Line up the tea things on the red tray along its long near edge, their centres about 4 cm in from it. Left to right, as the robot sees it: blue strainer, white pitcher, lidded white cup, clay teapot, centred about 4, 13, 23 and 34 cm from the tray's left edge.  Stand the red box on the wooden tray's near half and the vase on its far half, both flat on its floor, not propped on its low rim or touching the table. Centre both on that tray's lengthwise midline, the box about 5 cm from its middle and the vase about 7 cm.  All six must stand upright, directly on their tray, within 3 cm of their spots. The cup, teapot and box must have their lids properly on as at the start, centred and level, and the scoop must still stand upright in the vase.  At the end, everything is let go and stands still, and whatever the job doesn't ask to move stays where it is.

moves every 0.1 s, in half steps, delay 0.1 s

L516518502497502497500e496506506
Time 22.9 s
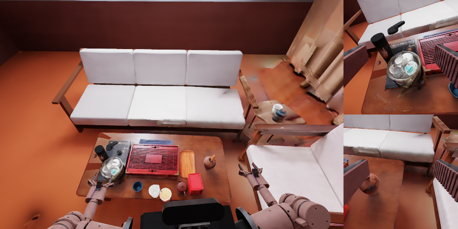C548 R619765382492539592600499509081e637732240 L395765363493539592596528496081e403733222

R495494504 L566564509488510492500e481520524
R495494504 L616616507477518490500e468536546
R496496501 L653648497467524491500e457546566
R496496501 L662660481463530499500e452550582
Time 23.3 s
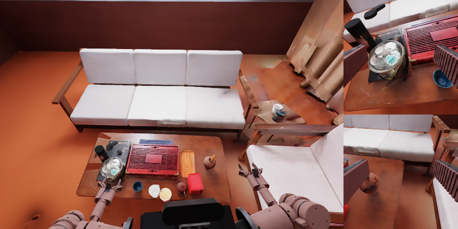C548 R619765381492539592600499509081e637732240 L411784363501552585597522485081e399737227

R497496503 L647654465466532511500e451546591
R498496501 L610636456472528521500e457538594
L568606459481524524500e462528585
L534576470490520523500e470518567
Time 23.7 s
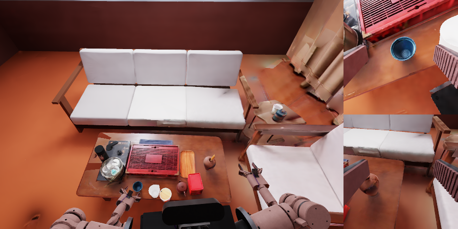C548 R619764382492539592600499509081e637732240 L436815355510572569589525462081e390745244

L516542485496512517500e482510543
L509514496498506505500e493504520
L508502499
L506500500
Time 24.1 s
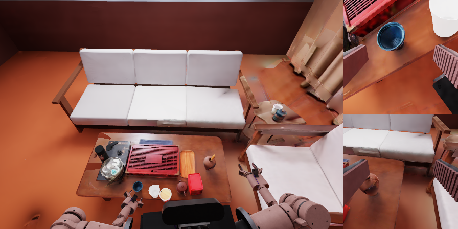C548 R619764382492539592600499509081e637732240 L438824351507576565584531455081e387748252

L506500500
L506500500
L506500498
L504500499
hold
L504508509500500500460
L507514519502500499460
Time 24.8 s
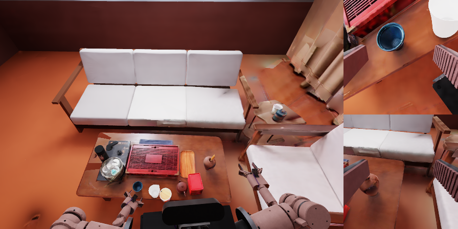C548 R619764382492539592600499509081e637732240 L439824352508576565583531454076e387748253

L509514522502500499465
L509514522501500502485
L506508515
L506508515
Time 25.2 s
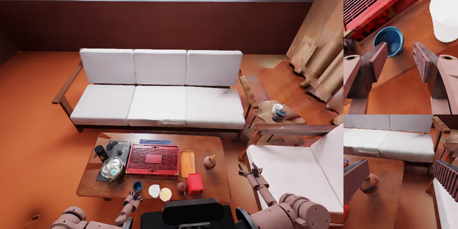C548 R619764382492539592600499509081e637732240 L441827356508575566583532454036e389749257

L508514521
L509516522
L507514523
L507514523
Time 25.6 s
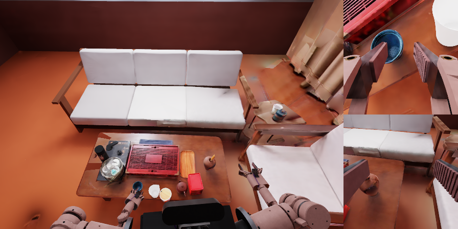C548 R619764382492539592600499509081e637732240 L442830360508575566583532454036e391751260

L506510517
L504514516
L504520516
L503520518
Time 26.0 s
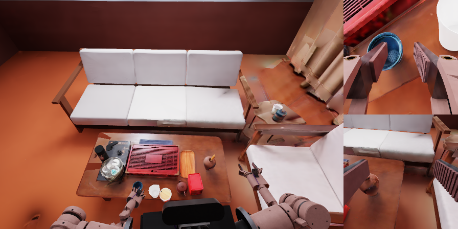C548 R619764382492539592600499509081e637732240 L443833363508575566583532454036e393752264

L502516516
L501520513
L498524511
L497516510
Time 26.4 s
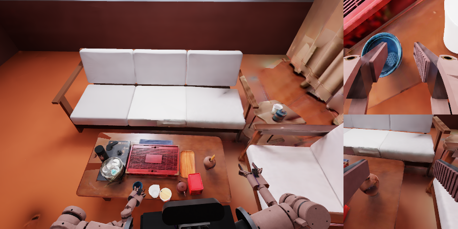C548 R619764382492539592600499509081e637732240 L443838366508575566583531454036e394752267

L497514510
L497520508
L498512505500498500464
L499504503500498500464
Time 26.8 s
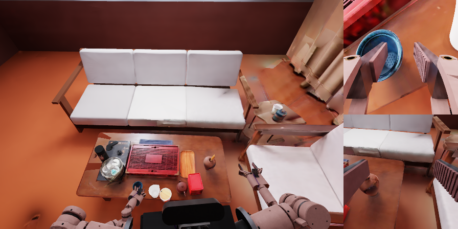C548 R619764382492539592600499509081e637732240 L443841368508575566583532454030e395753269

L503500501500500500477
L500500500500500500495
L500500500500500500495
L500500500500500500495
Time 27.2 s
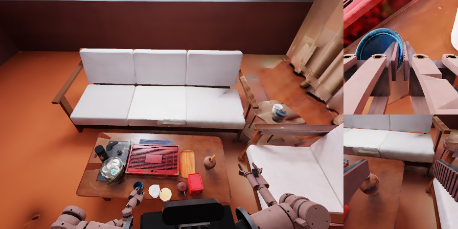C548 R619764382492539592600499509081e637732240 L443841368507575566584531455006e396753269

L500474500
L500448500
L502432499
L501424497
L501436497
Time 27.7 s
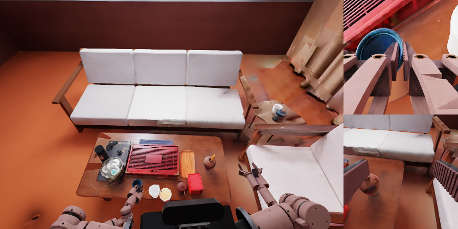C548 R619764382492539592600499509081e637732240 L443830369507575566584532455006e393752268

L502450499
L503474501
L502494499
hold
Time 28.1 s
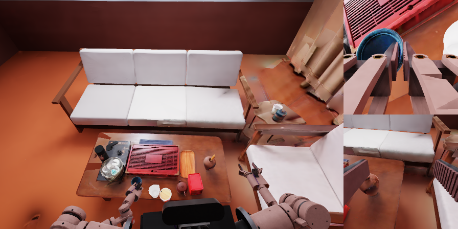C548 R619764382492539592600499509081e637732240 L443821369507575566584531456006e391752267

hold
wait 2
L493504520500498500495e503502514
L473510568501488504495e517506549
L449510624504476505495e534506590
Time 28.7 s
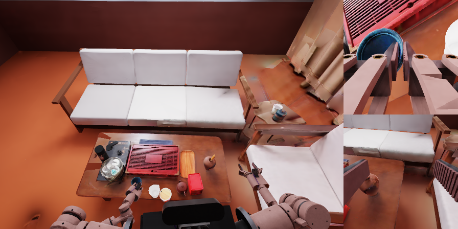C548 R619764382492539592600499509081e637732240 L441823371505575566584532457006e393752271

L439502654503470501495e546500615
L441492653501466497495e548490621
L454484627500468496495e544482605
L475482580500480496495e529484566
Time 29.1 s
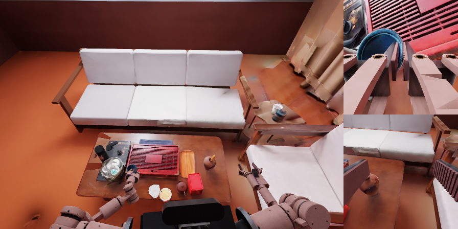C548 R619764382492539592600499509081e637732240 L429824400490575565592532477006e400752291

L491488533501494497495e512494525
L498498507
hold
hold
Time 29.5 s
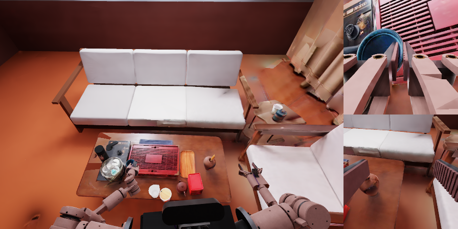C548 R619764382492539592600499509081e637732240 L427822407488575565593531482006e403750298

hold
L500508500
L500518500
L500522500
L500522500
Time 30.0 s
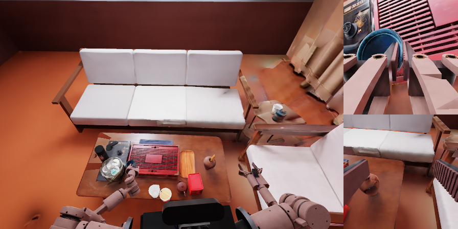C548 R619764382492539592600499509081e637732240 L427825407488575565593531482006e404750298

L500512500
hold
L500500500500498500519
L501500502500498500519
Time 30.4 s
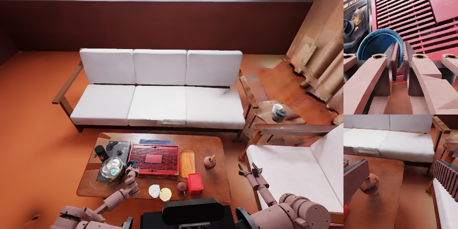C548 R619764382492539592600499509081e637732240 L427827407488575565593531482007e404750298

L501500502500500500516
hold
hold
hold
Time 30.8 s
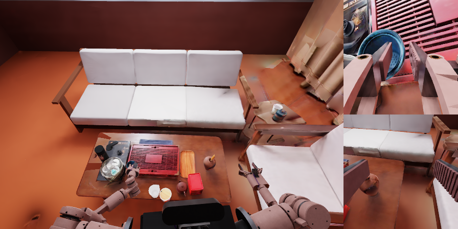C548 R619764382492539592600499509081e637732240 L427827407487575565593531482023e404750298

hold
L503484490
L507468478
L509460469
L510458464
L505460451500500500513
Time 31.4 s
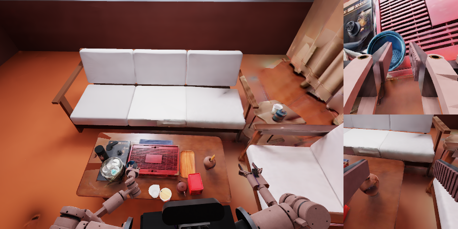C548 R619764382492539592600499509081e637732240 L428820403487575565594531483023e404751294

L502462439500500500513
L501480459498500501508
L502496482
L500498494
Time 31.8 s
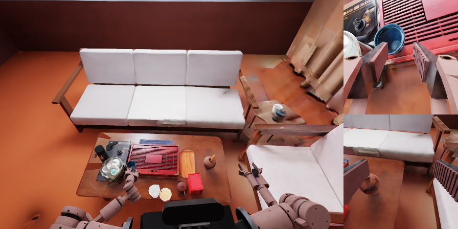C548 R619764382492539592600499509081e637732240 L428814394487575564593531483035e403753286

L500498496
L500498496
L500498496
L500498496
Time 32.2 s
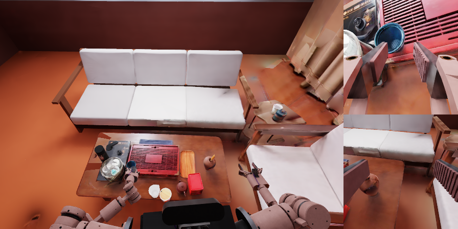C548 R619764382492539592600499509081e637732240 L428813393486575564593531483035e402753286

L500498496
L500498496
L500498496
L500498496
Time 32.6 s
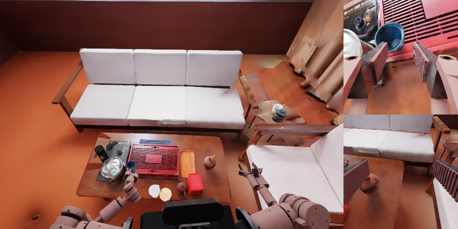C548 R619764382492539592600499509081e637732240 L428813392486575564593531483035e402753285

L500498496
L500498494
L498498494
hold
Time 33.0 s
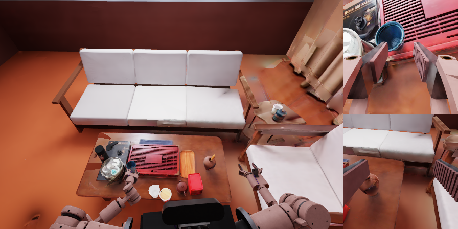C548 R619764382492539592600499509081e637732240 L428812391487575564593531483035e402753284

hold
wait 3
L507502495499502496500e493500498
L523506481496506489500e471498498
L543512460490514478500e448492498
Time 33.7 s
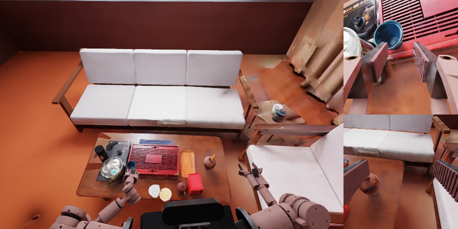C548 R619764382492539592600499509081e637732240 L430813389489576564594529481035e400753284

L559514437483520472500e431488499
L569512412476522471500e425482501
L572510391473524470500e423478501
L565504385472524472500e429476499
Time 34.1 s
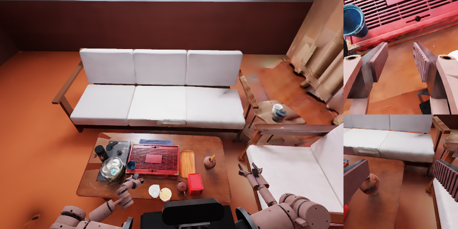C548 R619764382492539592600499509081e637732240 L444815374515584552594505465035e387750284

L548500396475520480500e445478502
L528498434485512489500e467486502
L509500473494504496500e487494501
L502500495
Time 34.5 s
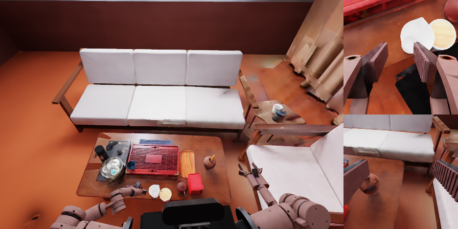C548 R619764382492539592600499509081e637732240 L453815357532588537588487455035e377746284

hold
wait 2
L505508507
L508518514
L511520517
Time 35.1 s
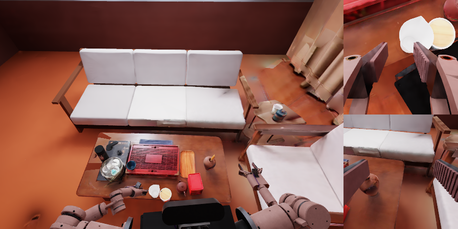C548 R619764382492539592600499509081e637732240 L453816357532588536588486455035e377746284

L511518517
L511518517
L511520517
L512520515
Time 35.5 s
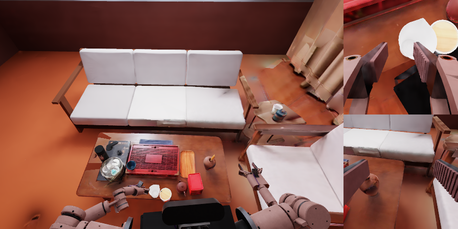C548 R619764382492539592600499509081e637732240 L456821360532588536588486455035e380747287

L512520515
L512520515
L509522514
L509524512
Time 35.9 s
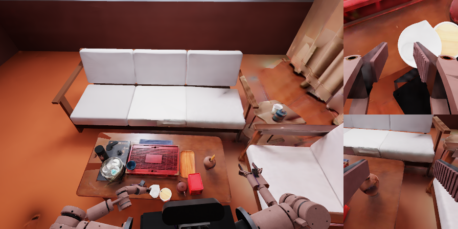C548 R619764382492539592600499509081e637732240 L458825363532588536588486455035e383748289

L509524512
L507516508
L507518506
L507524508
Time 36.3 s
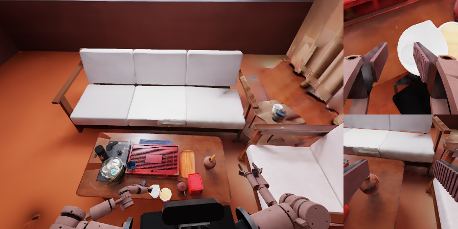C548 R619764382492539592600499509081e637732240 L460830365532588536588486455035e385749290

L504516505
L503514503
L506520504
L503512503500500500465
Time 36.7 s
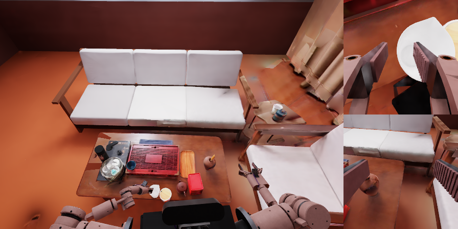C548 R619764382492539592600499509081e637732240 L461834366532588536588486455035e387749290

L501502502500500500465
L501500502500500500478
L500498500500500500495
L500498500500500500495
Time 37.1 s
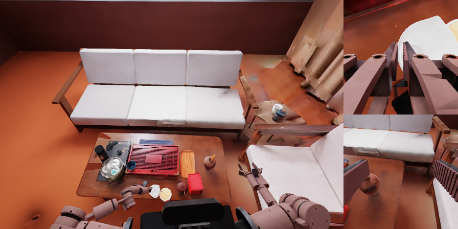C548 R619764382492539592600499509081e637732240 L461835366532588536588486455006e388749291

L501500502500500500495
L500478500
L500456500
L501440502
L501430502
L503428501
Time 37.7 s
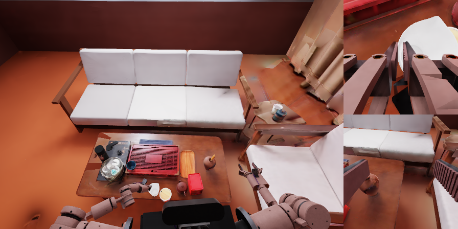C548 R619764382492539592600499509081e637732240 L461825366532588536588486455006e386749292

L502428499
L503428501
L503430501
L501442502
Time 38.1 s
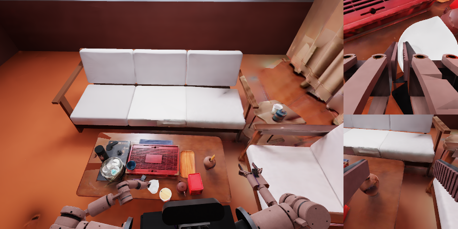C548 R619764382492539592600499509081e637732240 L461810366532588536588486455006e385747295

L501454502
L501476502
L503494501
hold
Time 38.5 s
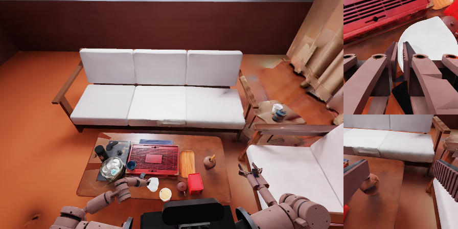C548 R619764382492539592600499509081e637732240 L461803366532588536588486455006e384746298

hold
L499504503e501498504
L494514513500506504495e501496513
L484528525497512510495e501490525
L475538542497514510495e499484537
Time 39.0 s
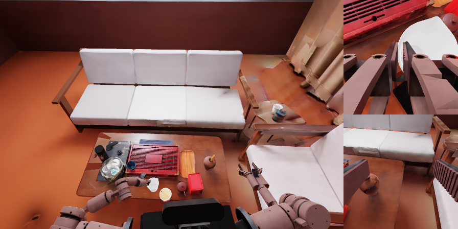C548 R619764382492539592600499509081e637732240 L460805368532589534587487452006e384745300

L468542555497514510495e497480544
L457540568497512510495e498474550
L453532580496510506495e499470554
L448522588496506501495e499468554
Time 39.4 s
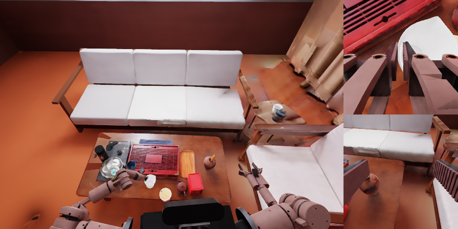C548 R619764382492539592600499509081e637732240 L453814379529591528582492443006e384741309

L446510594499502496495e498464552
L448498595502500493495e499464548
L450488594503496492495e500464545
L456480585505494492495e500466540
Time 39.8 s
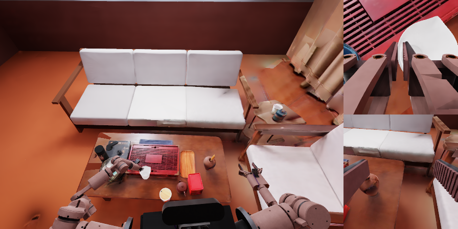C548 R619764382492539592600499509081e637732240 L443817398533591527580489441006e384734319

L463476572505494492495e500472532
L474480555503494492495e502478523
L485486534502496495495e501486515
L494494513e500496504
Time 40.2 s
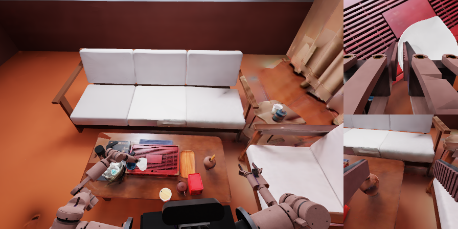C548 R619764382492539592600499509081e637732240 L436813411536588531581486444006e384729325

hold
hold
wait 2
L500508500
L500516500
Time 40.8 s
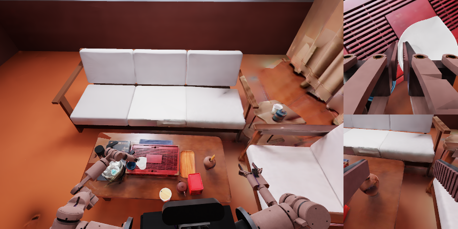C548 R619764382492539592600499509081e637732240 L435813413537588531582486444006e384728326

L500520500
L502520499
L502520499
L500520500
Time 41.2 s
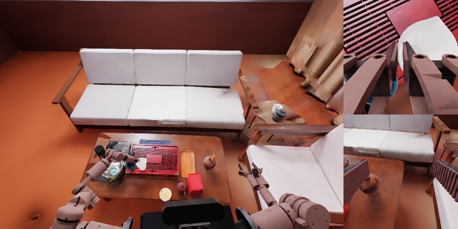C548 R619764382492539592600499509081e637732240 L434817413536588531582486444006e385729326

L501518502
L503518501
L502510499
hold
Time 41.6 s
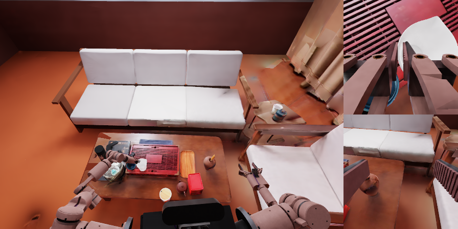C548 R619764382492539592600499509081e637732240 L434821413536588531582486444006e387729326

L500502500502498499519
L500502500502498499519
L499502498500500500516
hold
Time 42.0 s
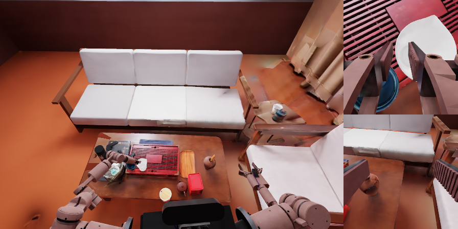C548 R619764382492539592600499509081e637732240 L435821413536587532582486444022e387730326

hold
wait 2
L490480491
L481458484
L472442478
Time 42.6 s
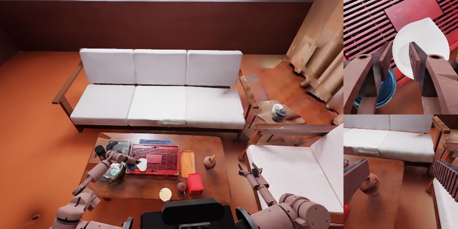C548 R619764382492539592600499509081e637732240 L434818412537587532582486444023e384730324

L474434476
L470424473500500500540
L470414471500500500540
L475430480501500502540
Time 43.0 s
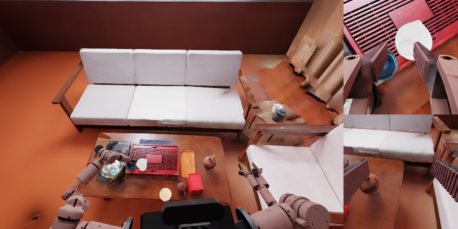C548 R619764382492539592600499509081e637732240 L429802406537587532582486444045e374728320

L482450486501500502527
L491474493500500500515
L497494499500500500506
hold
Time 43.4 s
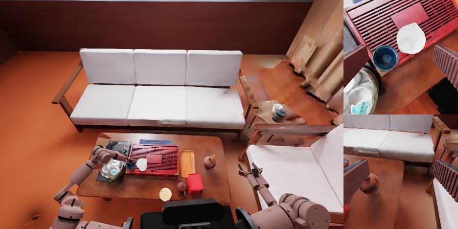C548 R619764382492539592600499509081e637732240 L425793404536587532582487444080e368725318

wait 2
L499504498e499502498
L500518494e503510492
L502538484500498504500e508520486
L506554476498498507500e514528480
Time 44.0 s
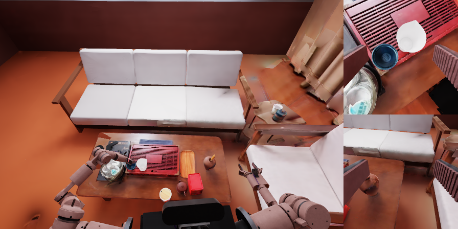C548 R619764382492539592600499509081e637732240 L425796403535588532582487445081e369727316

L511568468498500507500e517536472
L515578460501498508500e520542462
L519584450501498508500e523546455
L527586441501500508500e529548446
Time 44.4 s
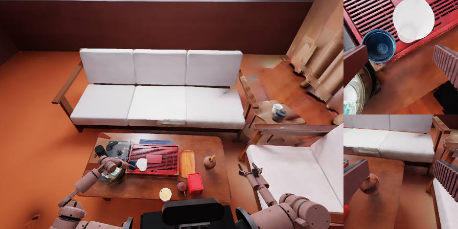C548 R619764382492539592600499509081e637732240 L427811396529590533584493446081e373734310

L537584434503502507500e531548441
L548580428504502505500e534548433
L554572424505502502500e537544428
L563562418506504500500e539540423
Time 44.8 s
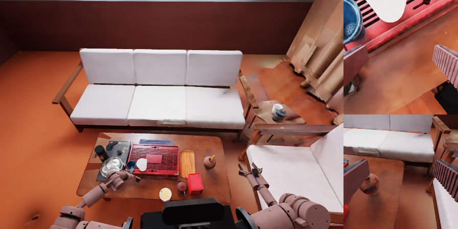C548 R619764382492539592600499509081e637732240 L434827383525590537584499445081e380744298

L570548415508504499500e540534420
L577536417507504497500e542528420
L583524419507506495500e545522421
L584510423508504493500e543516422
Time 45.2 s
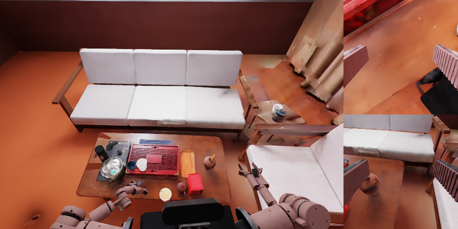C548 R619764382492539592600499509081e637732240 L449836367527587542582502443081e388751281

L584500427510502492500e540510425
L580492435510502492500e539506429
L574484442507504491500e538502436
L565480452507502491500e532498445
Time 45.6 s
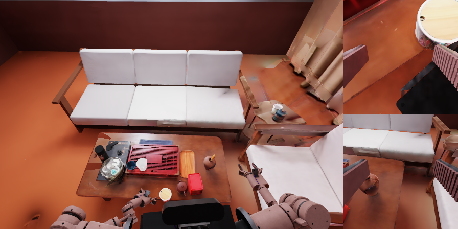C548 R619764382492539592600499509081e637732240 L467835354532582547581502441081e397753266

L556478461508500493500e527496453
L545480468506502493500e522496464
L534484476502502495500e517496472
L517492487e511498485
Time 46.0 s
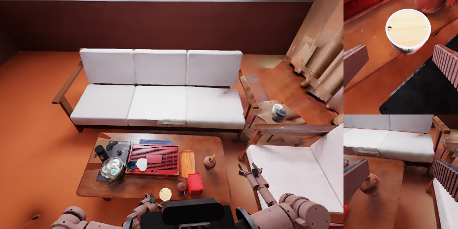C548 R619764382492539592600499509081e637732240 L478831346537578551580501440081e402752257

L507496495e504500494
hold
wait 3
L503512503
L506524504
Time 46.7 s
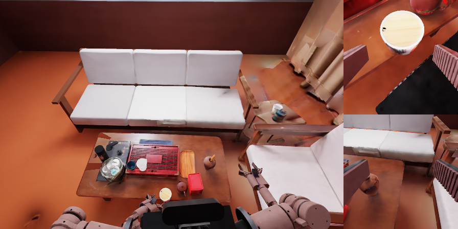C548 R619764382492539592600499509081e637732240 L480830345538577551580500440081e404752256

L504526505
L505524507502498499500
L505526507
L504528505
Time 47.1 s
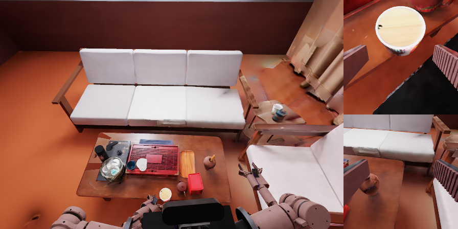C548 R619764382492539592600499509081e637732240 L481836346538577552580500440081e407752257

L505526509
L505526509
L507526508
L504516505
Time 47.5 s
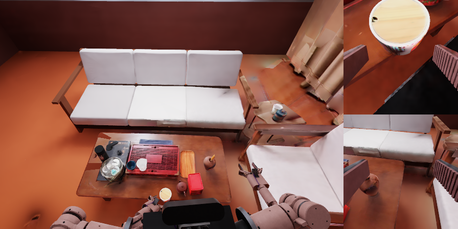C548 R619764382492539592600499509081e637732240 L482841347538577552580500440081e410753258

L505512509
L509518514
L513520517
L509514514
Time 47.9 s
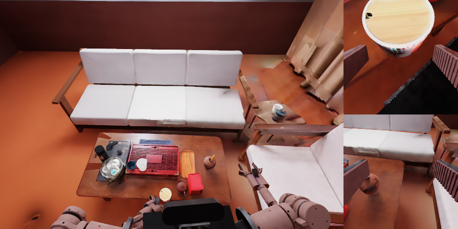C548 R619764382492539592600499509081e637732240 L484845349538577552580500440081e414753260

L511510517
L514510520
L512506515
L509504514
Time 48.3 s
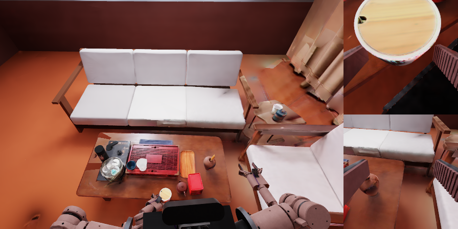C548 R619764382492539592600499509081e637732240 L486848352538577552580500440081e418753264

L511506517
L509502512500500500488
L504500505500500500488
L501500502500500500488
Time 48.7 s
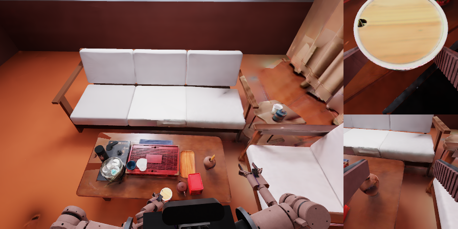C548 R619764382492539592600499509081e637732240 L488849355538577552580500440080e420753267

hold
hold
L500478500
L500456500
L502440499
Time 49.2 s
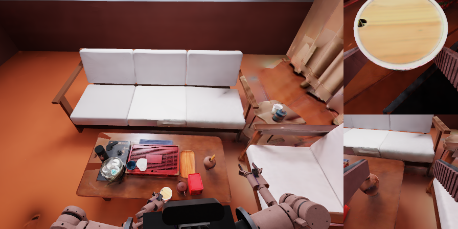C548 R619764382492539592600499509081e637732240 L488846355538577552581500441080e418753266

L501432497
L503428497
L504428499e473502502
L502430499e478502504
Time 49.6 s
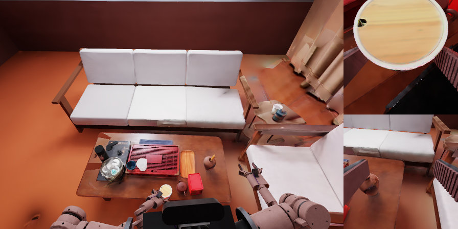C548 R619764382492539592600499509081e637732240 L488831355537577552581500441080e413754265

L502430499
L504442499
L504456499
L500478500
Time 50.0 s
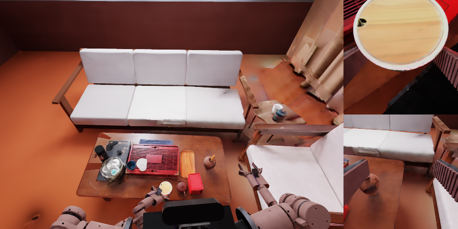C548 R619764382492539592600499509081e637732240 L488818355538577552581500441081e410754265

L501494502
hold
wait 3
L498504505e501500502
L493512520501492502490e506502515
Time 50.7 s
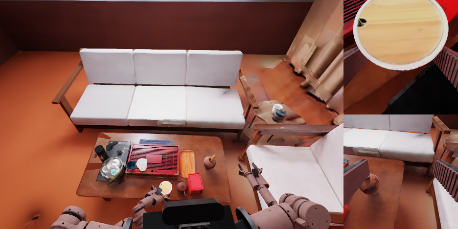C548 R619764382492539592600499509081e637732240 L488817355538577551581500441081e411754266

L484524542499484503490e512502532
L479532564498480505490e520502548
L471534582500472504490e527500560
L465532593501466504490e530496568
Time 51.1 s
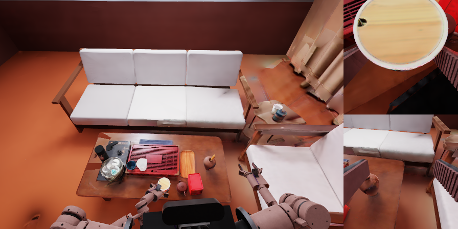C548 R619764382492539592600499509081e637732240 L484823365529578555588502452080e413754273

L459530599500464504490e533492575
L458522602501464502490e536486578
L459512599504462500490e535482574
L460508590504462499490e536478572
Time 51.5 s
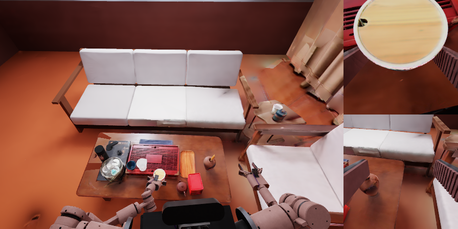C548 R619764382492539592600499509081e637732240 L475829385511579561598503478080e420752288

L464502580503466497490e536474566
L468496568503470497490e532474556
L476494554503476497490e526476546
L483494539504482499490e520480535
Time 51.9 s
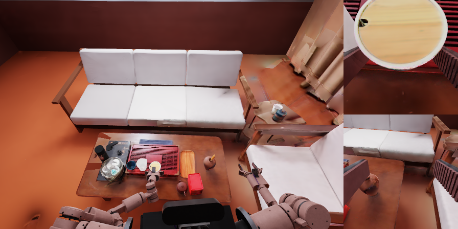C548 R619764382492539592600499509081e637732240 L467830400497578563600501503080e427747301

L490494523502490499490e512488521
L498496511e505496509
hold
hold
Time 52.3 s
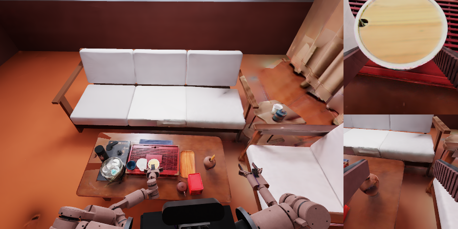C548 R619764382492539592600499509081e637732240 L465830404493577563600501510080e429745305

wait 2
L500508500
L501518502
L499522503
L500520504
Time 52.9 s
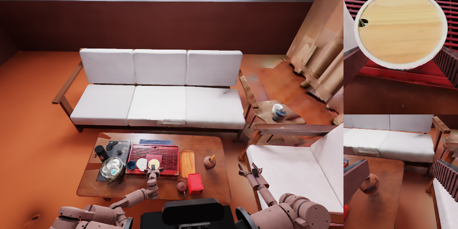C548 R619764382492539592600499509081e637732240 L465832404494577564600500510080e429745306

L501510502
L501502502
L500502500500500500514
hold
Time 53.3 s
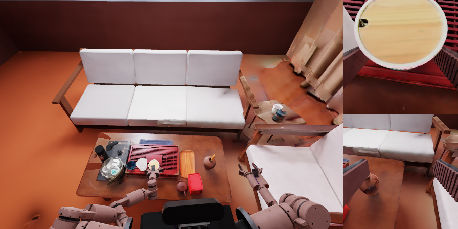C548 R619764382492539592600499509081e637732240 L465835405493577563600501510080e430744307

hold
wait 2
L500496489
L502492478
L502494471
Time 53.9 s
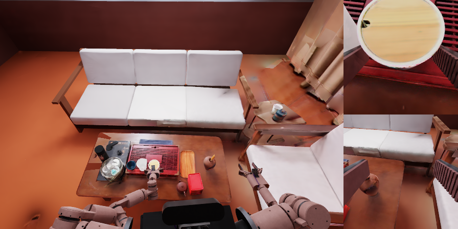C548 R619764382492539592600499509081e637732240 L465834404493577564600500510080e429744306

L503496475e484512485
L504472464e479518472
L503444456
L504434449
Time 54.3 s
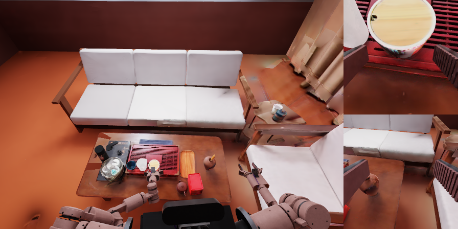C548 R619764382492539592600499509081e637732240 L465828397493577564600501510081e426748300

L501426452
L485428450
L469432446
L459434443e461514455
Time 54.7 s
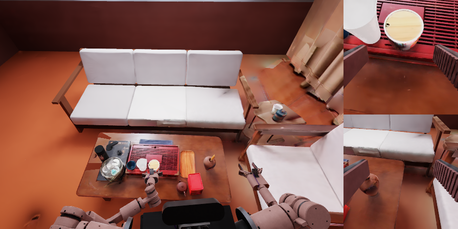C548 R619764382492539592600499509081e637732240 L464812387493577564600500510081e423752289

L457434444e465512458
L458436447
L461440449
L472456459
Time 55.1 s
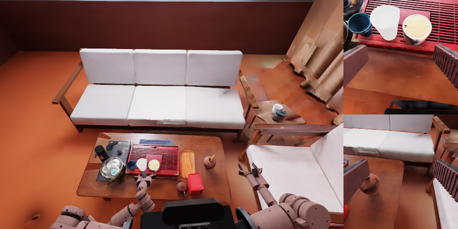C548 R619764382492539592600499509081e637732240 L454797376493577564599500510081e417754280

L480468471
L491484486
L499498496e510500486
Le510500488
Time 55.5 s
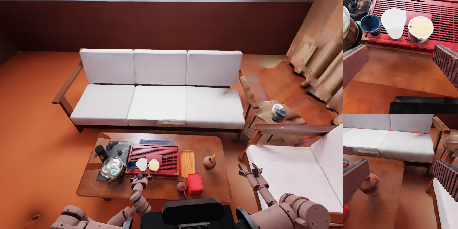C548 R619764382492539592600499509081e637732240 L451791371494577564599500510081e416754276

hold
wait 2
R499502503e498502501
R494506507502502506500e491506504
R486514514504502511500e481510507
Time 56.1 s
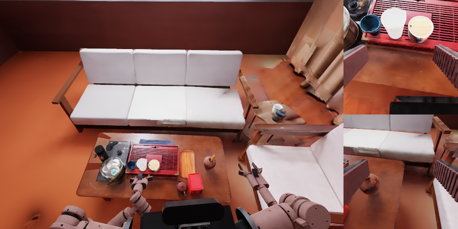C548 R619764382492538592600500509081e636732241 L451792371494577564600500510081e416754275

R479526519504504516500e473516513
R472536521503508520500e465520515
R461546521503508520500e458520520
R447560518501508519500e453522522
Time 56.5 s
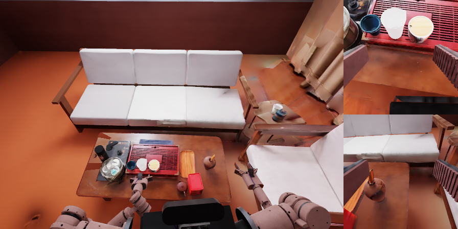C548 R614771386491534594599510505081e630735243 L451792371494577564600500510081e416754275

R430576512495510521500e450522526
R409588503492510518500e447520529
R387596490487506511500e448518531
R362600476482500509500e446516531
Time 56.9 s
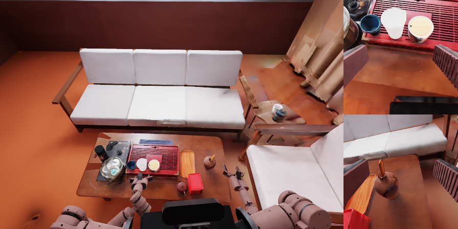C548 R598788387494537593598522498081e619740249 L451792371494577564600500510081e416754275

R343596459478494504500e446512531
R333588444477488496500e450510532
R327576429477482491500e455508532
R334560420480476486500e458504529
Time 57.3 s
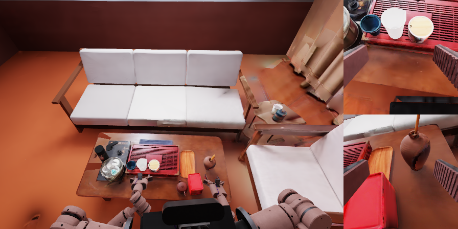C548 R565808377489552585598521500081e609742255 L451792371494577564600500510081e416754275

R349546414483472483500e461502526
R370534417487472482500e467502525
R394524425490472480500e471502524
R419514439494476483500e477500517
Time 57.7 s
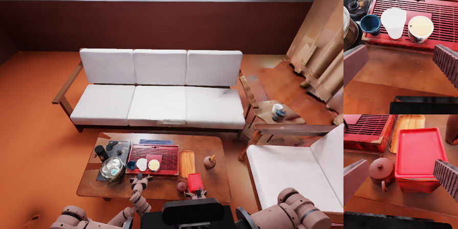C548 R535818359481563575598508518081e601743261 L451792371494577564600500510081e416754275

R444508455495482487500e483500513
R469504475497490493500e490500508
R488502492e497500503
hold
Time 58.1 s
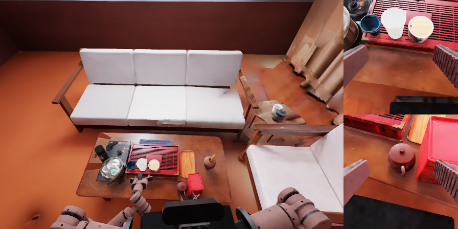C548 R525819351478567571596500529081e598743263 L451792371494577564600500510081e416754275

hold
hold
hold
R501510502502500499460
R501522502502500499460
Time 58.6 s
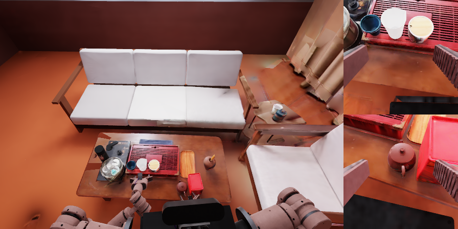C548 R525820351478567571596500529076e598743264 L451792371494577564600500510081e416754275

R499528503500498500469
R500528504500498500488
R500526506
R500526504
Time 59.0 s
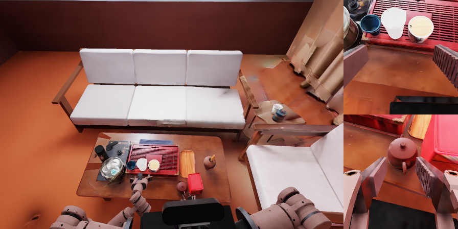C548 R525825351478567571596501529040e598744268 L451792371494577564600500510081e416754275

R500526504
R500528504
R500528504
R501520502
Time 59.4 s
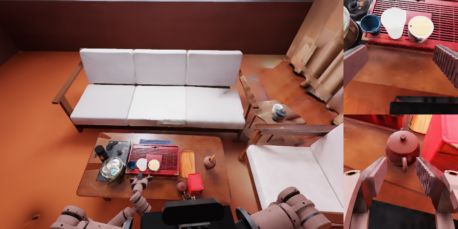C548 R525831352478567571596501529040e597746272 L451792371494577564600500510081e416754275

R500518504
R498524507
R499526509
R497526508
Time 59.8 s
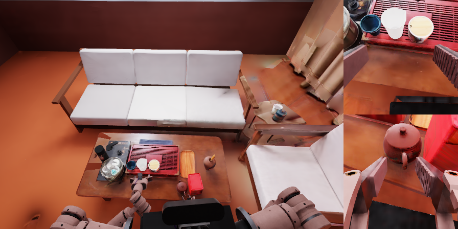C548 R525836352478567571596500529040e596746277 L451792371494577564600500510081e416754275

R498520505
R497518510
R497522514
R495522515
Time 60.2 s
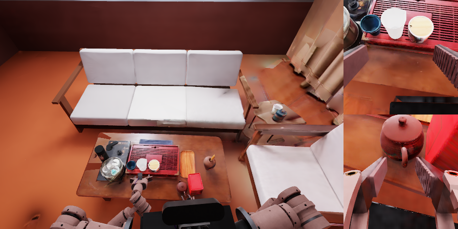C548 R525841354478567571596500529040e594746282 L451792371494577564600500510081e416754275

R495522515
R494520517
R496510512502500499460
R498500505502500499460
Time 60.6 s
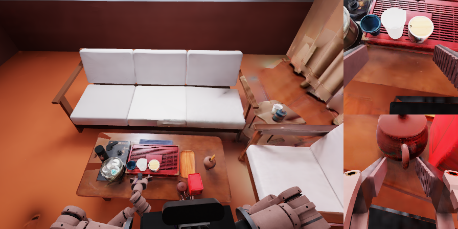C548 R524846357478567571596500529034e589745289 L451792371494577564600500510081e416754275

R500498500500500500473
R500500500500500500492
R500502500500500500493
R500500500500500500493
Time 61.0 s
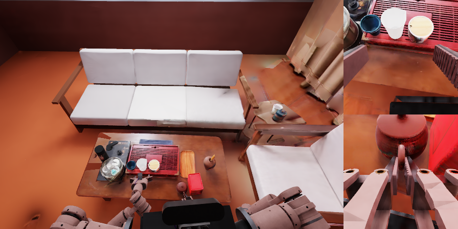C548 R524846357478567571596500530008e588745290 L451792371494577564600500510081e416754275

R499500498500500500493
R500474500
R500448500
R503434497
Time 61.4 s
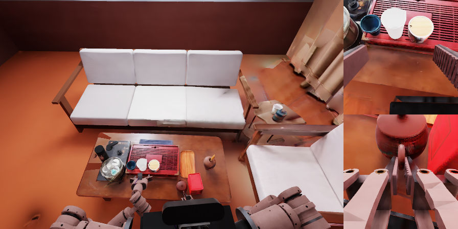C548 R523842358478566571595499530008e591746286 L451792371494577564600500510081e416754275

R503426497
R503438497e521498460
R501452497e514498475
R499474498
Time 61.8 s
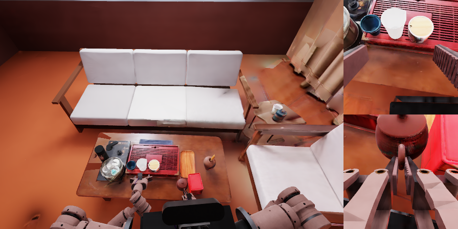C548 R524828357478567571596500529008e596746275 L451792371494577564600500510081e416754275

R501494497
hold
hold
hold
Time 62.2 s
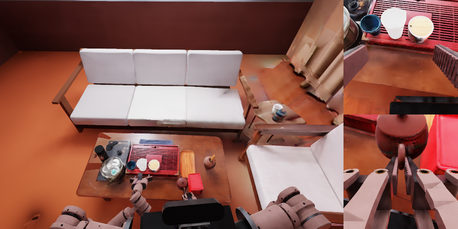C548 R524826357478567571596500529008e597746274 L451792371494577564600500510081e416754275

hold
R497498508e497500503
R485492529505496502493e494502511
R470482556510490505493e491504523
R464476578515484505493e489504532
R455472590517480506492e486504542
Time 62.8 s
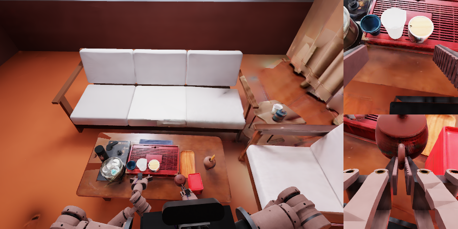C548 R519823365472562573594501535008e595746277 L451792371494577564600500510081e416754275

R452476593516478502492e483502550
R451480589511476500492e479500557
R453490580506474500492e480498559
R461500571503472497492e480496559
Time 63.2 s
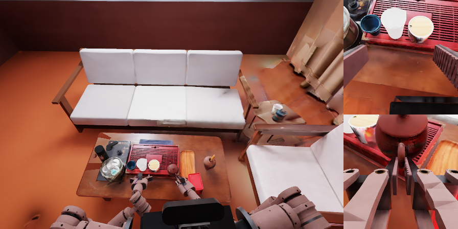C548 R508819384458555572586499551008e591747288 L451792371494577564600500510081e416754275

R473512558497472493492e480492559
R483520545493476492492e482490558
R491524533489480494492e484490553
R498526522486484492492e490490551
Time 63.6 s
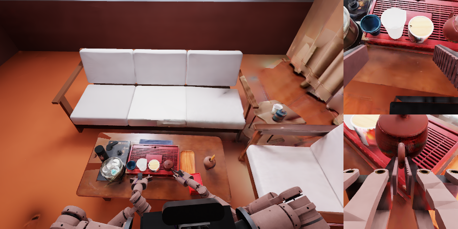C548 R502823394446559560574498568008e587745300 L451792371494577564600500510081e416754275

R506524517488486490492e490490542
R506516510489490494492e492490529
R504508505493496498492e496494517
Re498498505
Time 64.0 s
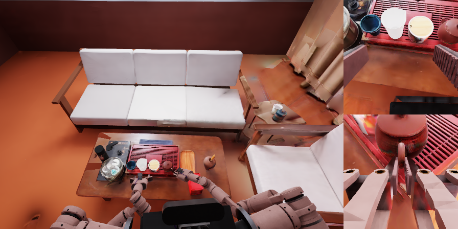C548 R503827396445567549567500574008e585743308 L451792371494577564600500510081e416754275

hold
hold
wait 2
R501506502
R501514504
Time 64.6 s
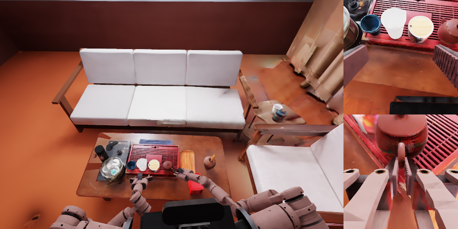C548 R503828396445567549567501574008e585743309 L451792371494577564600500510081e416754275

R502516506
R500514506
R500512506
R500512506
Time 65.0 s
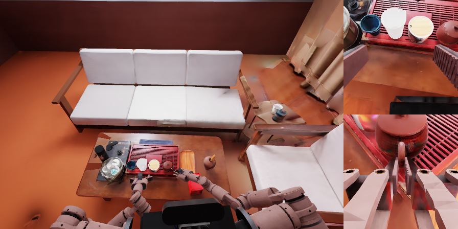C548 R503831397445567549567501574008e587742313 L451792371494577564600500510081e416754275

R501508504
R498502501
R497500499502500499521
R500500500502500499521
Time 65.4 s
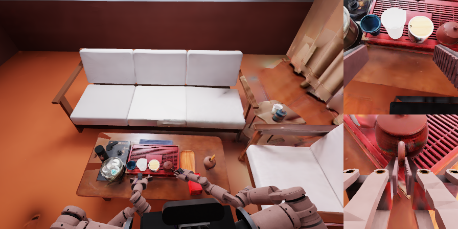C548 R503833398445568549567500574009e587741316 L451792371494577564600500510081e416754275

R500500500500500500517
hold
hold
hold
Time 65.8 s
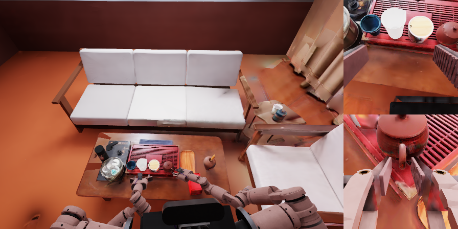C548 R503832398445567549567500574027e587741316 L451792371494577564600500510081e416754275

hold
R495484491501498502500
R509486490500500500500
R528488489
R529472480
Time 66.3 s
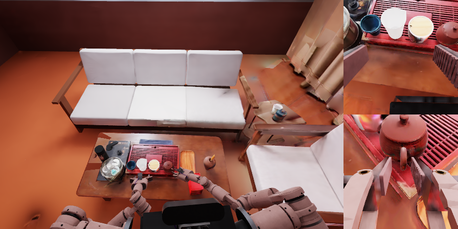C548 R504829397444567549566500575027e587743310 L451792371494577564600500510081e416754275

R529464476
R530458473
R529450474
R524458480500502500508
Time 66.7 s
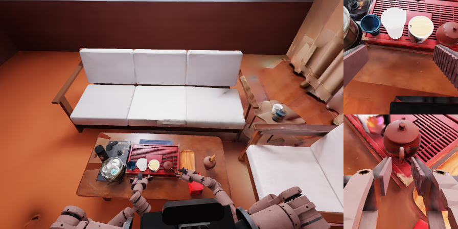C548 R510821392445567549567500575027e586745296 L451792371494577564600500510081e416754275

R516468485500502500508e516506475
R507484491500500500506e519508493
R504498499
hold
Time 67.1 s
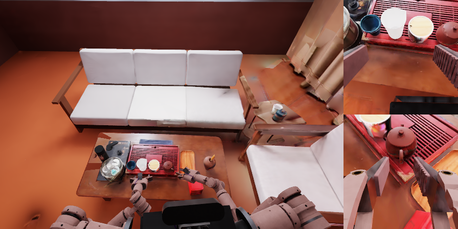C548 R512815390445567550567500574034e587746290 L451792371494577564600500510081e416754275

hold
Re498500501
R500500494497500499500e500500500
R499500487493502498500e502500499
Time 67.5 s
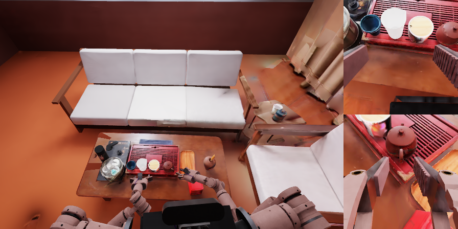C548 R512815389445567550567500574034e587746290 L451792371494577564600500510081e416754275

R500500483493502498500e503502497
R501500480492504497500e506502493
R504502477492506495500e506502493
R510500477492508495500e508502493
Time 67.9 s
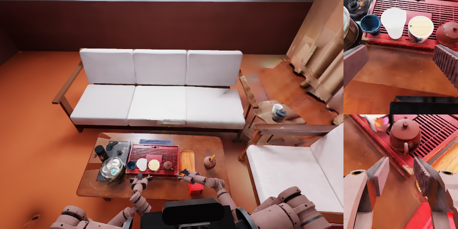C548 R513816385448571547569504572034e588746289 L451792371494577564600500510081e416754275

R517500476491510493500e510502492
R522500479493512492500e510502492
R528498483493518492500e511502489
R535496486493522492500e510502492
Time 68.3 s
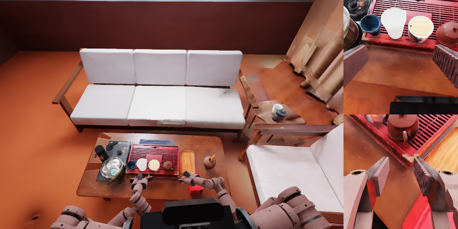C548 R517816380456577546576505565034e590747288 L451792371494577564600500510081e416754275

R540490493495522493500e512502491
R544486496498526494500e512502491
R548482501500528494500e511502489
R549478505502528495500e510502492
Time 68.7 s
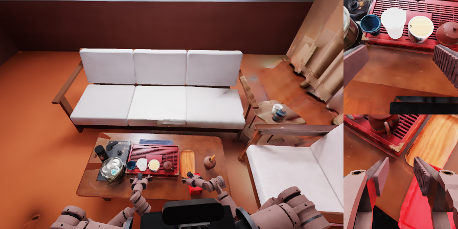C548 R526813379469581551587503548034e592747286 L451792371494577564600500510081e416754275

R547474506506528498500e512502491
R545472506506528500500e510502492
R541472508504526500500e507502495
R535474508504522500500e505500496
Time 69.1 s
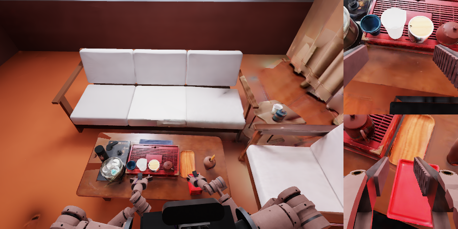C548 R536808380483579558596500528034e595748284 L451792371494577564600500510081e416754275

R529478508506518500500e505500496
R521482505505514502500e505500496
R511488502503508501500e504500499
R504496500e500500500
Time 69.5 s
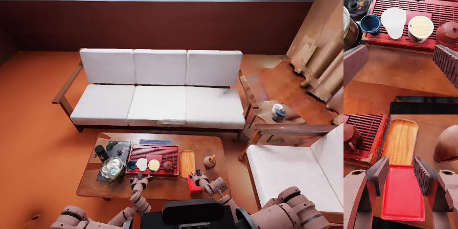C548 R542804382490577563599500516034e595748283 L451792371494577564600500510081e416754275

hold
hold
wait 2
R499510509
R498518516
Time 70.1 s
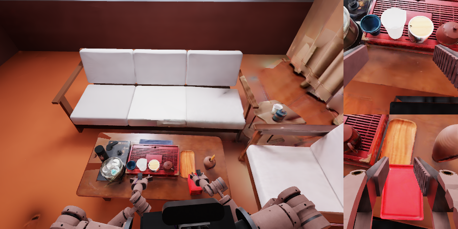C548 R542804382490577563599500515034e595748284 L451792371494577564600500510081e416754275

R501520519
R499516515
R499516515
R500520517500502500500
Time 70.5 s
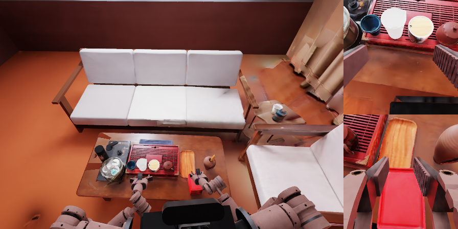C548 R542808385490577563599500515034e595748286 L451792371494577564600500510081e416754275

R501520519
R499520520
R499520520
R499516515
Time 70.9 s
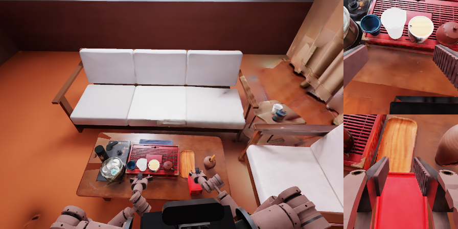C548 R542812389491577563599500515034e595748289 L451792371494577564600500510081e416754275

R501516513
R499522513501502502500
R499524515
R501524513
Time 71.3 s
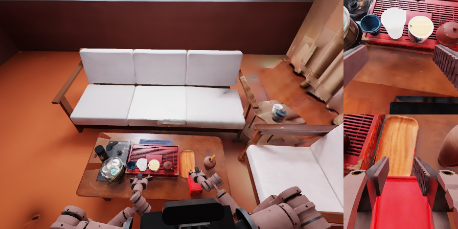C548 R541816392491577563599501514034e594748292 L451792371494577564600500510081e416754275

R501520513
R500522506
R499526503
R501524502
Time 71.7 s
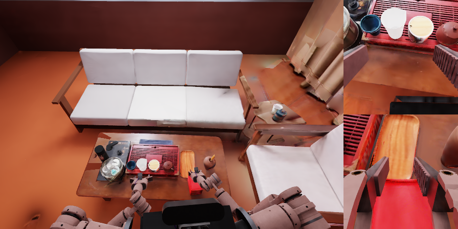C548 R541821394490577563599501514034e594748294 L451792371494577564600500510081e416754275

R503510490
R504502477
R503502473
R503502473
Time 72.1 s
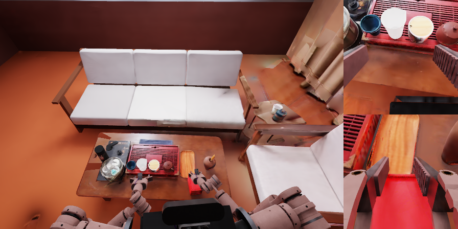C548 R542823392491576564599501514034e595748292 L451792371494577564600500510081e416754275

R503500473
R505500473
R505502473
R505502473
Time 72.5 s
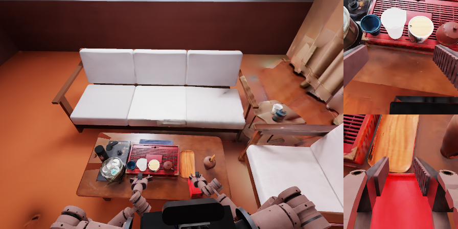C548 R543823386491576564599501514034e596749287 L451792371494577564600500510081e416754275

R503502473
R505502473
R505502473
R503502475
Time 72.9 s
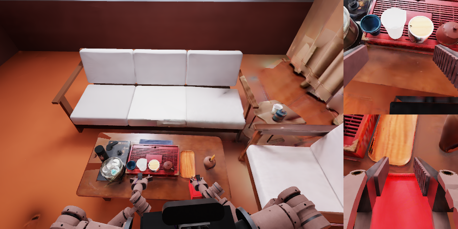C548 R543823381491576564599500514034e597749283 L451792371494577564600500510081e416754275

R502480489
R500460500
R499442503
R499432498
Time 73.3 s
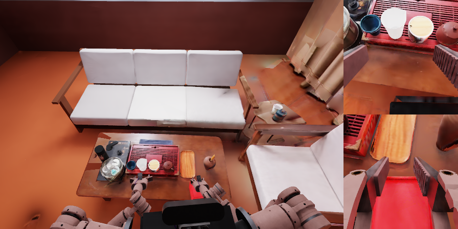C548 R544817379491577563599500514035e598748280 L451792371494577564600500510081e416754275

R500442494500502500540
R499456492500502500540
R500478496500500500535e505502502
R499494498500500500517e509504507
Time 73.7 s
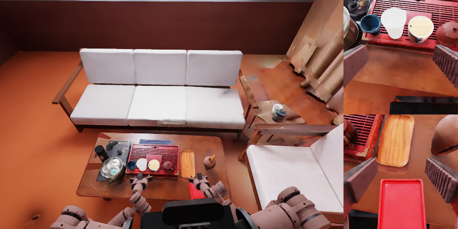C548 R544807377492577563599500513070e596747278 L451792371494577564600500510081e416754275

R501498502500500500507
hold
hold
hold
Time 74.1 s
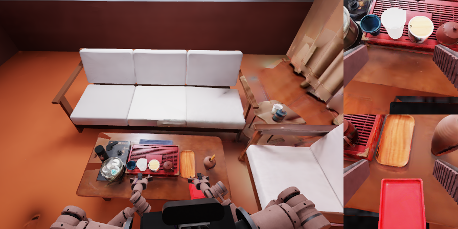C548 R544806377492577563599500513080e597748279 L451792371494577564600500510081e416754275

hold
R500490500
R500478500
R500476500
R498478501
R498488501
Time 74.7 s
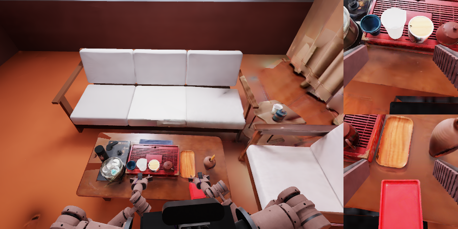C548 R544803377492577563599500513080e597748279 L451792371494577564600500510081e416754275

R498496501
hold
hold
R505506502502498499500e513504501
R521526509504496500500e543514511
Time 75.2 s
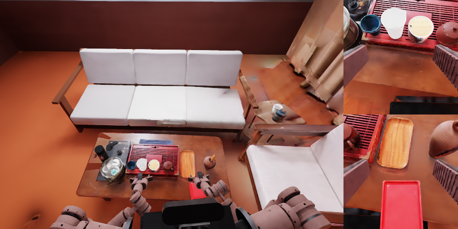C548 R544802378491577563599500513080e598748280 L451792371494577564600500510081e416754275

R541548518506494500500e579522521
R566564526508492499500e607522534
R588570533508490499500e630516542
R608570536506492498500e638502548
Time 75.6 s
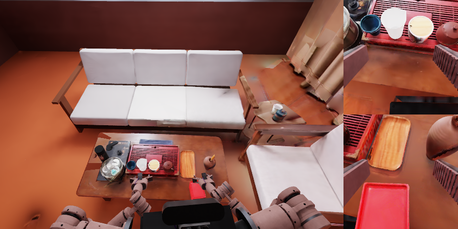C548 R553812382487573567598501518080e614751285 L451792371494577564600500510081e416754275

R618558539506496498500e633488550
R613544538e616478546
R596528532502498499500e591476536
R562514521e557482521
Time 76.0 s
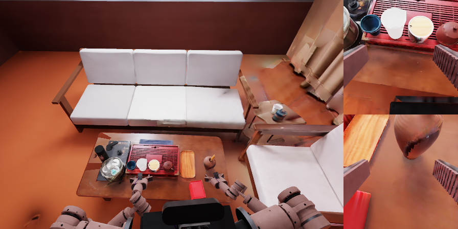C548 R576823389485571568598500521080e639750294 L451792371494577564600500510081e416754275

R527506509e523492509
R505500502
hold
hold
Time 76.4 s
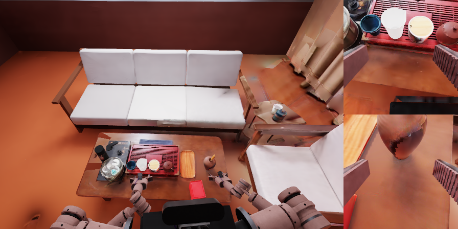C548 R581825391485571569598500521080e645748297 L451792371494577564600500510081e416754275

hold
R498510507
R497518514
R496522517
R496522519
R498512511
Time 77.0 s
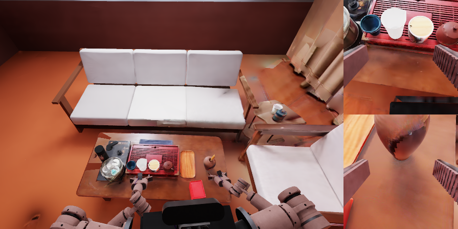C548 R581828394485571569598500521080e643748298 L451792371494577564600500510081e416754275

R498512511
R497520514
R496522517
R496520519
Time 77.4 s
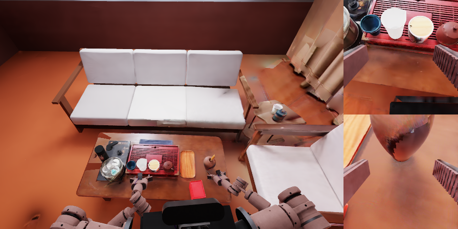C548 R580832397485571569598500521080e640749301 L451792371494577564600500510081e416754275

R496522519
R497518514
R497516514
R496516517
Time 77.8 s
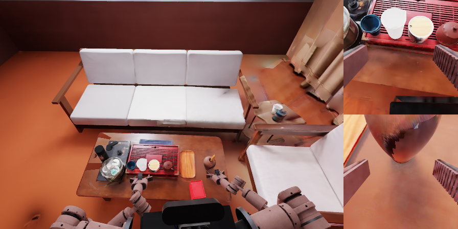C548 R579836400485571568598500521080e637749304 L451792371494577564600500510081e416754275

R496516517
R496516517
R497514514
R497512514
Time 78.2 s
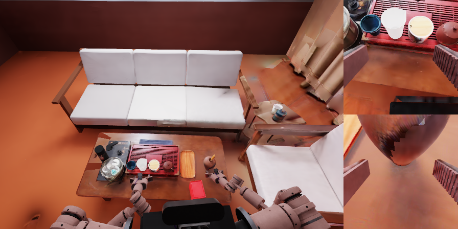C548 R579840403485571568598500521080e634749306 L451792371494577564600500510081e416754275

R497508510
R497504510
R498506511
R498506511
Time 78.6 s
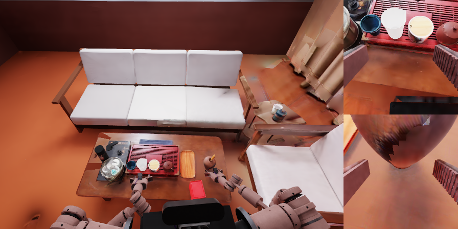C548 R578841406485571569598500521080e632749308 L451792371494577564600500510081e416754275

R497504510
R497504510
R499504509
R498504507
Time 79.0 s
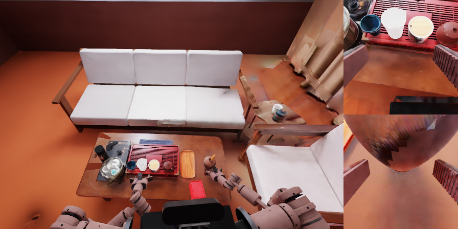C548 R578842408485571569598500521080e630749310 L451792371494577564600500510081e416754275

R498502507
R498502507
R500502504
R499500503
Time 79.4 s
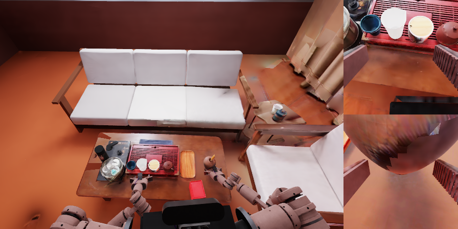C548 R578843409485571569598500521080e629749312 L451792371494577564600500510081e416754275

R500500504
R500502504
R500502504
R500500504
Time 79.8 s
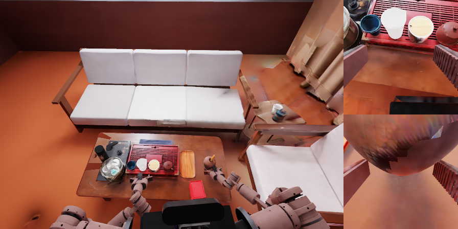C548 R577843410485571569598500521080e629749312 L451792371494577564600500510081e416754275

R498500505
R498502505
R500502504
R500500504
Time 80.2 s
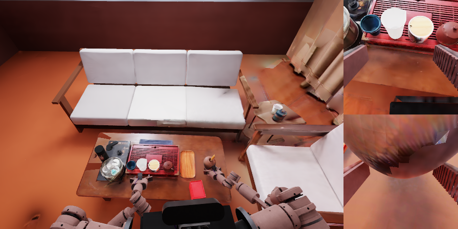C548 R577844411485571569598500521080e628749313 L451792371494577564600500510081e416754275

R500500504
R498502505
R500502504
hold
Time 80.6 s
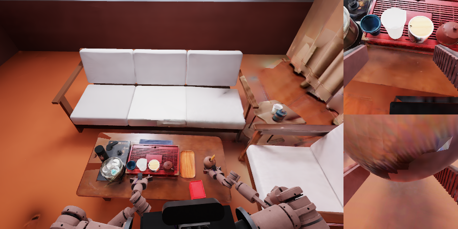C548 R577844412485571569598500521080e627748314 L451792371494577564600500510081e416754275

hold
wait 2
R500500504
R499500509
R500500511
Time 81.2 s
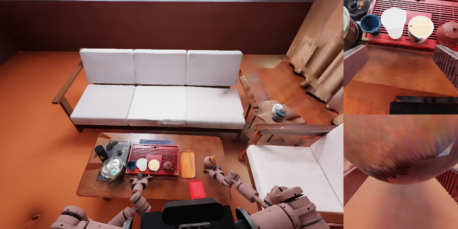C548 R577844412485571569598500521080e627748315 L451792371494577564600500510081e416754275

R498500507
R500500506
R498502507
R499500509
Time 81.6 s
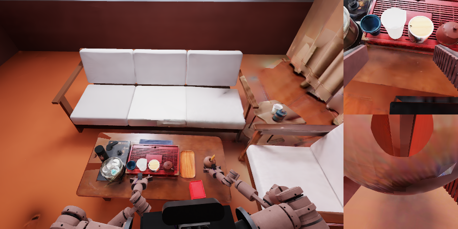C548 R577844414485571569598500521080e626748316 L451792371494577564600500510081e416754275

R499500509
R500500506
hold
hold
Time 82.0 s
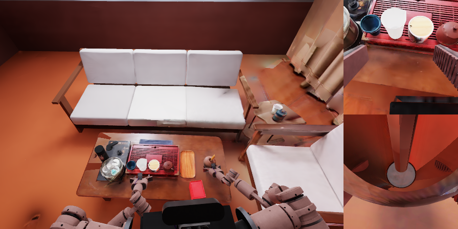C548 R577844415485571569598500521080e626747318 L451792371494577564600500510081e416754275

hold
hold
R500500500500500500483
R500500500500500500483
R500500500500500500484
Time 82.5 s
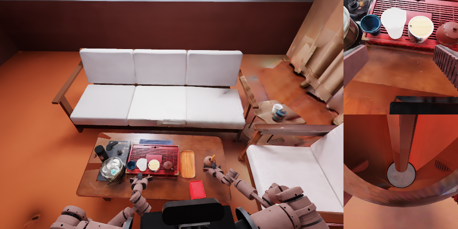C548 R577844415485571569598500521080e626747318 L451792371494577564600500510081e416754275

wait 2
R500490500
R500478500
R500486500
R503496501
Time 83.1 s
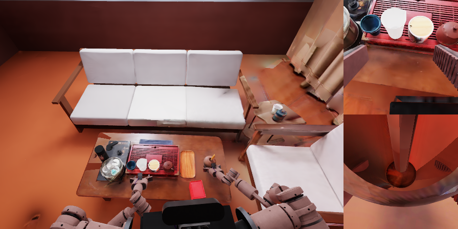C548 R577842415485572568598500521080e627747318 L451792371494577564600500510081e416754275

hold
hold
hold
R498484501
R498468501
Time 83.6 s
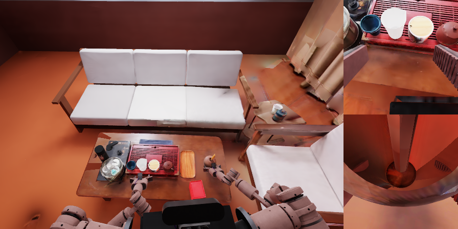C548 R577841415485572568598500521080e628747317 L451792371494577564600500510081e416754275

R500466500
R500468500
R500482500
R500494500
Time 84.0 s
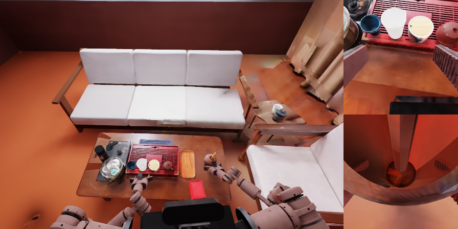C548 R577835415485572568598500521080e632747317 L451792371494577564600500510081e416754275

hold
hold
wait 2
R484504502500498500490e486502503
R440514506500490500490e456500515
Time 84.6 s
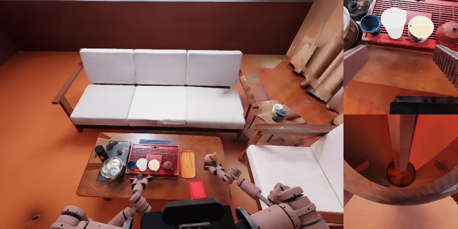C548 R576835415485572568598500521080e631746318 L451792371494577564600500510081e416754275

R387518507498480501490e425498527
R353516501498474501490e403490533
R341506492501472502490e399482532
R358498486501474502490e413480525
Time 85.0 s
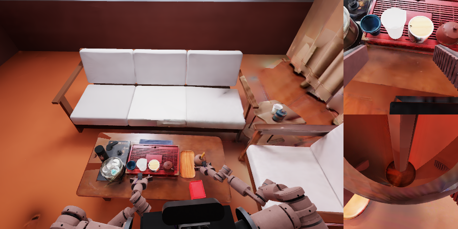C548 R552839415475572565593500537080e617745323 L451792371494577564600500510081e416754275

R406494489501484502490e444484515
R462494495501494502490e477492507
R491498499
hold
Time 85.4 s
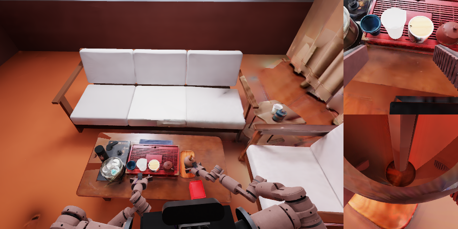C548 R536838413468571562589500546079e606743326 L451792371494577564600500510081e416754275

hold
hold
hold
R500508500
R500518500
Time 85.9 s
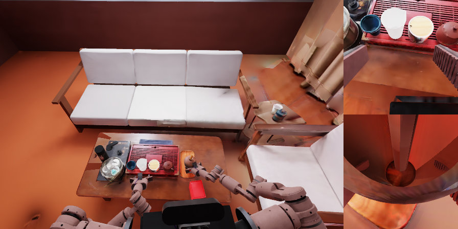C548 R537839413468571562589500546079e605743326 L451792371494577564600500510081e416754275

R500522500
R500522500
R500512500
hold
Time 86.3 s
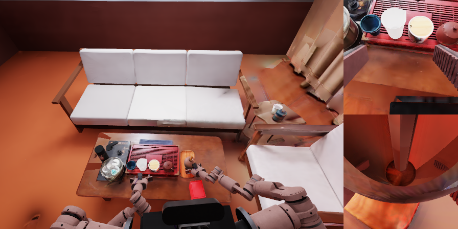C548 R537843413468571562589500546079e602741327 L451792371494577564600500510081e416754275

R500500500500500500514
hold
hold
hold
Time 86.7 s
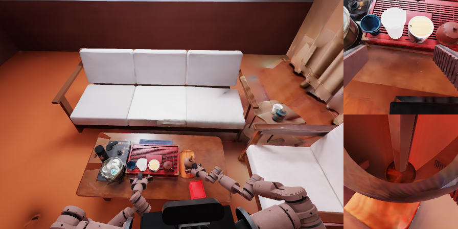C548 R537843413468571562589500546080e601741327 L451792371494577564600500510081e416754275

hold
R505502490
R511504479
R513508473
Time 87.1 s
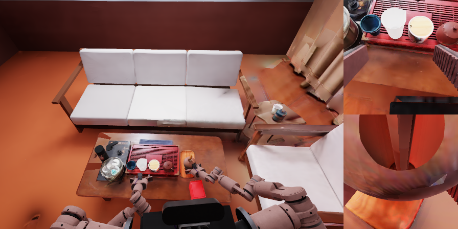C548 R536842412467571562589501546080e602742326 L451792371494577564600500510081e416754275

R512508480
R511502479500504500500
R510498475500506500500
R510500470500506500500
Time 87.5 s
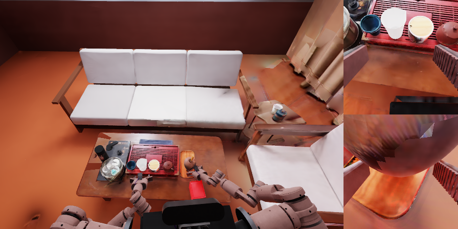C548 R539843408468571563589500545080e606746319 L451792371494577564600500510081e416754275

R510498475500506500500
R508494476500510500460
R508492476500512500460
R505494479498508501460
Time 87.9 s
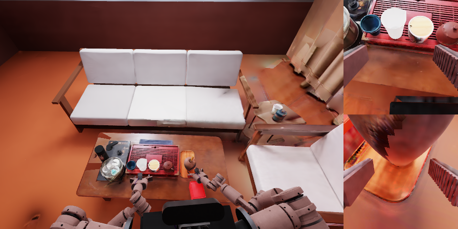C548 R541841403472571565592500539062e606749311 L451792371494577564600500510081e416754275

R502498489498504501478
R499500498500502500493
R500502504
R498500511
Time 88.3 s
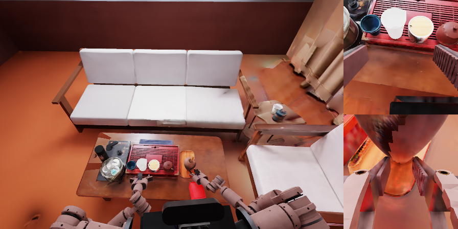C548 R541841401474571566593500536031e604749307 L451792371494577564600500510081e416754275

R499500515
R499500515
R499500515
R500500517
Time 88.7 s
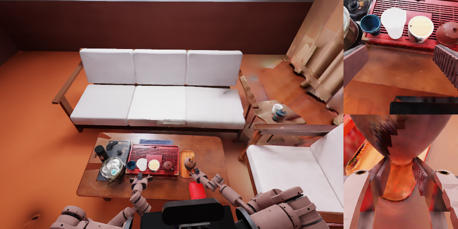C548 R541841404474571565593500536031e603749310 L451792371494577564600500510081e416754275

R499500520
R498500522
R499498524
R499498524
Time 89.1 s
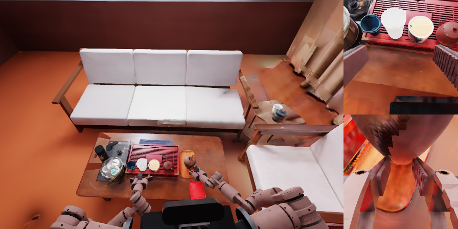C548 R540841408474571565593500536031e602747314 L451792371494577564600500510081e416754275

R499500524
R499500524
R499498524
R499498524
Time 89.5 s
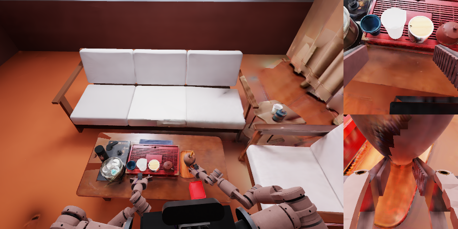C548 R540841413474571565593500537031e600745319 L451792371494577564600500510081e416754275

R499498524
R498498522
R499500515
R499498513
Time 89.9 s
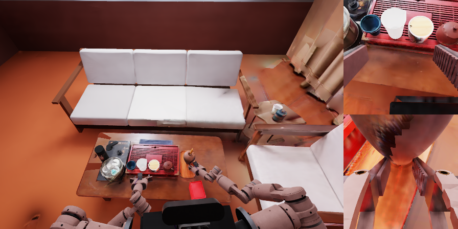C548 R540841417474571565593500536031e597741325 L451792371494577564600500510081e416754275

R499500515
R499500513
R501496502
R501496491
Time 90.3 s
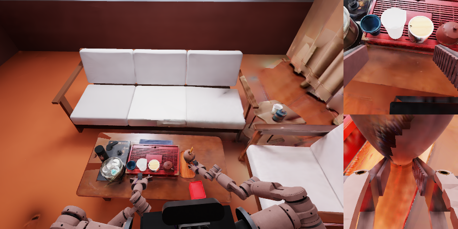C548 R540841420474571565593500536031e595739328 L451792371494577564600500510081e416754275

R502498489
R502500493
R504490494
R506478493
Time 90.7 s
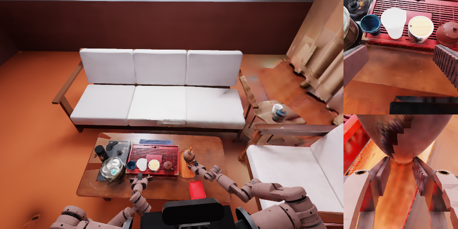C548 R540840418474571565593500536031e598741325 L451792371494577564600500510081e416754275

R505478492
R506480493
R504490494
hold
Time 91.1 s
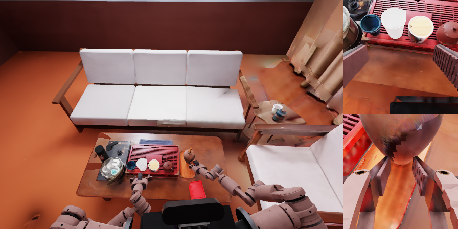C548 R541835417474571566593500536031e603744322 L451792371494577564600500510081e416754275

hold
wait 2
R500502506
R499502515
R498500518
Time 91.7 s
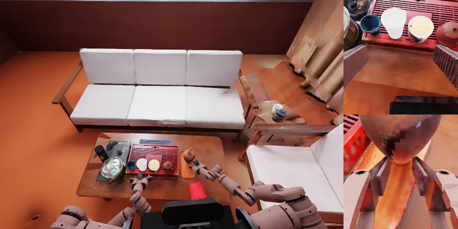C548 R541836417474571565593500536031e603744322 L451792371494577564600500510081e416754275

R498500516
R496500519
R497498520
R499498524
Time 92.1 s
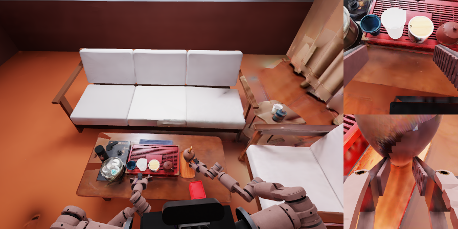C548 R541836421474571565593500536031e601741327 L451792371494577564600500510081e416754275

R497498527
R497498525
R497498525
R500494504
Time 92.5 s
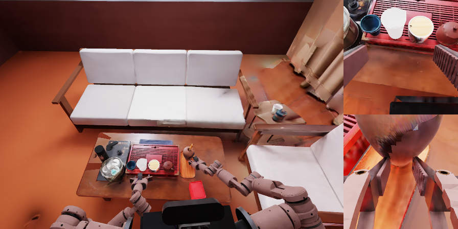C548 R541836426474571565593500537031e598738332 L451792371494577564600500510081e416754275

R502488482
R503494475
R512472470500498500515
R519448461500500500515
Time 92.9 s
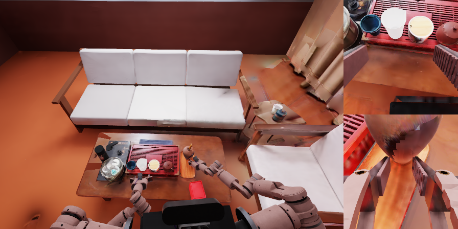C548 R541833424474571565593500537033e602740328 L451792371494577564600500510081e416754275

R521440455500500500510
R520436456
R518450468
R513466478
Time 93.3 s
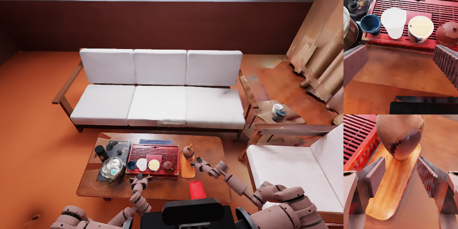C548 R545820415474571565593500537044e615747320 L451792371494577564600500510081e416754275

R508484488
R501496497
hold
hold
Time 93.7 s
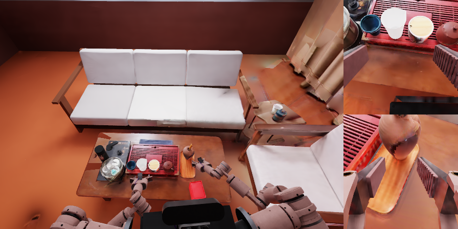C548 R546817413474571565593500537044e618748318 L451792371494577564600500510081e416754275

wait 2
R494504483e499504487
R477510440497498499500e489514455
R459514392496496500500e477522417
R454506363494500500500e465522385
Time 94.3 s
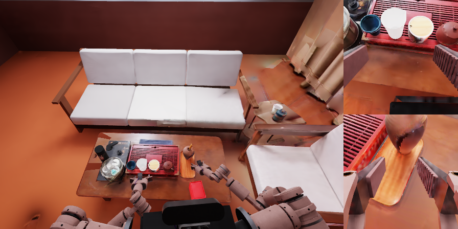C548 R543819405474572565593500537044e616749311 L451792371494577564600500510081e416754275

R466488355494506500500e457512365
R486470368494514500500e452498358
R512460392494522500500e449484365
R533456419494526500500e454474385
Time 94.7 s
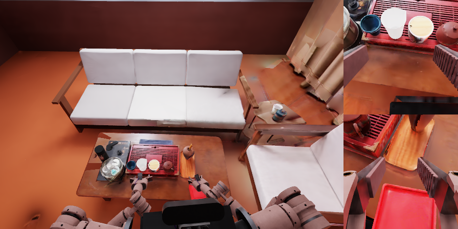C548 R539814377479574564595500531044e608751285 L451792371494577564600500510081e416754275

R542464443493526498500e463472414
R533480468495516498500e474480450
R512492487498506501500e490492480
hold
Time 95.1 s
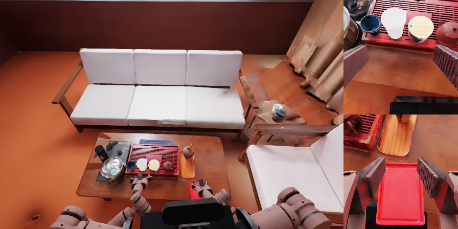C548 R545808367489577563599500517044e601746269 L451792371494577564600500510081e416754275

hold
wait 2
R502502482e498492479
R506504442e496472433
R508500415e491452405
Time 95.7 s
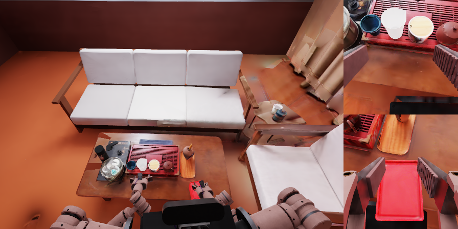C548 R546808364489576564599500517044e601744265 L451792371494577564600500510081e416754275

R510498430e492456424
R505500468e496480467
R502502493
hold
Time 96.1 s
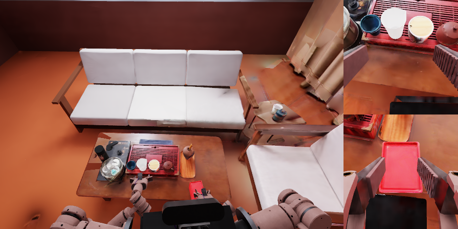C548 R548808353489577563599500516044e600738252 L451792371494577564600500510081e416754275

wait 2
R498504511
R495508521
R495508526
R496508523
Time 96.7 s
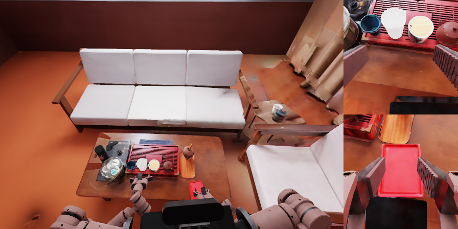C548 R547809356489577563599500516044e599739255 L451792371494577564600500510081e416754275

R496508523e507520536
R497508525e509522540
R496508529
R496510529
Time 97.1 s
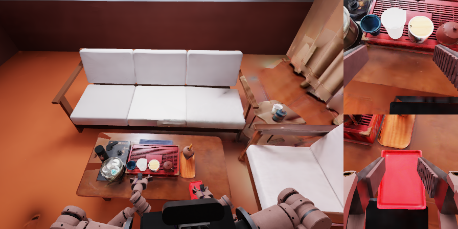C548 R546811361489577563599500516044e599743261 L451792371494577564600500510081e416754275

R495508527
R496506523
R496508523e503512531
R495510526e504514537
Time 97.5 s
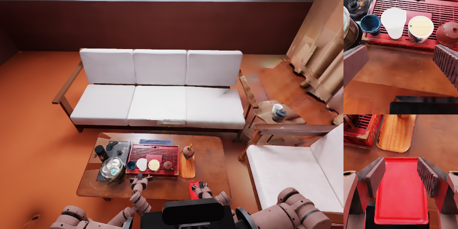C548 R545813366489577563599501516044e598744266 L451792371494577564600500510081e416754275

R495508527
R495508526
R495510526
R496508523
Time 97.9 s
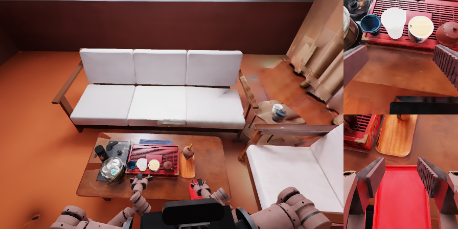C548 R544815372489577563599501516044e598746272 L451792371494577564600500510081e416754275

R498510522
R498514522
R496516523
R496516523e500506534
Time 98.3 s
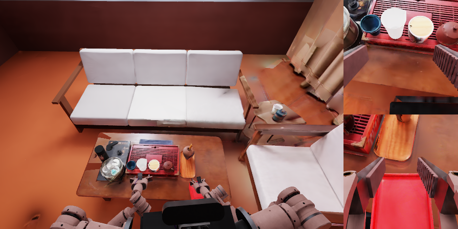C548 R543817376489577563599500517044e597747276 L451792371494577564600500510081e416754275

R496514523e501506532
R499518513
R500524504
R501526502
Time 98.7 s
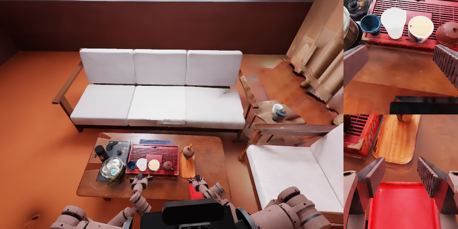C548 R542821380489577563599501517044e597748281 L451792371494577564600500510081e416754275

R502512495
R503502486
R502500482
R502502484
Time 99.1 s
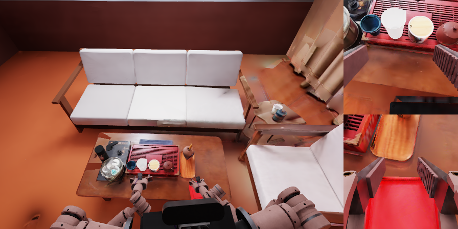C548 R543824378489577563599500517044e598748280 L451792371494577564600500510081e416754275

R502502484
R504500483
R503478490
R500456500
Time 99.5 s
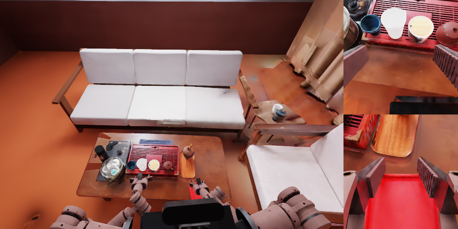C548 R544823375489577563599500516044e599748277 L451792371494577564600500510081e416754275

R500452496505492492500
R502458484509484484500
R503476475511482483500
R505492473511482483500
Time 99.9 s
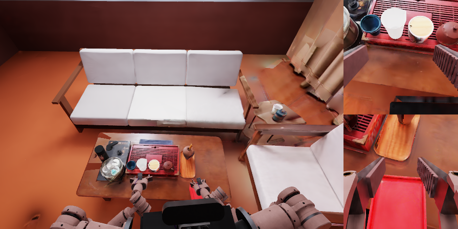C548 R544814373490575566597492524044e600747274 L451792371494577564600500510081e416754275

R503500475508486486500
R502498478508486486500
R503498475510482481500e526502490
R505498479510484486500e525502493
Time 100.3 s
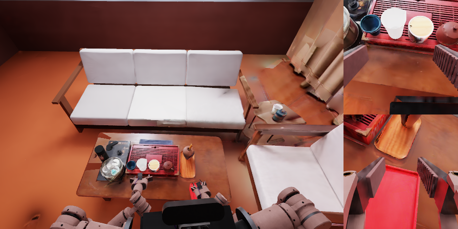C548 R545813368491571570592479534044e604747270 L451792371494577564600500510081e416754275

R505498479510484486500
R505498473511482483500
R502498478508484486500
R504498477507484485500
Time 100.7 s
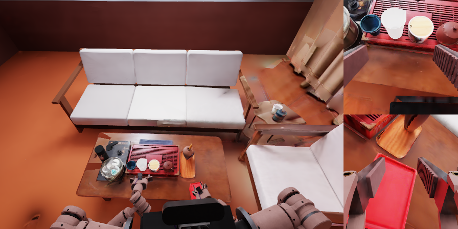C548 R545812363489567574584466543044e609747268 L451792371494577564600500510081e416754275

R505498474510482481500
R504498477510486486500
R504498477508486486500
R503498473509482484500
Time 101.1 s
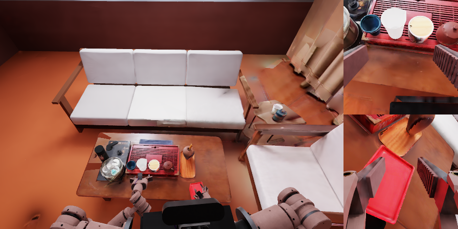C548 R546811359488563577573453549044e613747265 L451792371494577564600500510081e416754275

R504498477510484486500
R504498477510484486500
R503498475511482483500
R504500477507486485500
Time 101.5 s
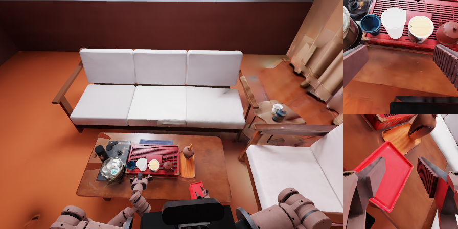C548 R547810354485559580561442554044e618746263 L451792371494577564600500510081e416754275

R504498477507486485500
R503498475511482483500
R504500477510484486500
R504504477509486484500
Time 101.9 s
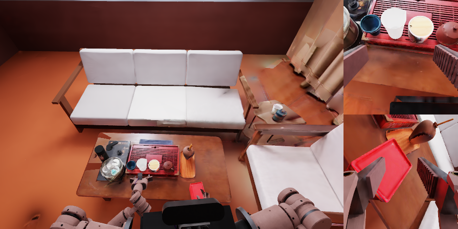C548 R548810349482555582547432556044e621745262 L451792371494577564600500510081e416754275

R503508475512484480500
R503510480510488486500
R502514482510490486500
R502516482511490483500
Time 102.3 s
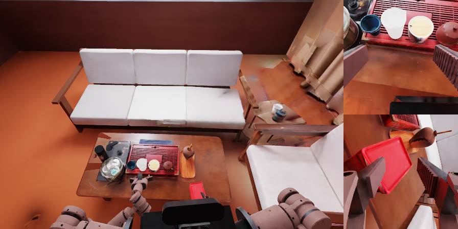C548 R549812344481551584532422554044e623745261 L451792371494577564600500510081e416754275

R502516482511490485500
R500510489507492491500
R501510491505494492500
R503512490508494488500
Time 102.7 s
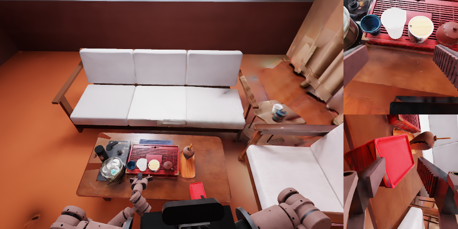C548 R549815341480547586521416551044e622745262 L451792371494577564600500510081e416754275

R500512489508494488500
R500510489507494491500
R500510489505494492500
R500506494504496494500
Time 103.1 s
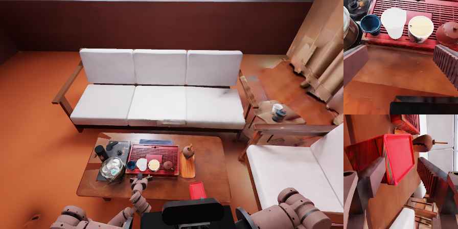C548 R550817339480544588512412547044e621745262 L451792371494577564600500510081e416754275

R500506496502498495500
R502508493504496494500
R502508493504496494500
R500506494504496494500
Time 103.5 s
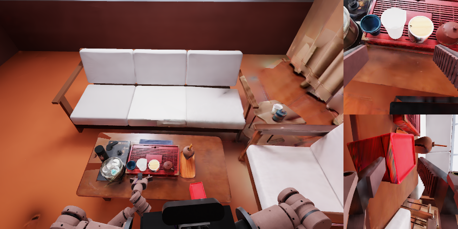C548 R550819337479542588507411544044e619745263 L451792371494577564600500510081e416754275

R500504496504496494500
R500504496502498495500
R500506496503498497500
R499504496503498497500
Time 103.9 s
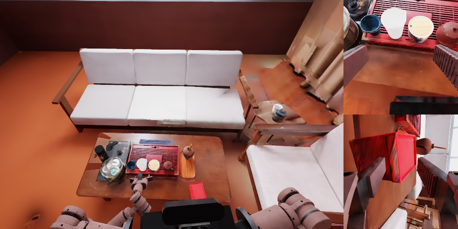C548 R550820336479541589502409542044e618746263 L451792371494577564600500510081e416754275

R499504498
R500504496501498497500
hold
R499502498503498497500
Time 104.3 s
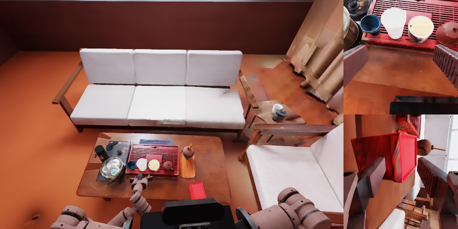C548 R550820336478540589500409541044e617746264 L451792371494577564600500510081e416754275

R499504498
R499504498503498497500
R501502497
R500502496501498497500
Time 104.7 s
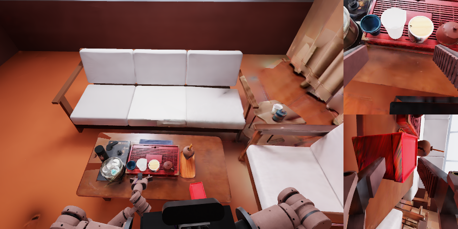C548 R550821335478539590497408539044e616746264 L451792371494577564600500510081e416754275

R500504496
R500504496503498497500
R499504498
hold
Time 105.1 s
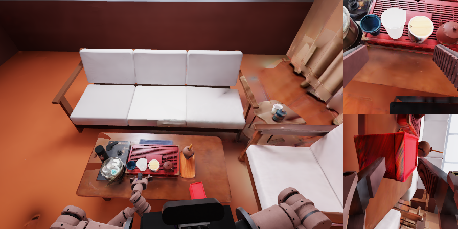C548 R550822334478538590495407537044e615746264 L451792371494577564600500510081e416754275

hold
hold
hold
R500504511
R500510522
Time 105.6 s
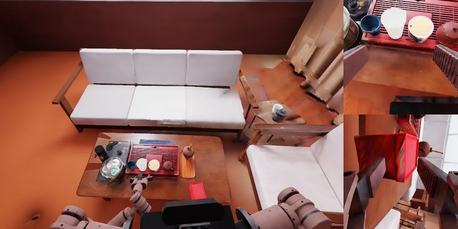C548 R550822335478537590494407537044e615746265 L451792371494577564600500510081e416754275

R499510520
R497510520499500498500
R499510524
R499506520
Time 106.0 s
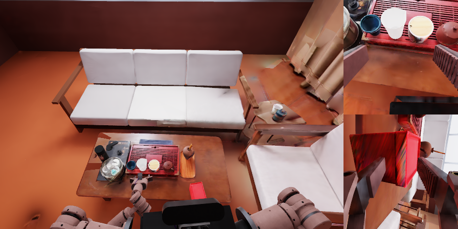C548 R550824339478538590494407538044e614747267 L451792371494577564600500510081e416754275

R498502518
R498502518
R498500516
R498498516
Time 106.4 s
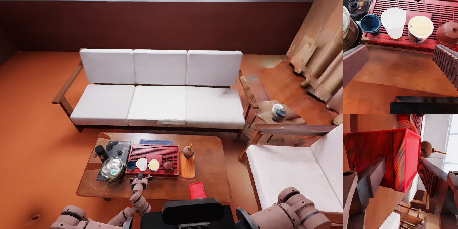C548 R549825343478538590494408538044e613748269 L451792371494577564600500510081e416754275

R500492511
R500488506
R501488502
R499486503
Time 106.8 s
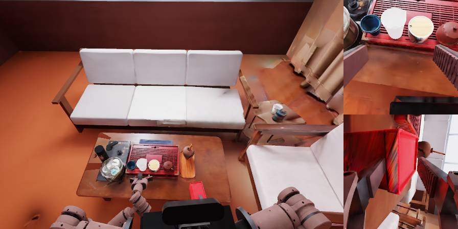C548 R549823345478538590494407537044e615748269 L451792371494577564600500510081e416754275

R500484504
R500484506
R500484506
R501482508
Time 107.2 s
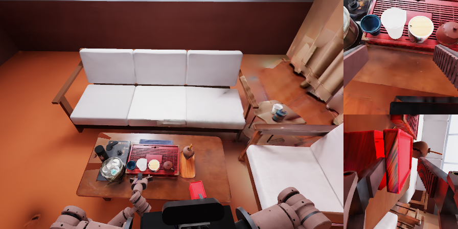C548 R548819346478538590494407537044e617748268 L451792371494577564600500510081e416754275

R499480509
R499480509
R500480506
R500480506
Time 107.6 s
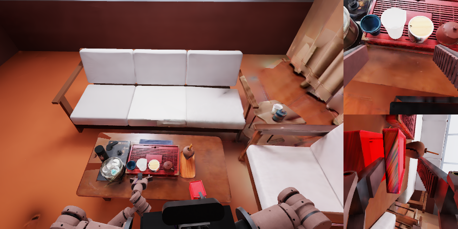C548 R548815348478538590494407537044e619747267 L451792371494577564600500510081e416754275

R500490504500500500460
R500498500500500500460
R500500500500500500467
R500500500500500500482
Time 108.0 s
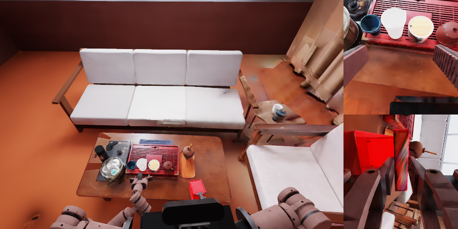C548 R548813349478538590494407537019e621747267 L451792371494577564600500510081e416754275

R500500500499500498482
R500500500499500498482
hold
hold
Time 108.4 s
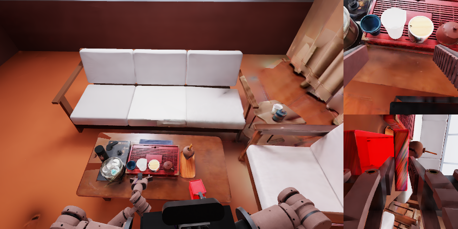C548 R548813349478538590493408537019e621747267 L451792371494577564600500510081e416754275

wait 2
R501498502499502509490
R501494502498506516490
R500490504498508522490
R500488504497510527490
R492492501496508519490
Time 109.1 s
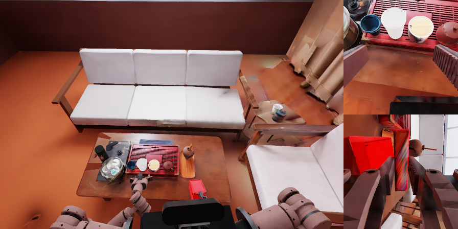C548 R548812349477537590508408539019e621747267 L451792371494577564600500510081e416754275

R482496498498504511490
R475498497500502506490
R473498497
R478498498
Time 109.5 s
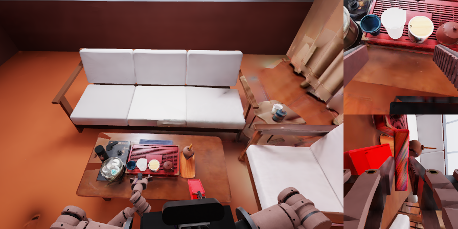C548 R545811349478536591516410540019e618747267 L451792371494577564600500510081e416754275

R481502496499498498490
R479504495500498494490
R488504496502496489490
R497506497502494489490
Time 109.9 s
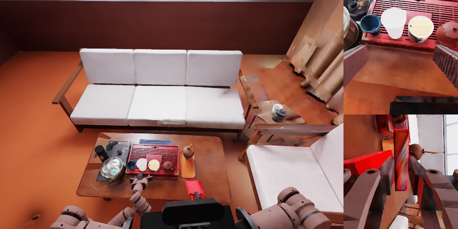C548 R541811348477536590513409540019e614747267 L451792371494577564600500510081e416754275

R499504498502498493514
R500500500501500497514
R500500500500500500513
hold
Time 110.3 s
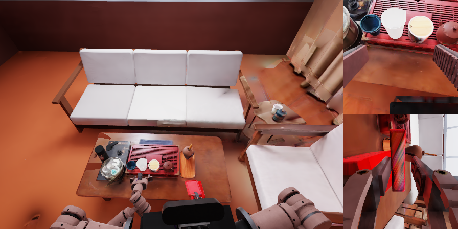C548 R540812348477536590508408539030e613747267 L451792371494577564600500510081e416754275

hold
hold
hold
R501510497
R503522492
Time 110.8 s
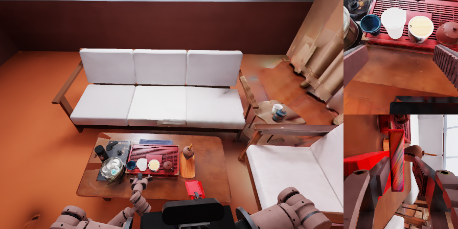C548 R541813348478537590508408539031e613747268 L451792371494577564600500510081e416754275

R503524492
R503524492
R502524493
R500524494
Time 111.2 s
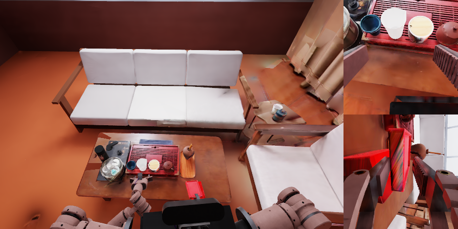C548 R542818346478537590508408539031e611747269 L451792371494577564600500510081e416754275

R501514485
R503504475
R505502473
R504502481
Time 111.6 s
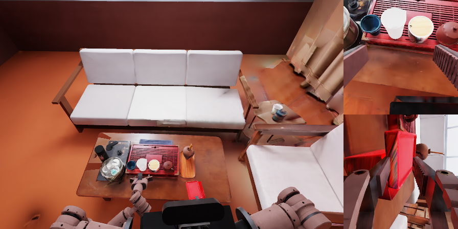C548 R542820343478536590508408539031e609747269 L451792371494577564600500510081e416754275

R508496488491506510500
R517492487481514518500
R524490489478516521500
R522488491479518523500
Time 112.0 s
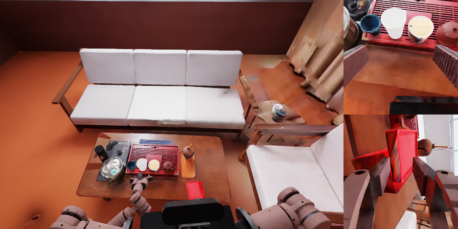C548 R544819340480542588519413546031e613746265 L451792371494577564600500510081e416754275

R524488491479518523500
R522488490479518523500
R523490493479518523500
R520490497479518523500
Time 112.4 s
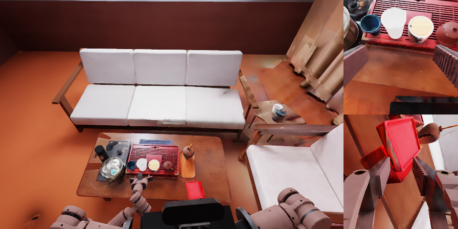C548 R549816338483553583540427555031e620744260 L451792371494577564600500510081e416754275

R517488504483522522500
R515488511484524521500
R513488517484524521500
R513488517484524521500
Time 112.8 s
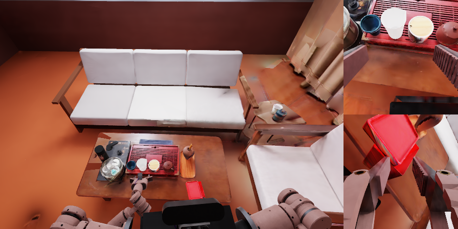C548 R552814339487562578560443556031e622743257 L451792371494577564600500510081e416754275

R511490517484526521500
R511490517484526521500
R506492510492514514500
R506492510494512511500
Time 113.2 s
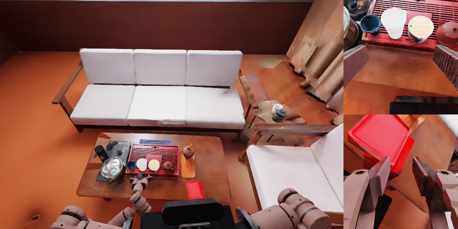C548 R554812343491568573577458549031e620743256 L451792371494577564600500510081e416754275

R509492512489518515500
R506492510490516512500
R506494510492514512500
R506494510492514514500
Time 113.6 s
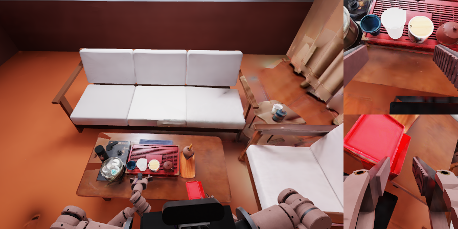C548 R556811344492572569585469542031e619743256 L451792371494577564600500510081e416754275

R508494510492514512500
R505496507495510508500
R503494507495510508500
R505494509493510509500
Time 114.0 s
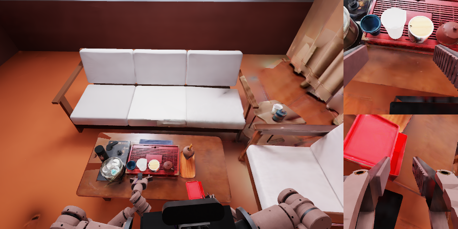C548 R557810346492575565591478536032e618743256 L451792371494577564600500510081e416754275

R504494509495510508500
R505496507495510508500
R502496506495508508500
R502496506497504503500
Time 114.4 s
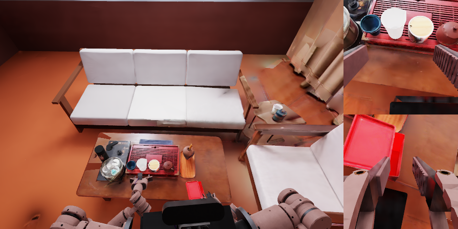C548 R558809347492578562594486530032e617743257 L451792371494577564600500510081e416754275

R504498505497504503500
R501496504496506506500
R501496504498506505500
R502498506497506503500
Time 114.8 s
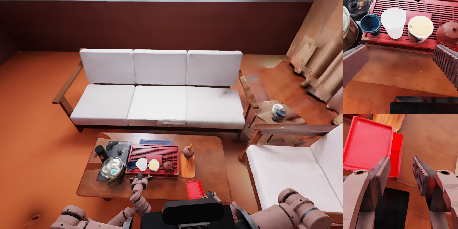C548 R559808348492579561596490526032e617744258 L451792371494577564600500510081e416754275

R503498503497506503500
R501496504498506505500
R501498504498504505500
R503498503497504503500
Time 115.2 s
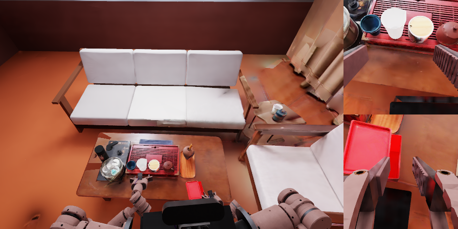C548 R559808349492580559597493523032e616744258 L451792371494577564600500510081e416754275

R503498503497504503500
R501498504498504505500
R501498504497506503500
R503498503497506503500
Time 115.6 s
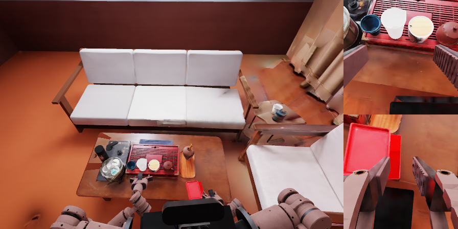C548 R560808350491581558598497519032e616744259 L451792371494577564600500510081e416754275

R501496504498504505500
R501498504497504503500
hold
hold
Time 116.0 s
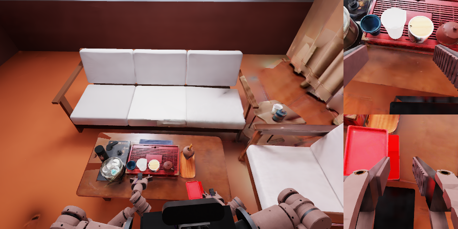C548 R560807350491582556599499516032e615744259 L451792371494577564600500510081e416754275

hold
hold
R498508507500500500483
R497518514500498500484
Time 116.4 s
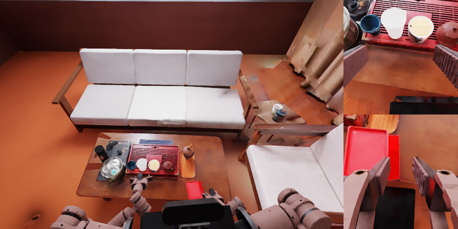C548 R560807351491582556599500516029e614745260 L451792371494577564600500510081e416754275

R496522517500498500489
R496522519
R497516514
R497516514
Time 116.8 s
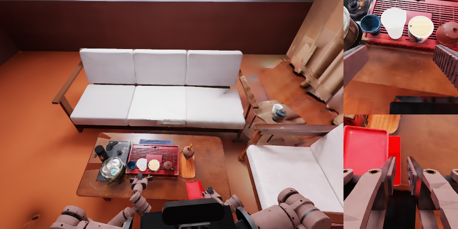C548 R559812354491582556599500517016e614746263 L451792371494577564600500510081e416754275

R495522515500498500500
R496524517
R498522516
R498522516
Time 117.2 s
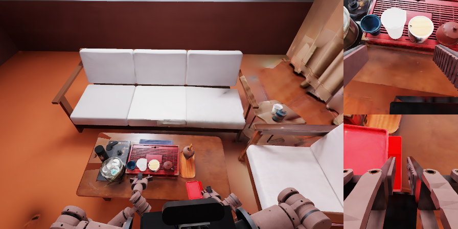C548 R558816357490582556598500518016e614747266 L451792371494577564600500510081e416754275

R497516510
R497516510501498502500
R497522510
R500526511
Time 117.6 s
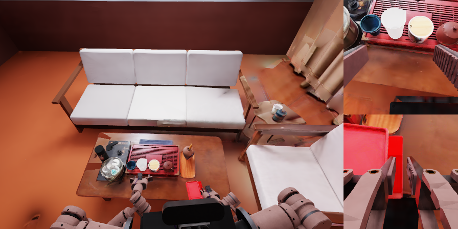C548 R557820359489582556598500519016e614748268 L451792371494577564600500510081e416754275

R498518507
R500518506
R500524506
R500518504
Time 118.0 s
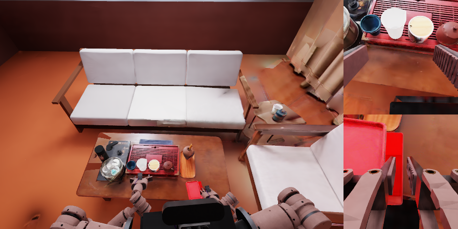C548 R557825361489582556598501519016e614749270 L451792371494577564600500510081e416754275

R500518504
R500524504
R500526504
R500524506
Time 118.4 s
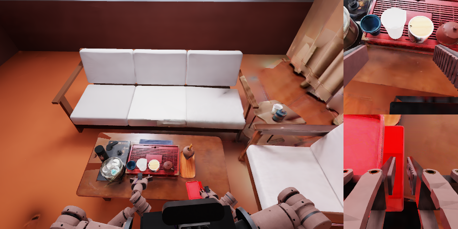C548 R556830362488582556598501519016e614749272 L451792371494577564600500510081e416754275

R500514504500500500485
R499504503500500500485
R500500500500500500493
hold
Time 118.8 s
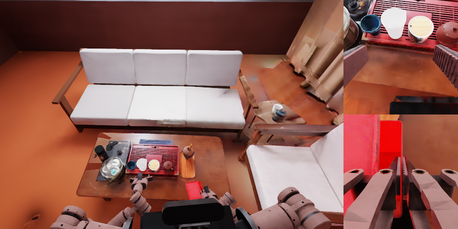C548 R556832362489582556598501519002e614750273 L451792371494577564600500510081e416754275

hold
hold
R500480500
R500460500
R498446501
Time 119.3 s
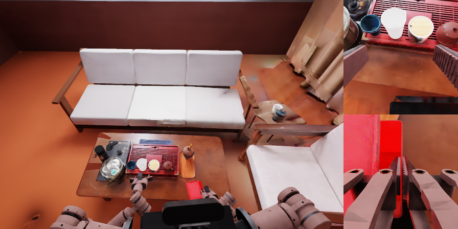C548 R557829362489582556598500519002e614749272 L451792371494577564600500510081e416754275

R498436501
R498434501
R498436501
R498448501
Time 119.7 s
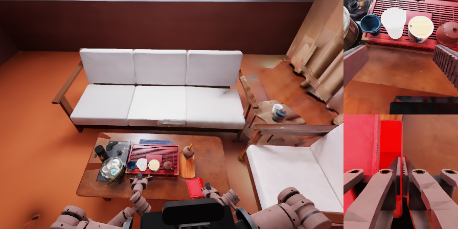C548 R557816363489582556598500519002e614749271 L451792371494577564600500510081e416754275

R498460501
R498478501
R498492501
hold
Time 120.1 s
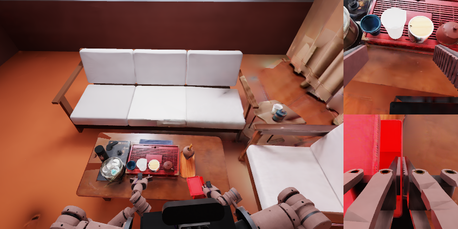C548 R557810363489582556598500519002e613749271 L451792371494577564600500510081e416754275

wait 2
R497504503e496502506
R489512515e491504521
R478522528498502501498e485508540
R471528541498504501498e480510559
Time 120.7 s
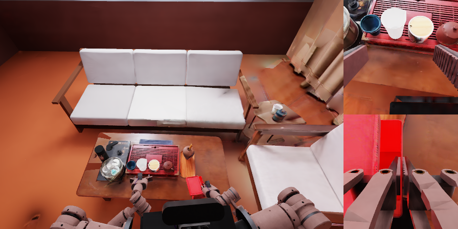C548 R555812364489582556598500519002e611749274 L451792371494577564600500510081e416754275

R466532556498506501498e477508573
R462534568498506501498e472504584
R463530576500506500498e470498591
R468524583502508499498e469492593
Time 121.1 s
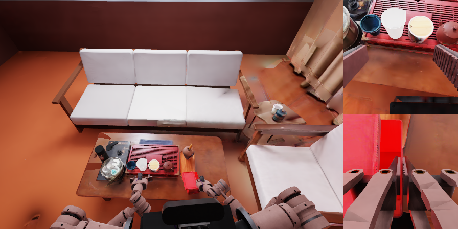C548 R548820376491583555599501514002e606751290 L451792371494577564600500510081e416754275

R473518587502510499498e466484596
R480510587500512500498e465476595
R485502585502512499498e465470588
R494498579502514499498e468466579
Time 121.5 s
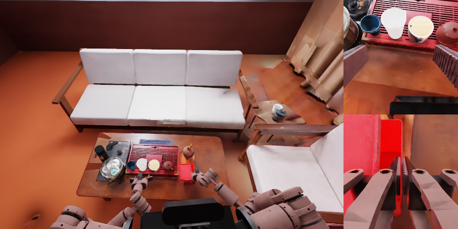C548 R543824393496583555600501506002e599747309 L451792371494577564600500510081e416754275

R497490572502512499498e470466567
R501490559501510497498e476468554
R502488544502508499498e482474541
R501492525e491484523
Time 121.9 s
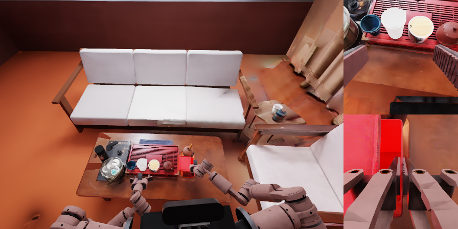C548 R543823407502583556600500498002e594741322 L451792371494577564600500510081e416754275

R500496511e495494508
hold
hold
hold
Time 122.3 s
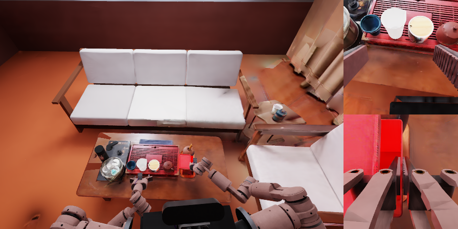C548 R543822409502582557600500497002e593740324 L451792371494577564600500510081e416754275

hold
R500508500
R500516500500502500498
R500520500
R499520498
R500520500
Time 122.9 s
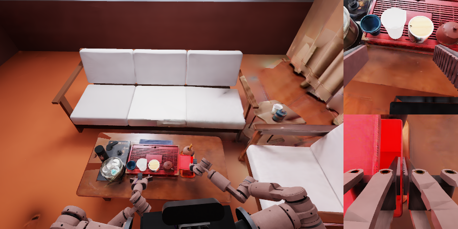C548 R543826409502582556600500496002e591739324 L451792371494577564600500510081e416754275

R500520500
R498518501
R500518500502502499498
R500510500
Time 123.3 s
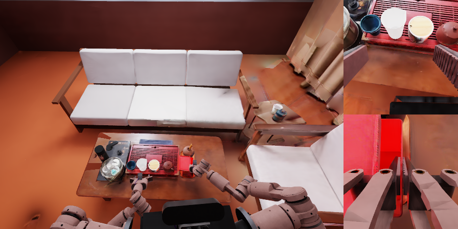C548 R543830409503582557600500496002e590738325 L451792371494577564600500510081e416754275

hold
R500500500500500500514
R500500500500500500513
R500500500500500500511
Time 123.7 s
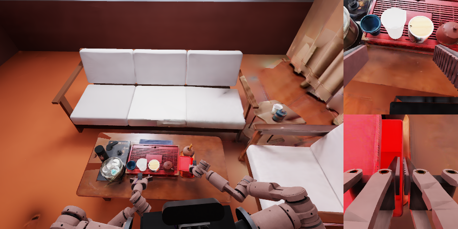C548 R543831409503582557600500495008e589738325 L451792371494577564600500510081e416754275

hold
hold
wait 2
R500478500
R499456498
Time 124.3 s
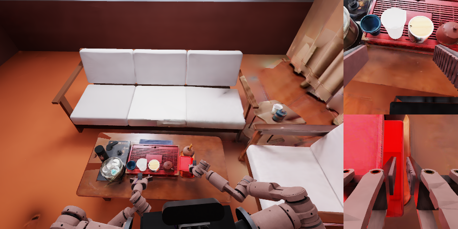C548 R543829409503582557600500495014e589738325 L451792371494577564600500510081e416754275

R500446500
R501444502
R501450502
R498456501
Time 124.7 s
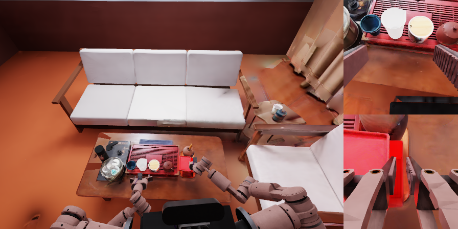C548 R543818409503582557600500495014e592739324 L451792371494577564600500510081e416754275

R498476501
R501494502
R500500500
hold
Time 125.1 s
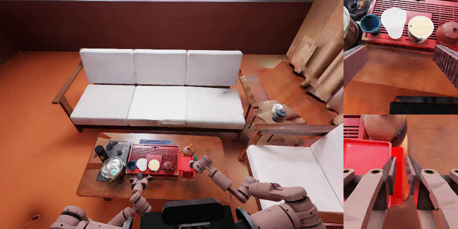C548 R543814410503582558600500495014e593740324 L451792371494577564600500510081e416754275

R484498502500494500500e500498506
R443496509505476502500e506492515
R400492513513456506500e513488527
R381492507515446507500e516482537
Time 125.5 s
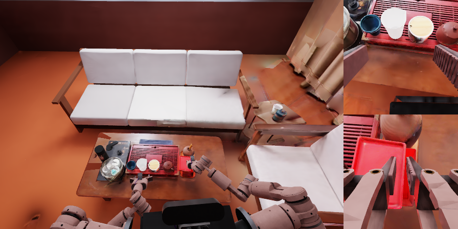C548 R533813410494580560600502508014e594738327 L451792371494577564600500510081e416754275

R385494501517442504500e516476543
R403496499517446504500e517472545
R432498500516456502500e516472543
R461498504513468501500e512478532
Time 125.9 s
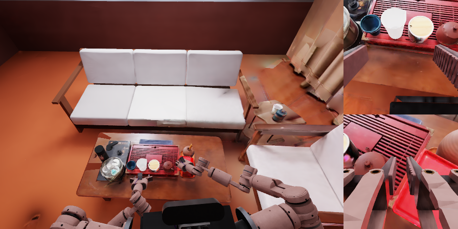C548 R510812410465572560588503548014e597734335 L451792371494577564600500510081e416754275

R481498505509480501500e510486520
R495500504504492499500e503494507
hold
hold
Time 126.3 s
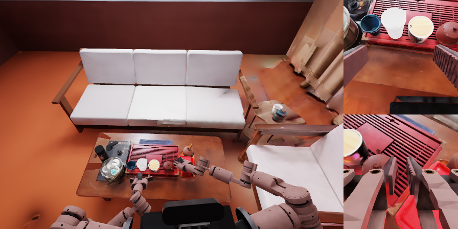C548 R506812411457569559581500559014e599731339 L451792371494577564600500510081e416754275

hold
hold
R498512501
R496522501
R496528500
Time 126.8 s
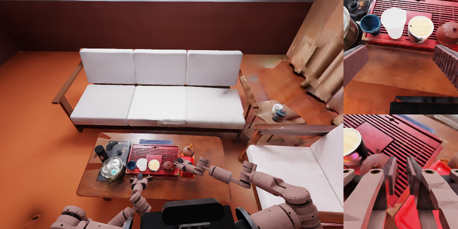C548 R506814411457569559581500558014e598731338 L451792371494577564600500510081e416754275

R497526499
R504524499
R512524498
R510518498500502500500
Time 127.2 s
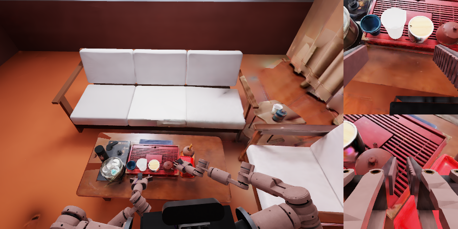C548 R506819411457568559581500559014e595731337 L451792371494577564600500510081e416754275

R516508498
R523502498
R530502501
R530500499
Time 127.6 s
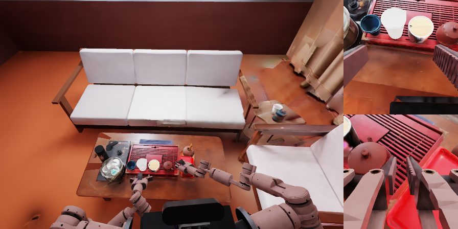C548 R510821411458568559581500558014e598733337 L451792371494577564600500510081e416754275

R529502497
R530502499
R528502500
R528502500
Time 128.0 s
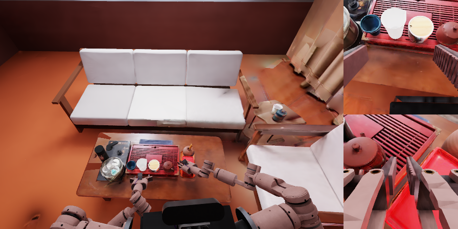C548 R516820411458568559581500558014e605734337 L451792371494577564600500510081e416754275

R503494497
R481486495
R480460482
R489440472
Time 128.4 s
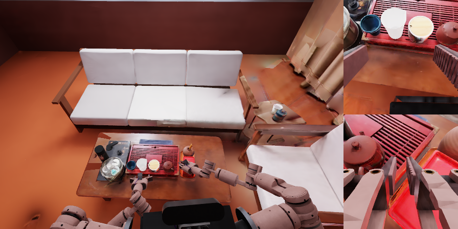C548 R516818409458569559582500558014e607735337 L451792371494577564600500510081e416754275

R502430465
R508422459
R521422454
R531424452
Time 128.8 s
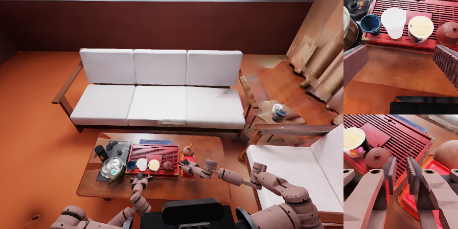C548 R516802401458568560582500558014e614735339 L451792371494577564600500510081e416754275

R533428453500500500540
R532432454500500500540
R525450465501498502540
R519466476501498502537
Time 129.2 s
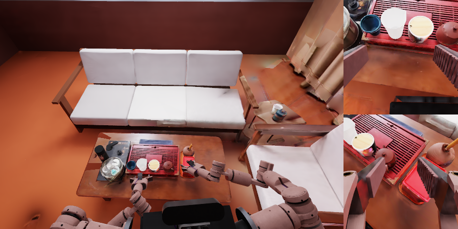C548 R523787392458568560582500558050e623734340 L451792371494577564600500510081e416754275

R513484489500500500525
R501494497500500500513
hold
hold
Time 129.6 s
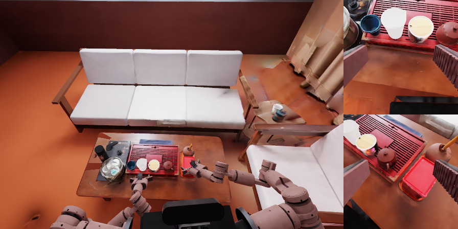C548 R525784389457568559581500558080e625733341 L451792371494577564600500510081e416754275

hold
hold
hold
hold
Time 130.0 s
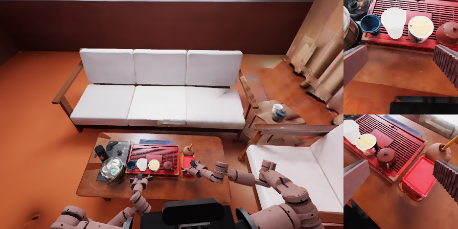C548 R525784389457568559581500558080e625733341 L451792371494577564600500510081e416754275

hold
hold
hold
hold
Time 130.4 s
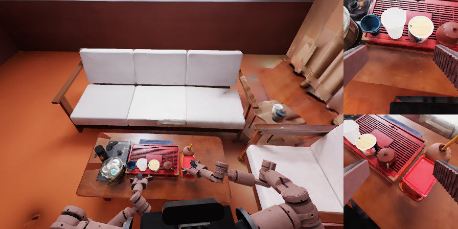C548 R525784389457568559581500558080e625733341 L451792371494577564600500510081e416754275

hold
hold
hold
hold
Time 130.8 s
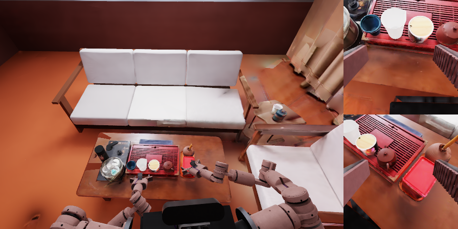C548 R525784389457568559581500558080e625733341 L451792371494577564600500510081e416754275

done
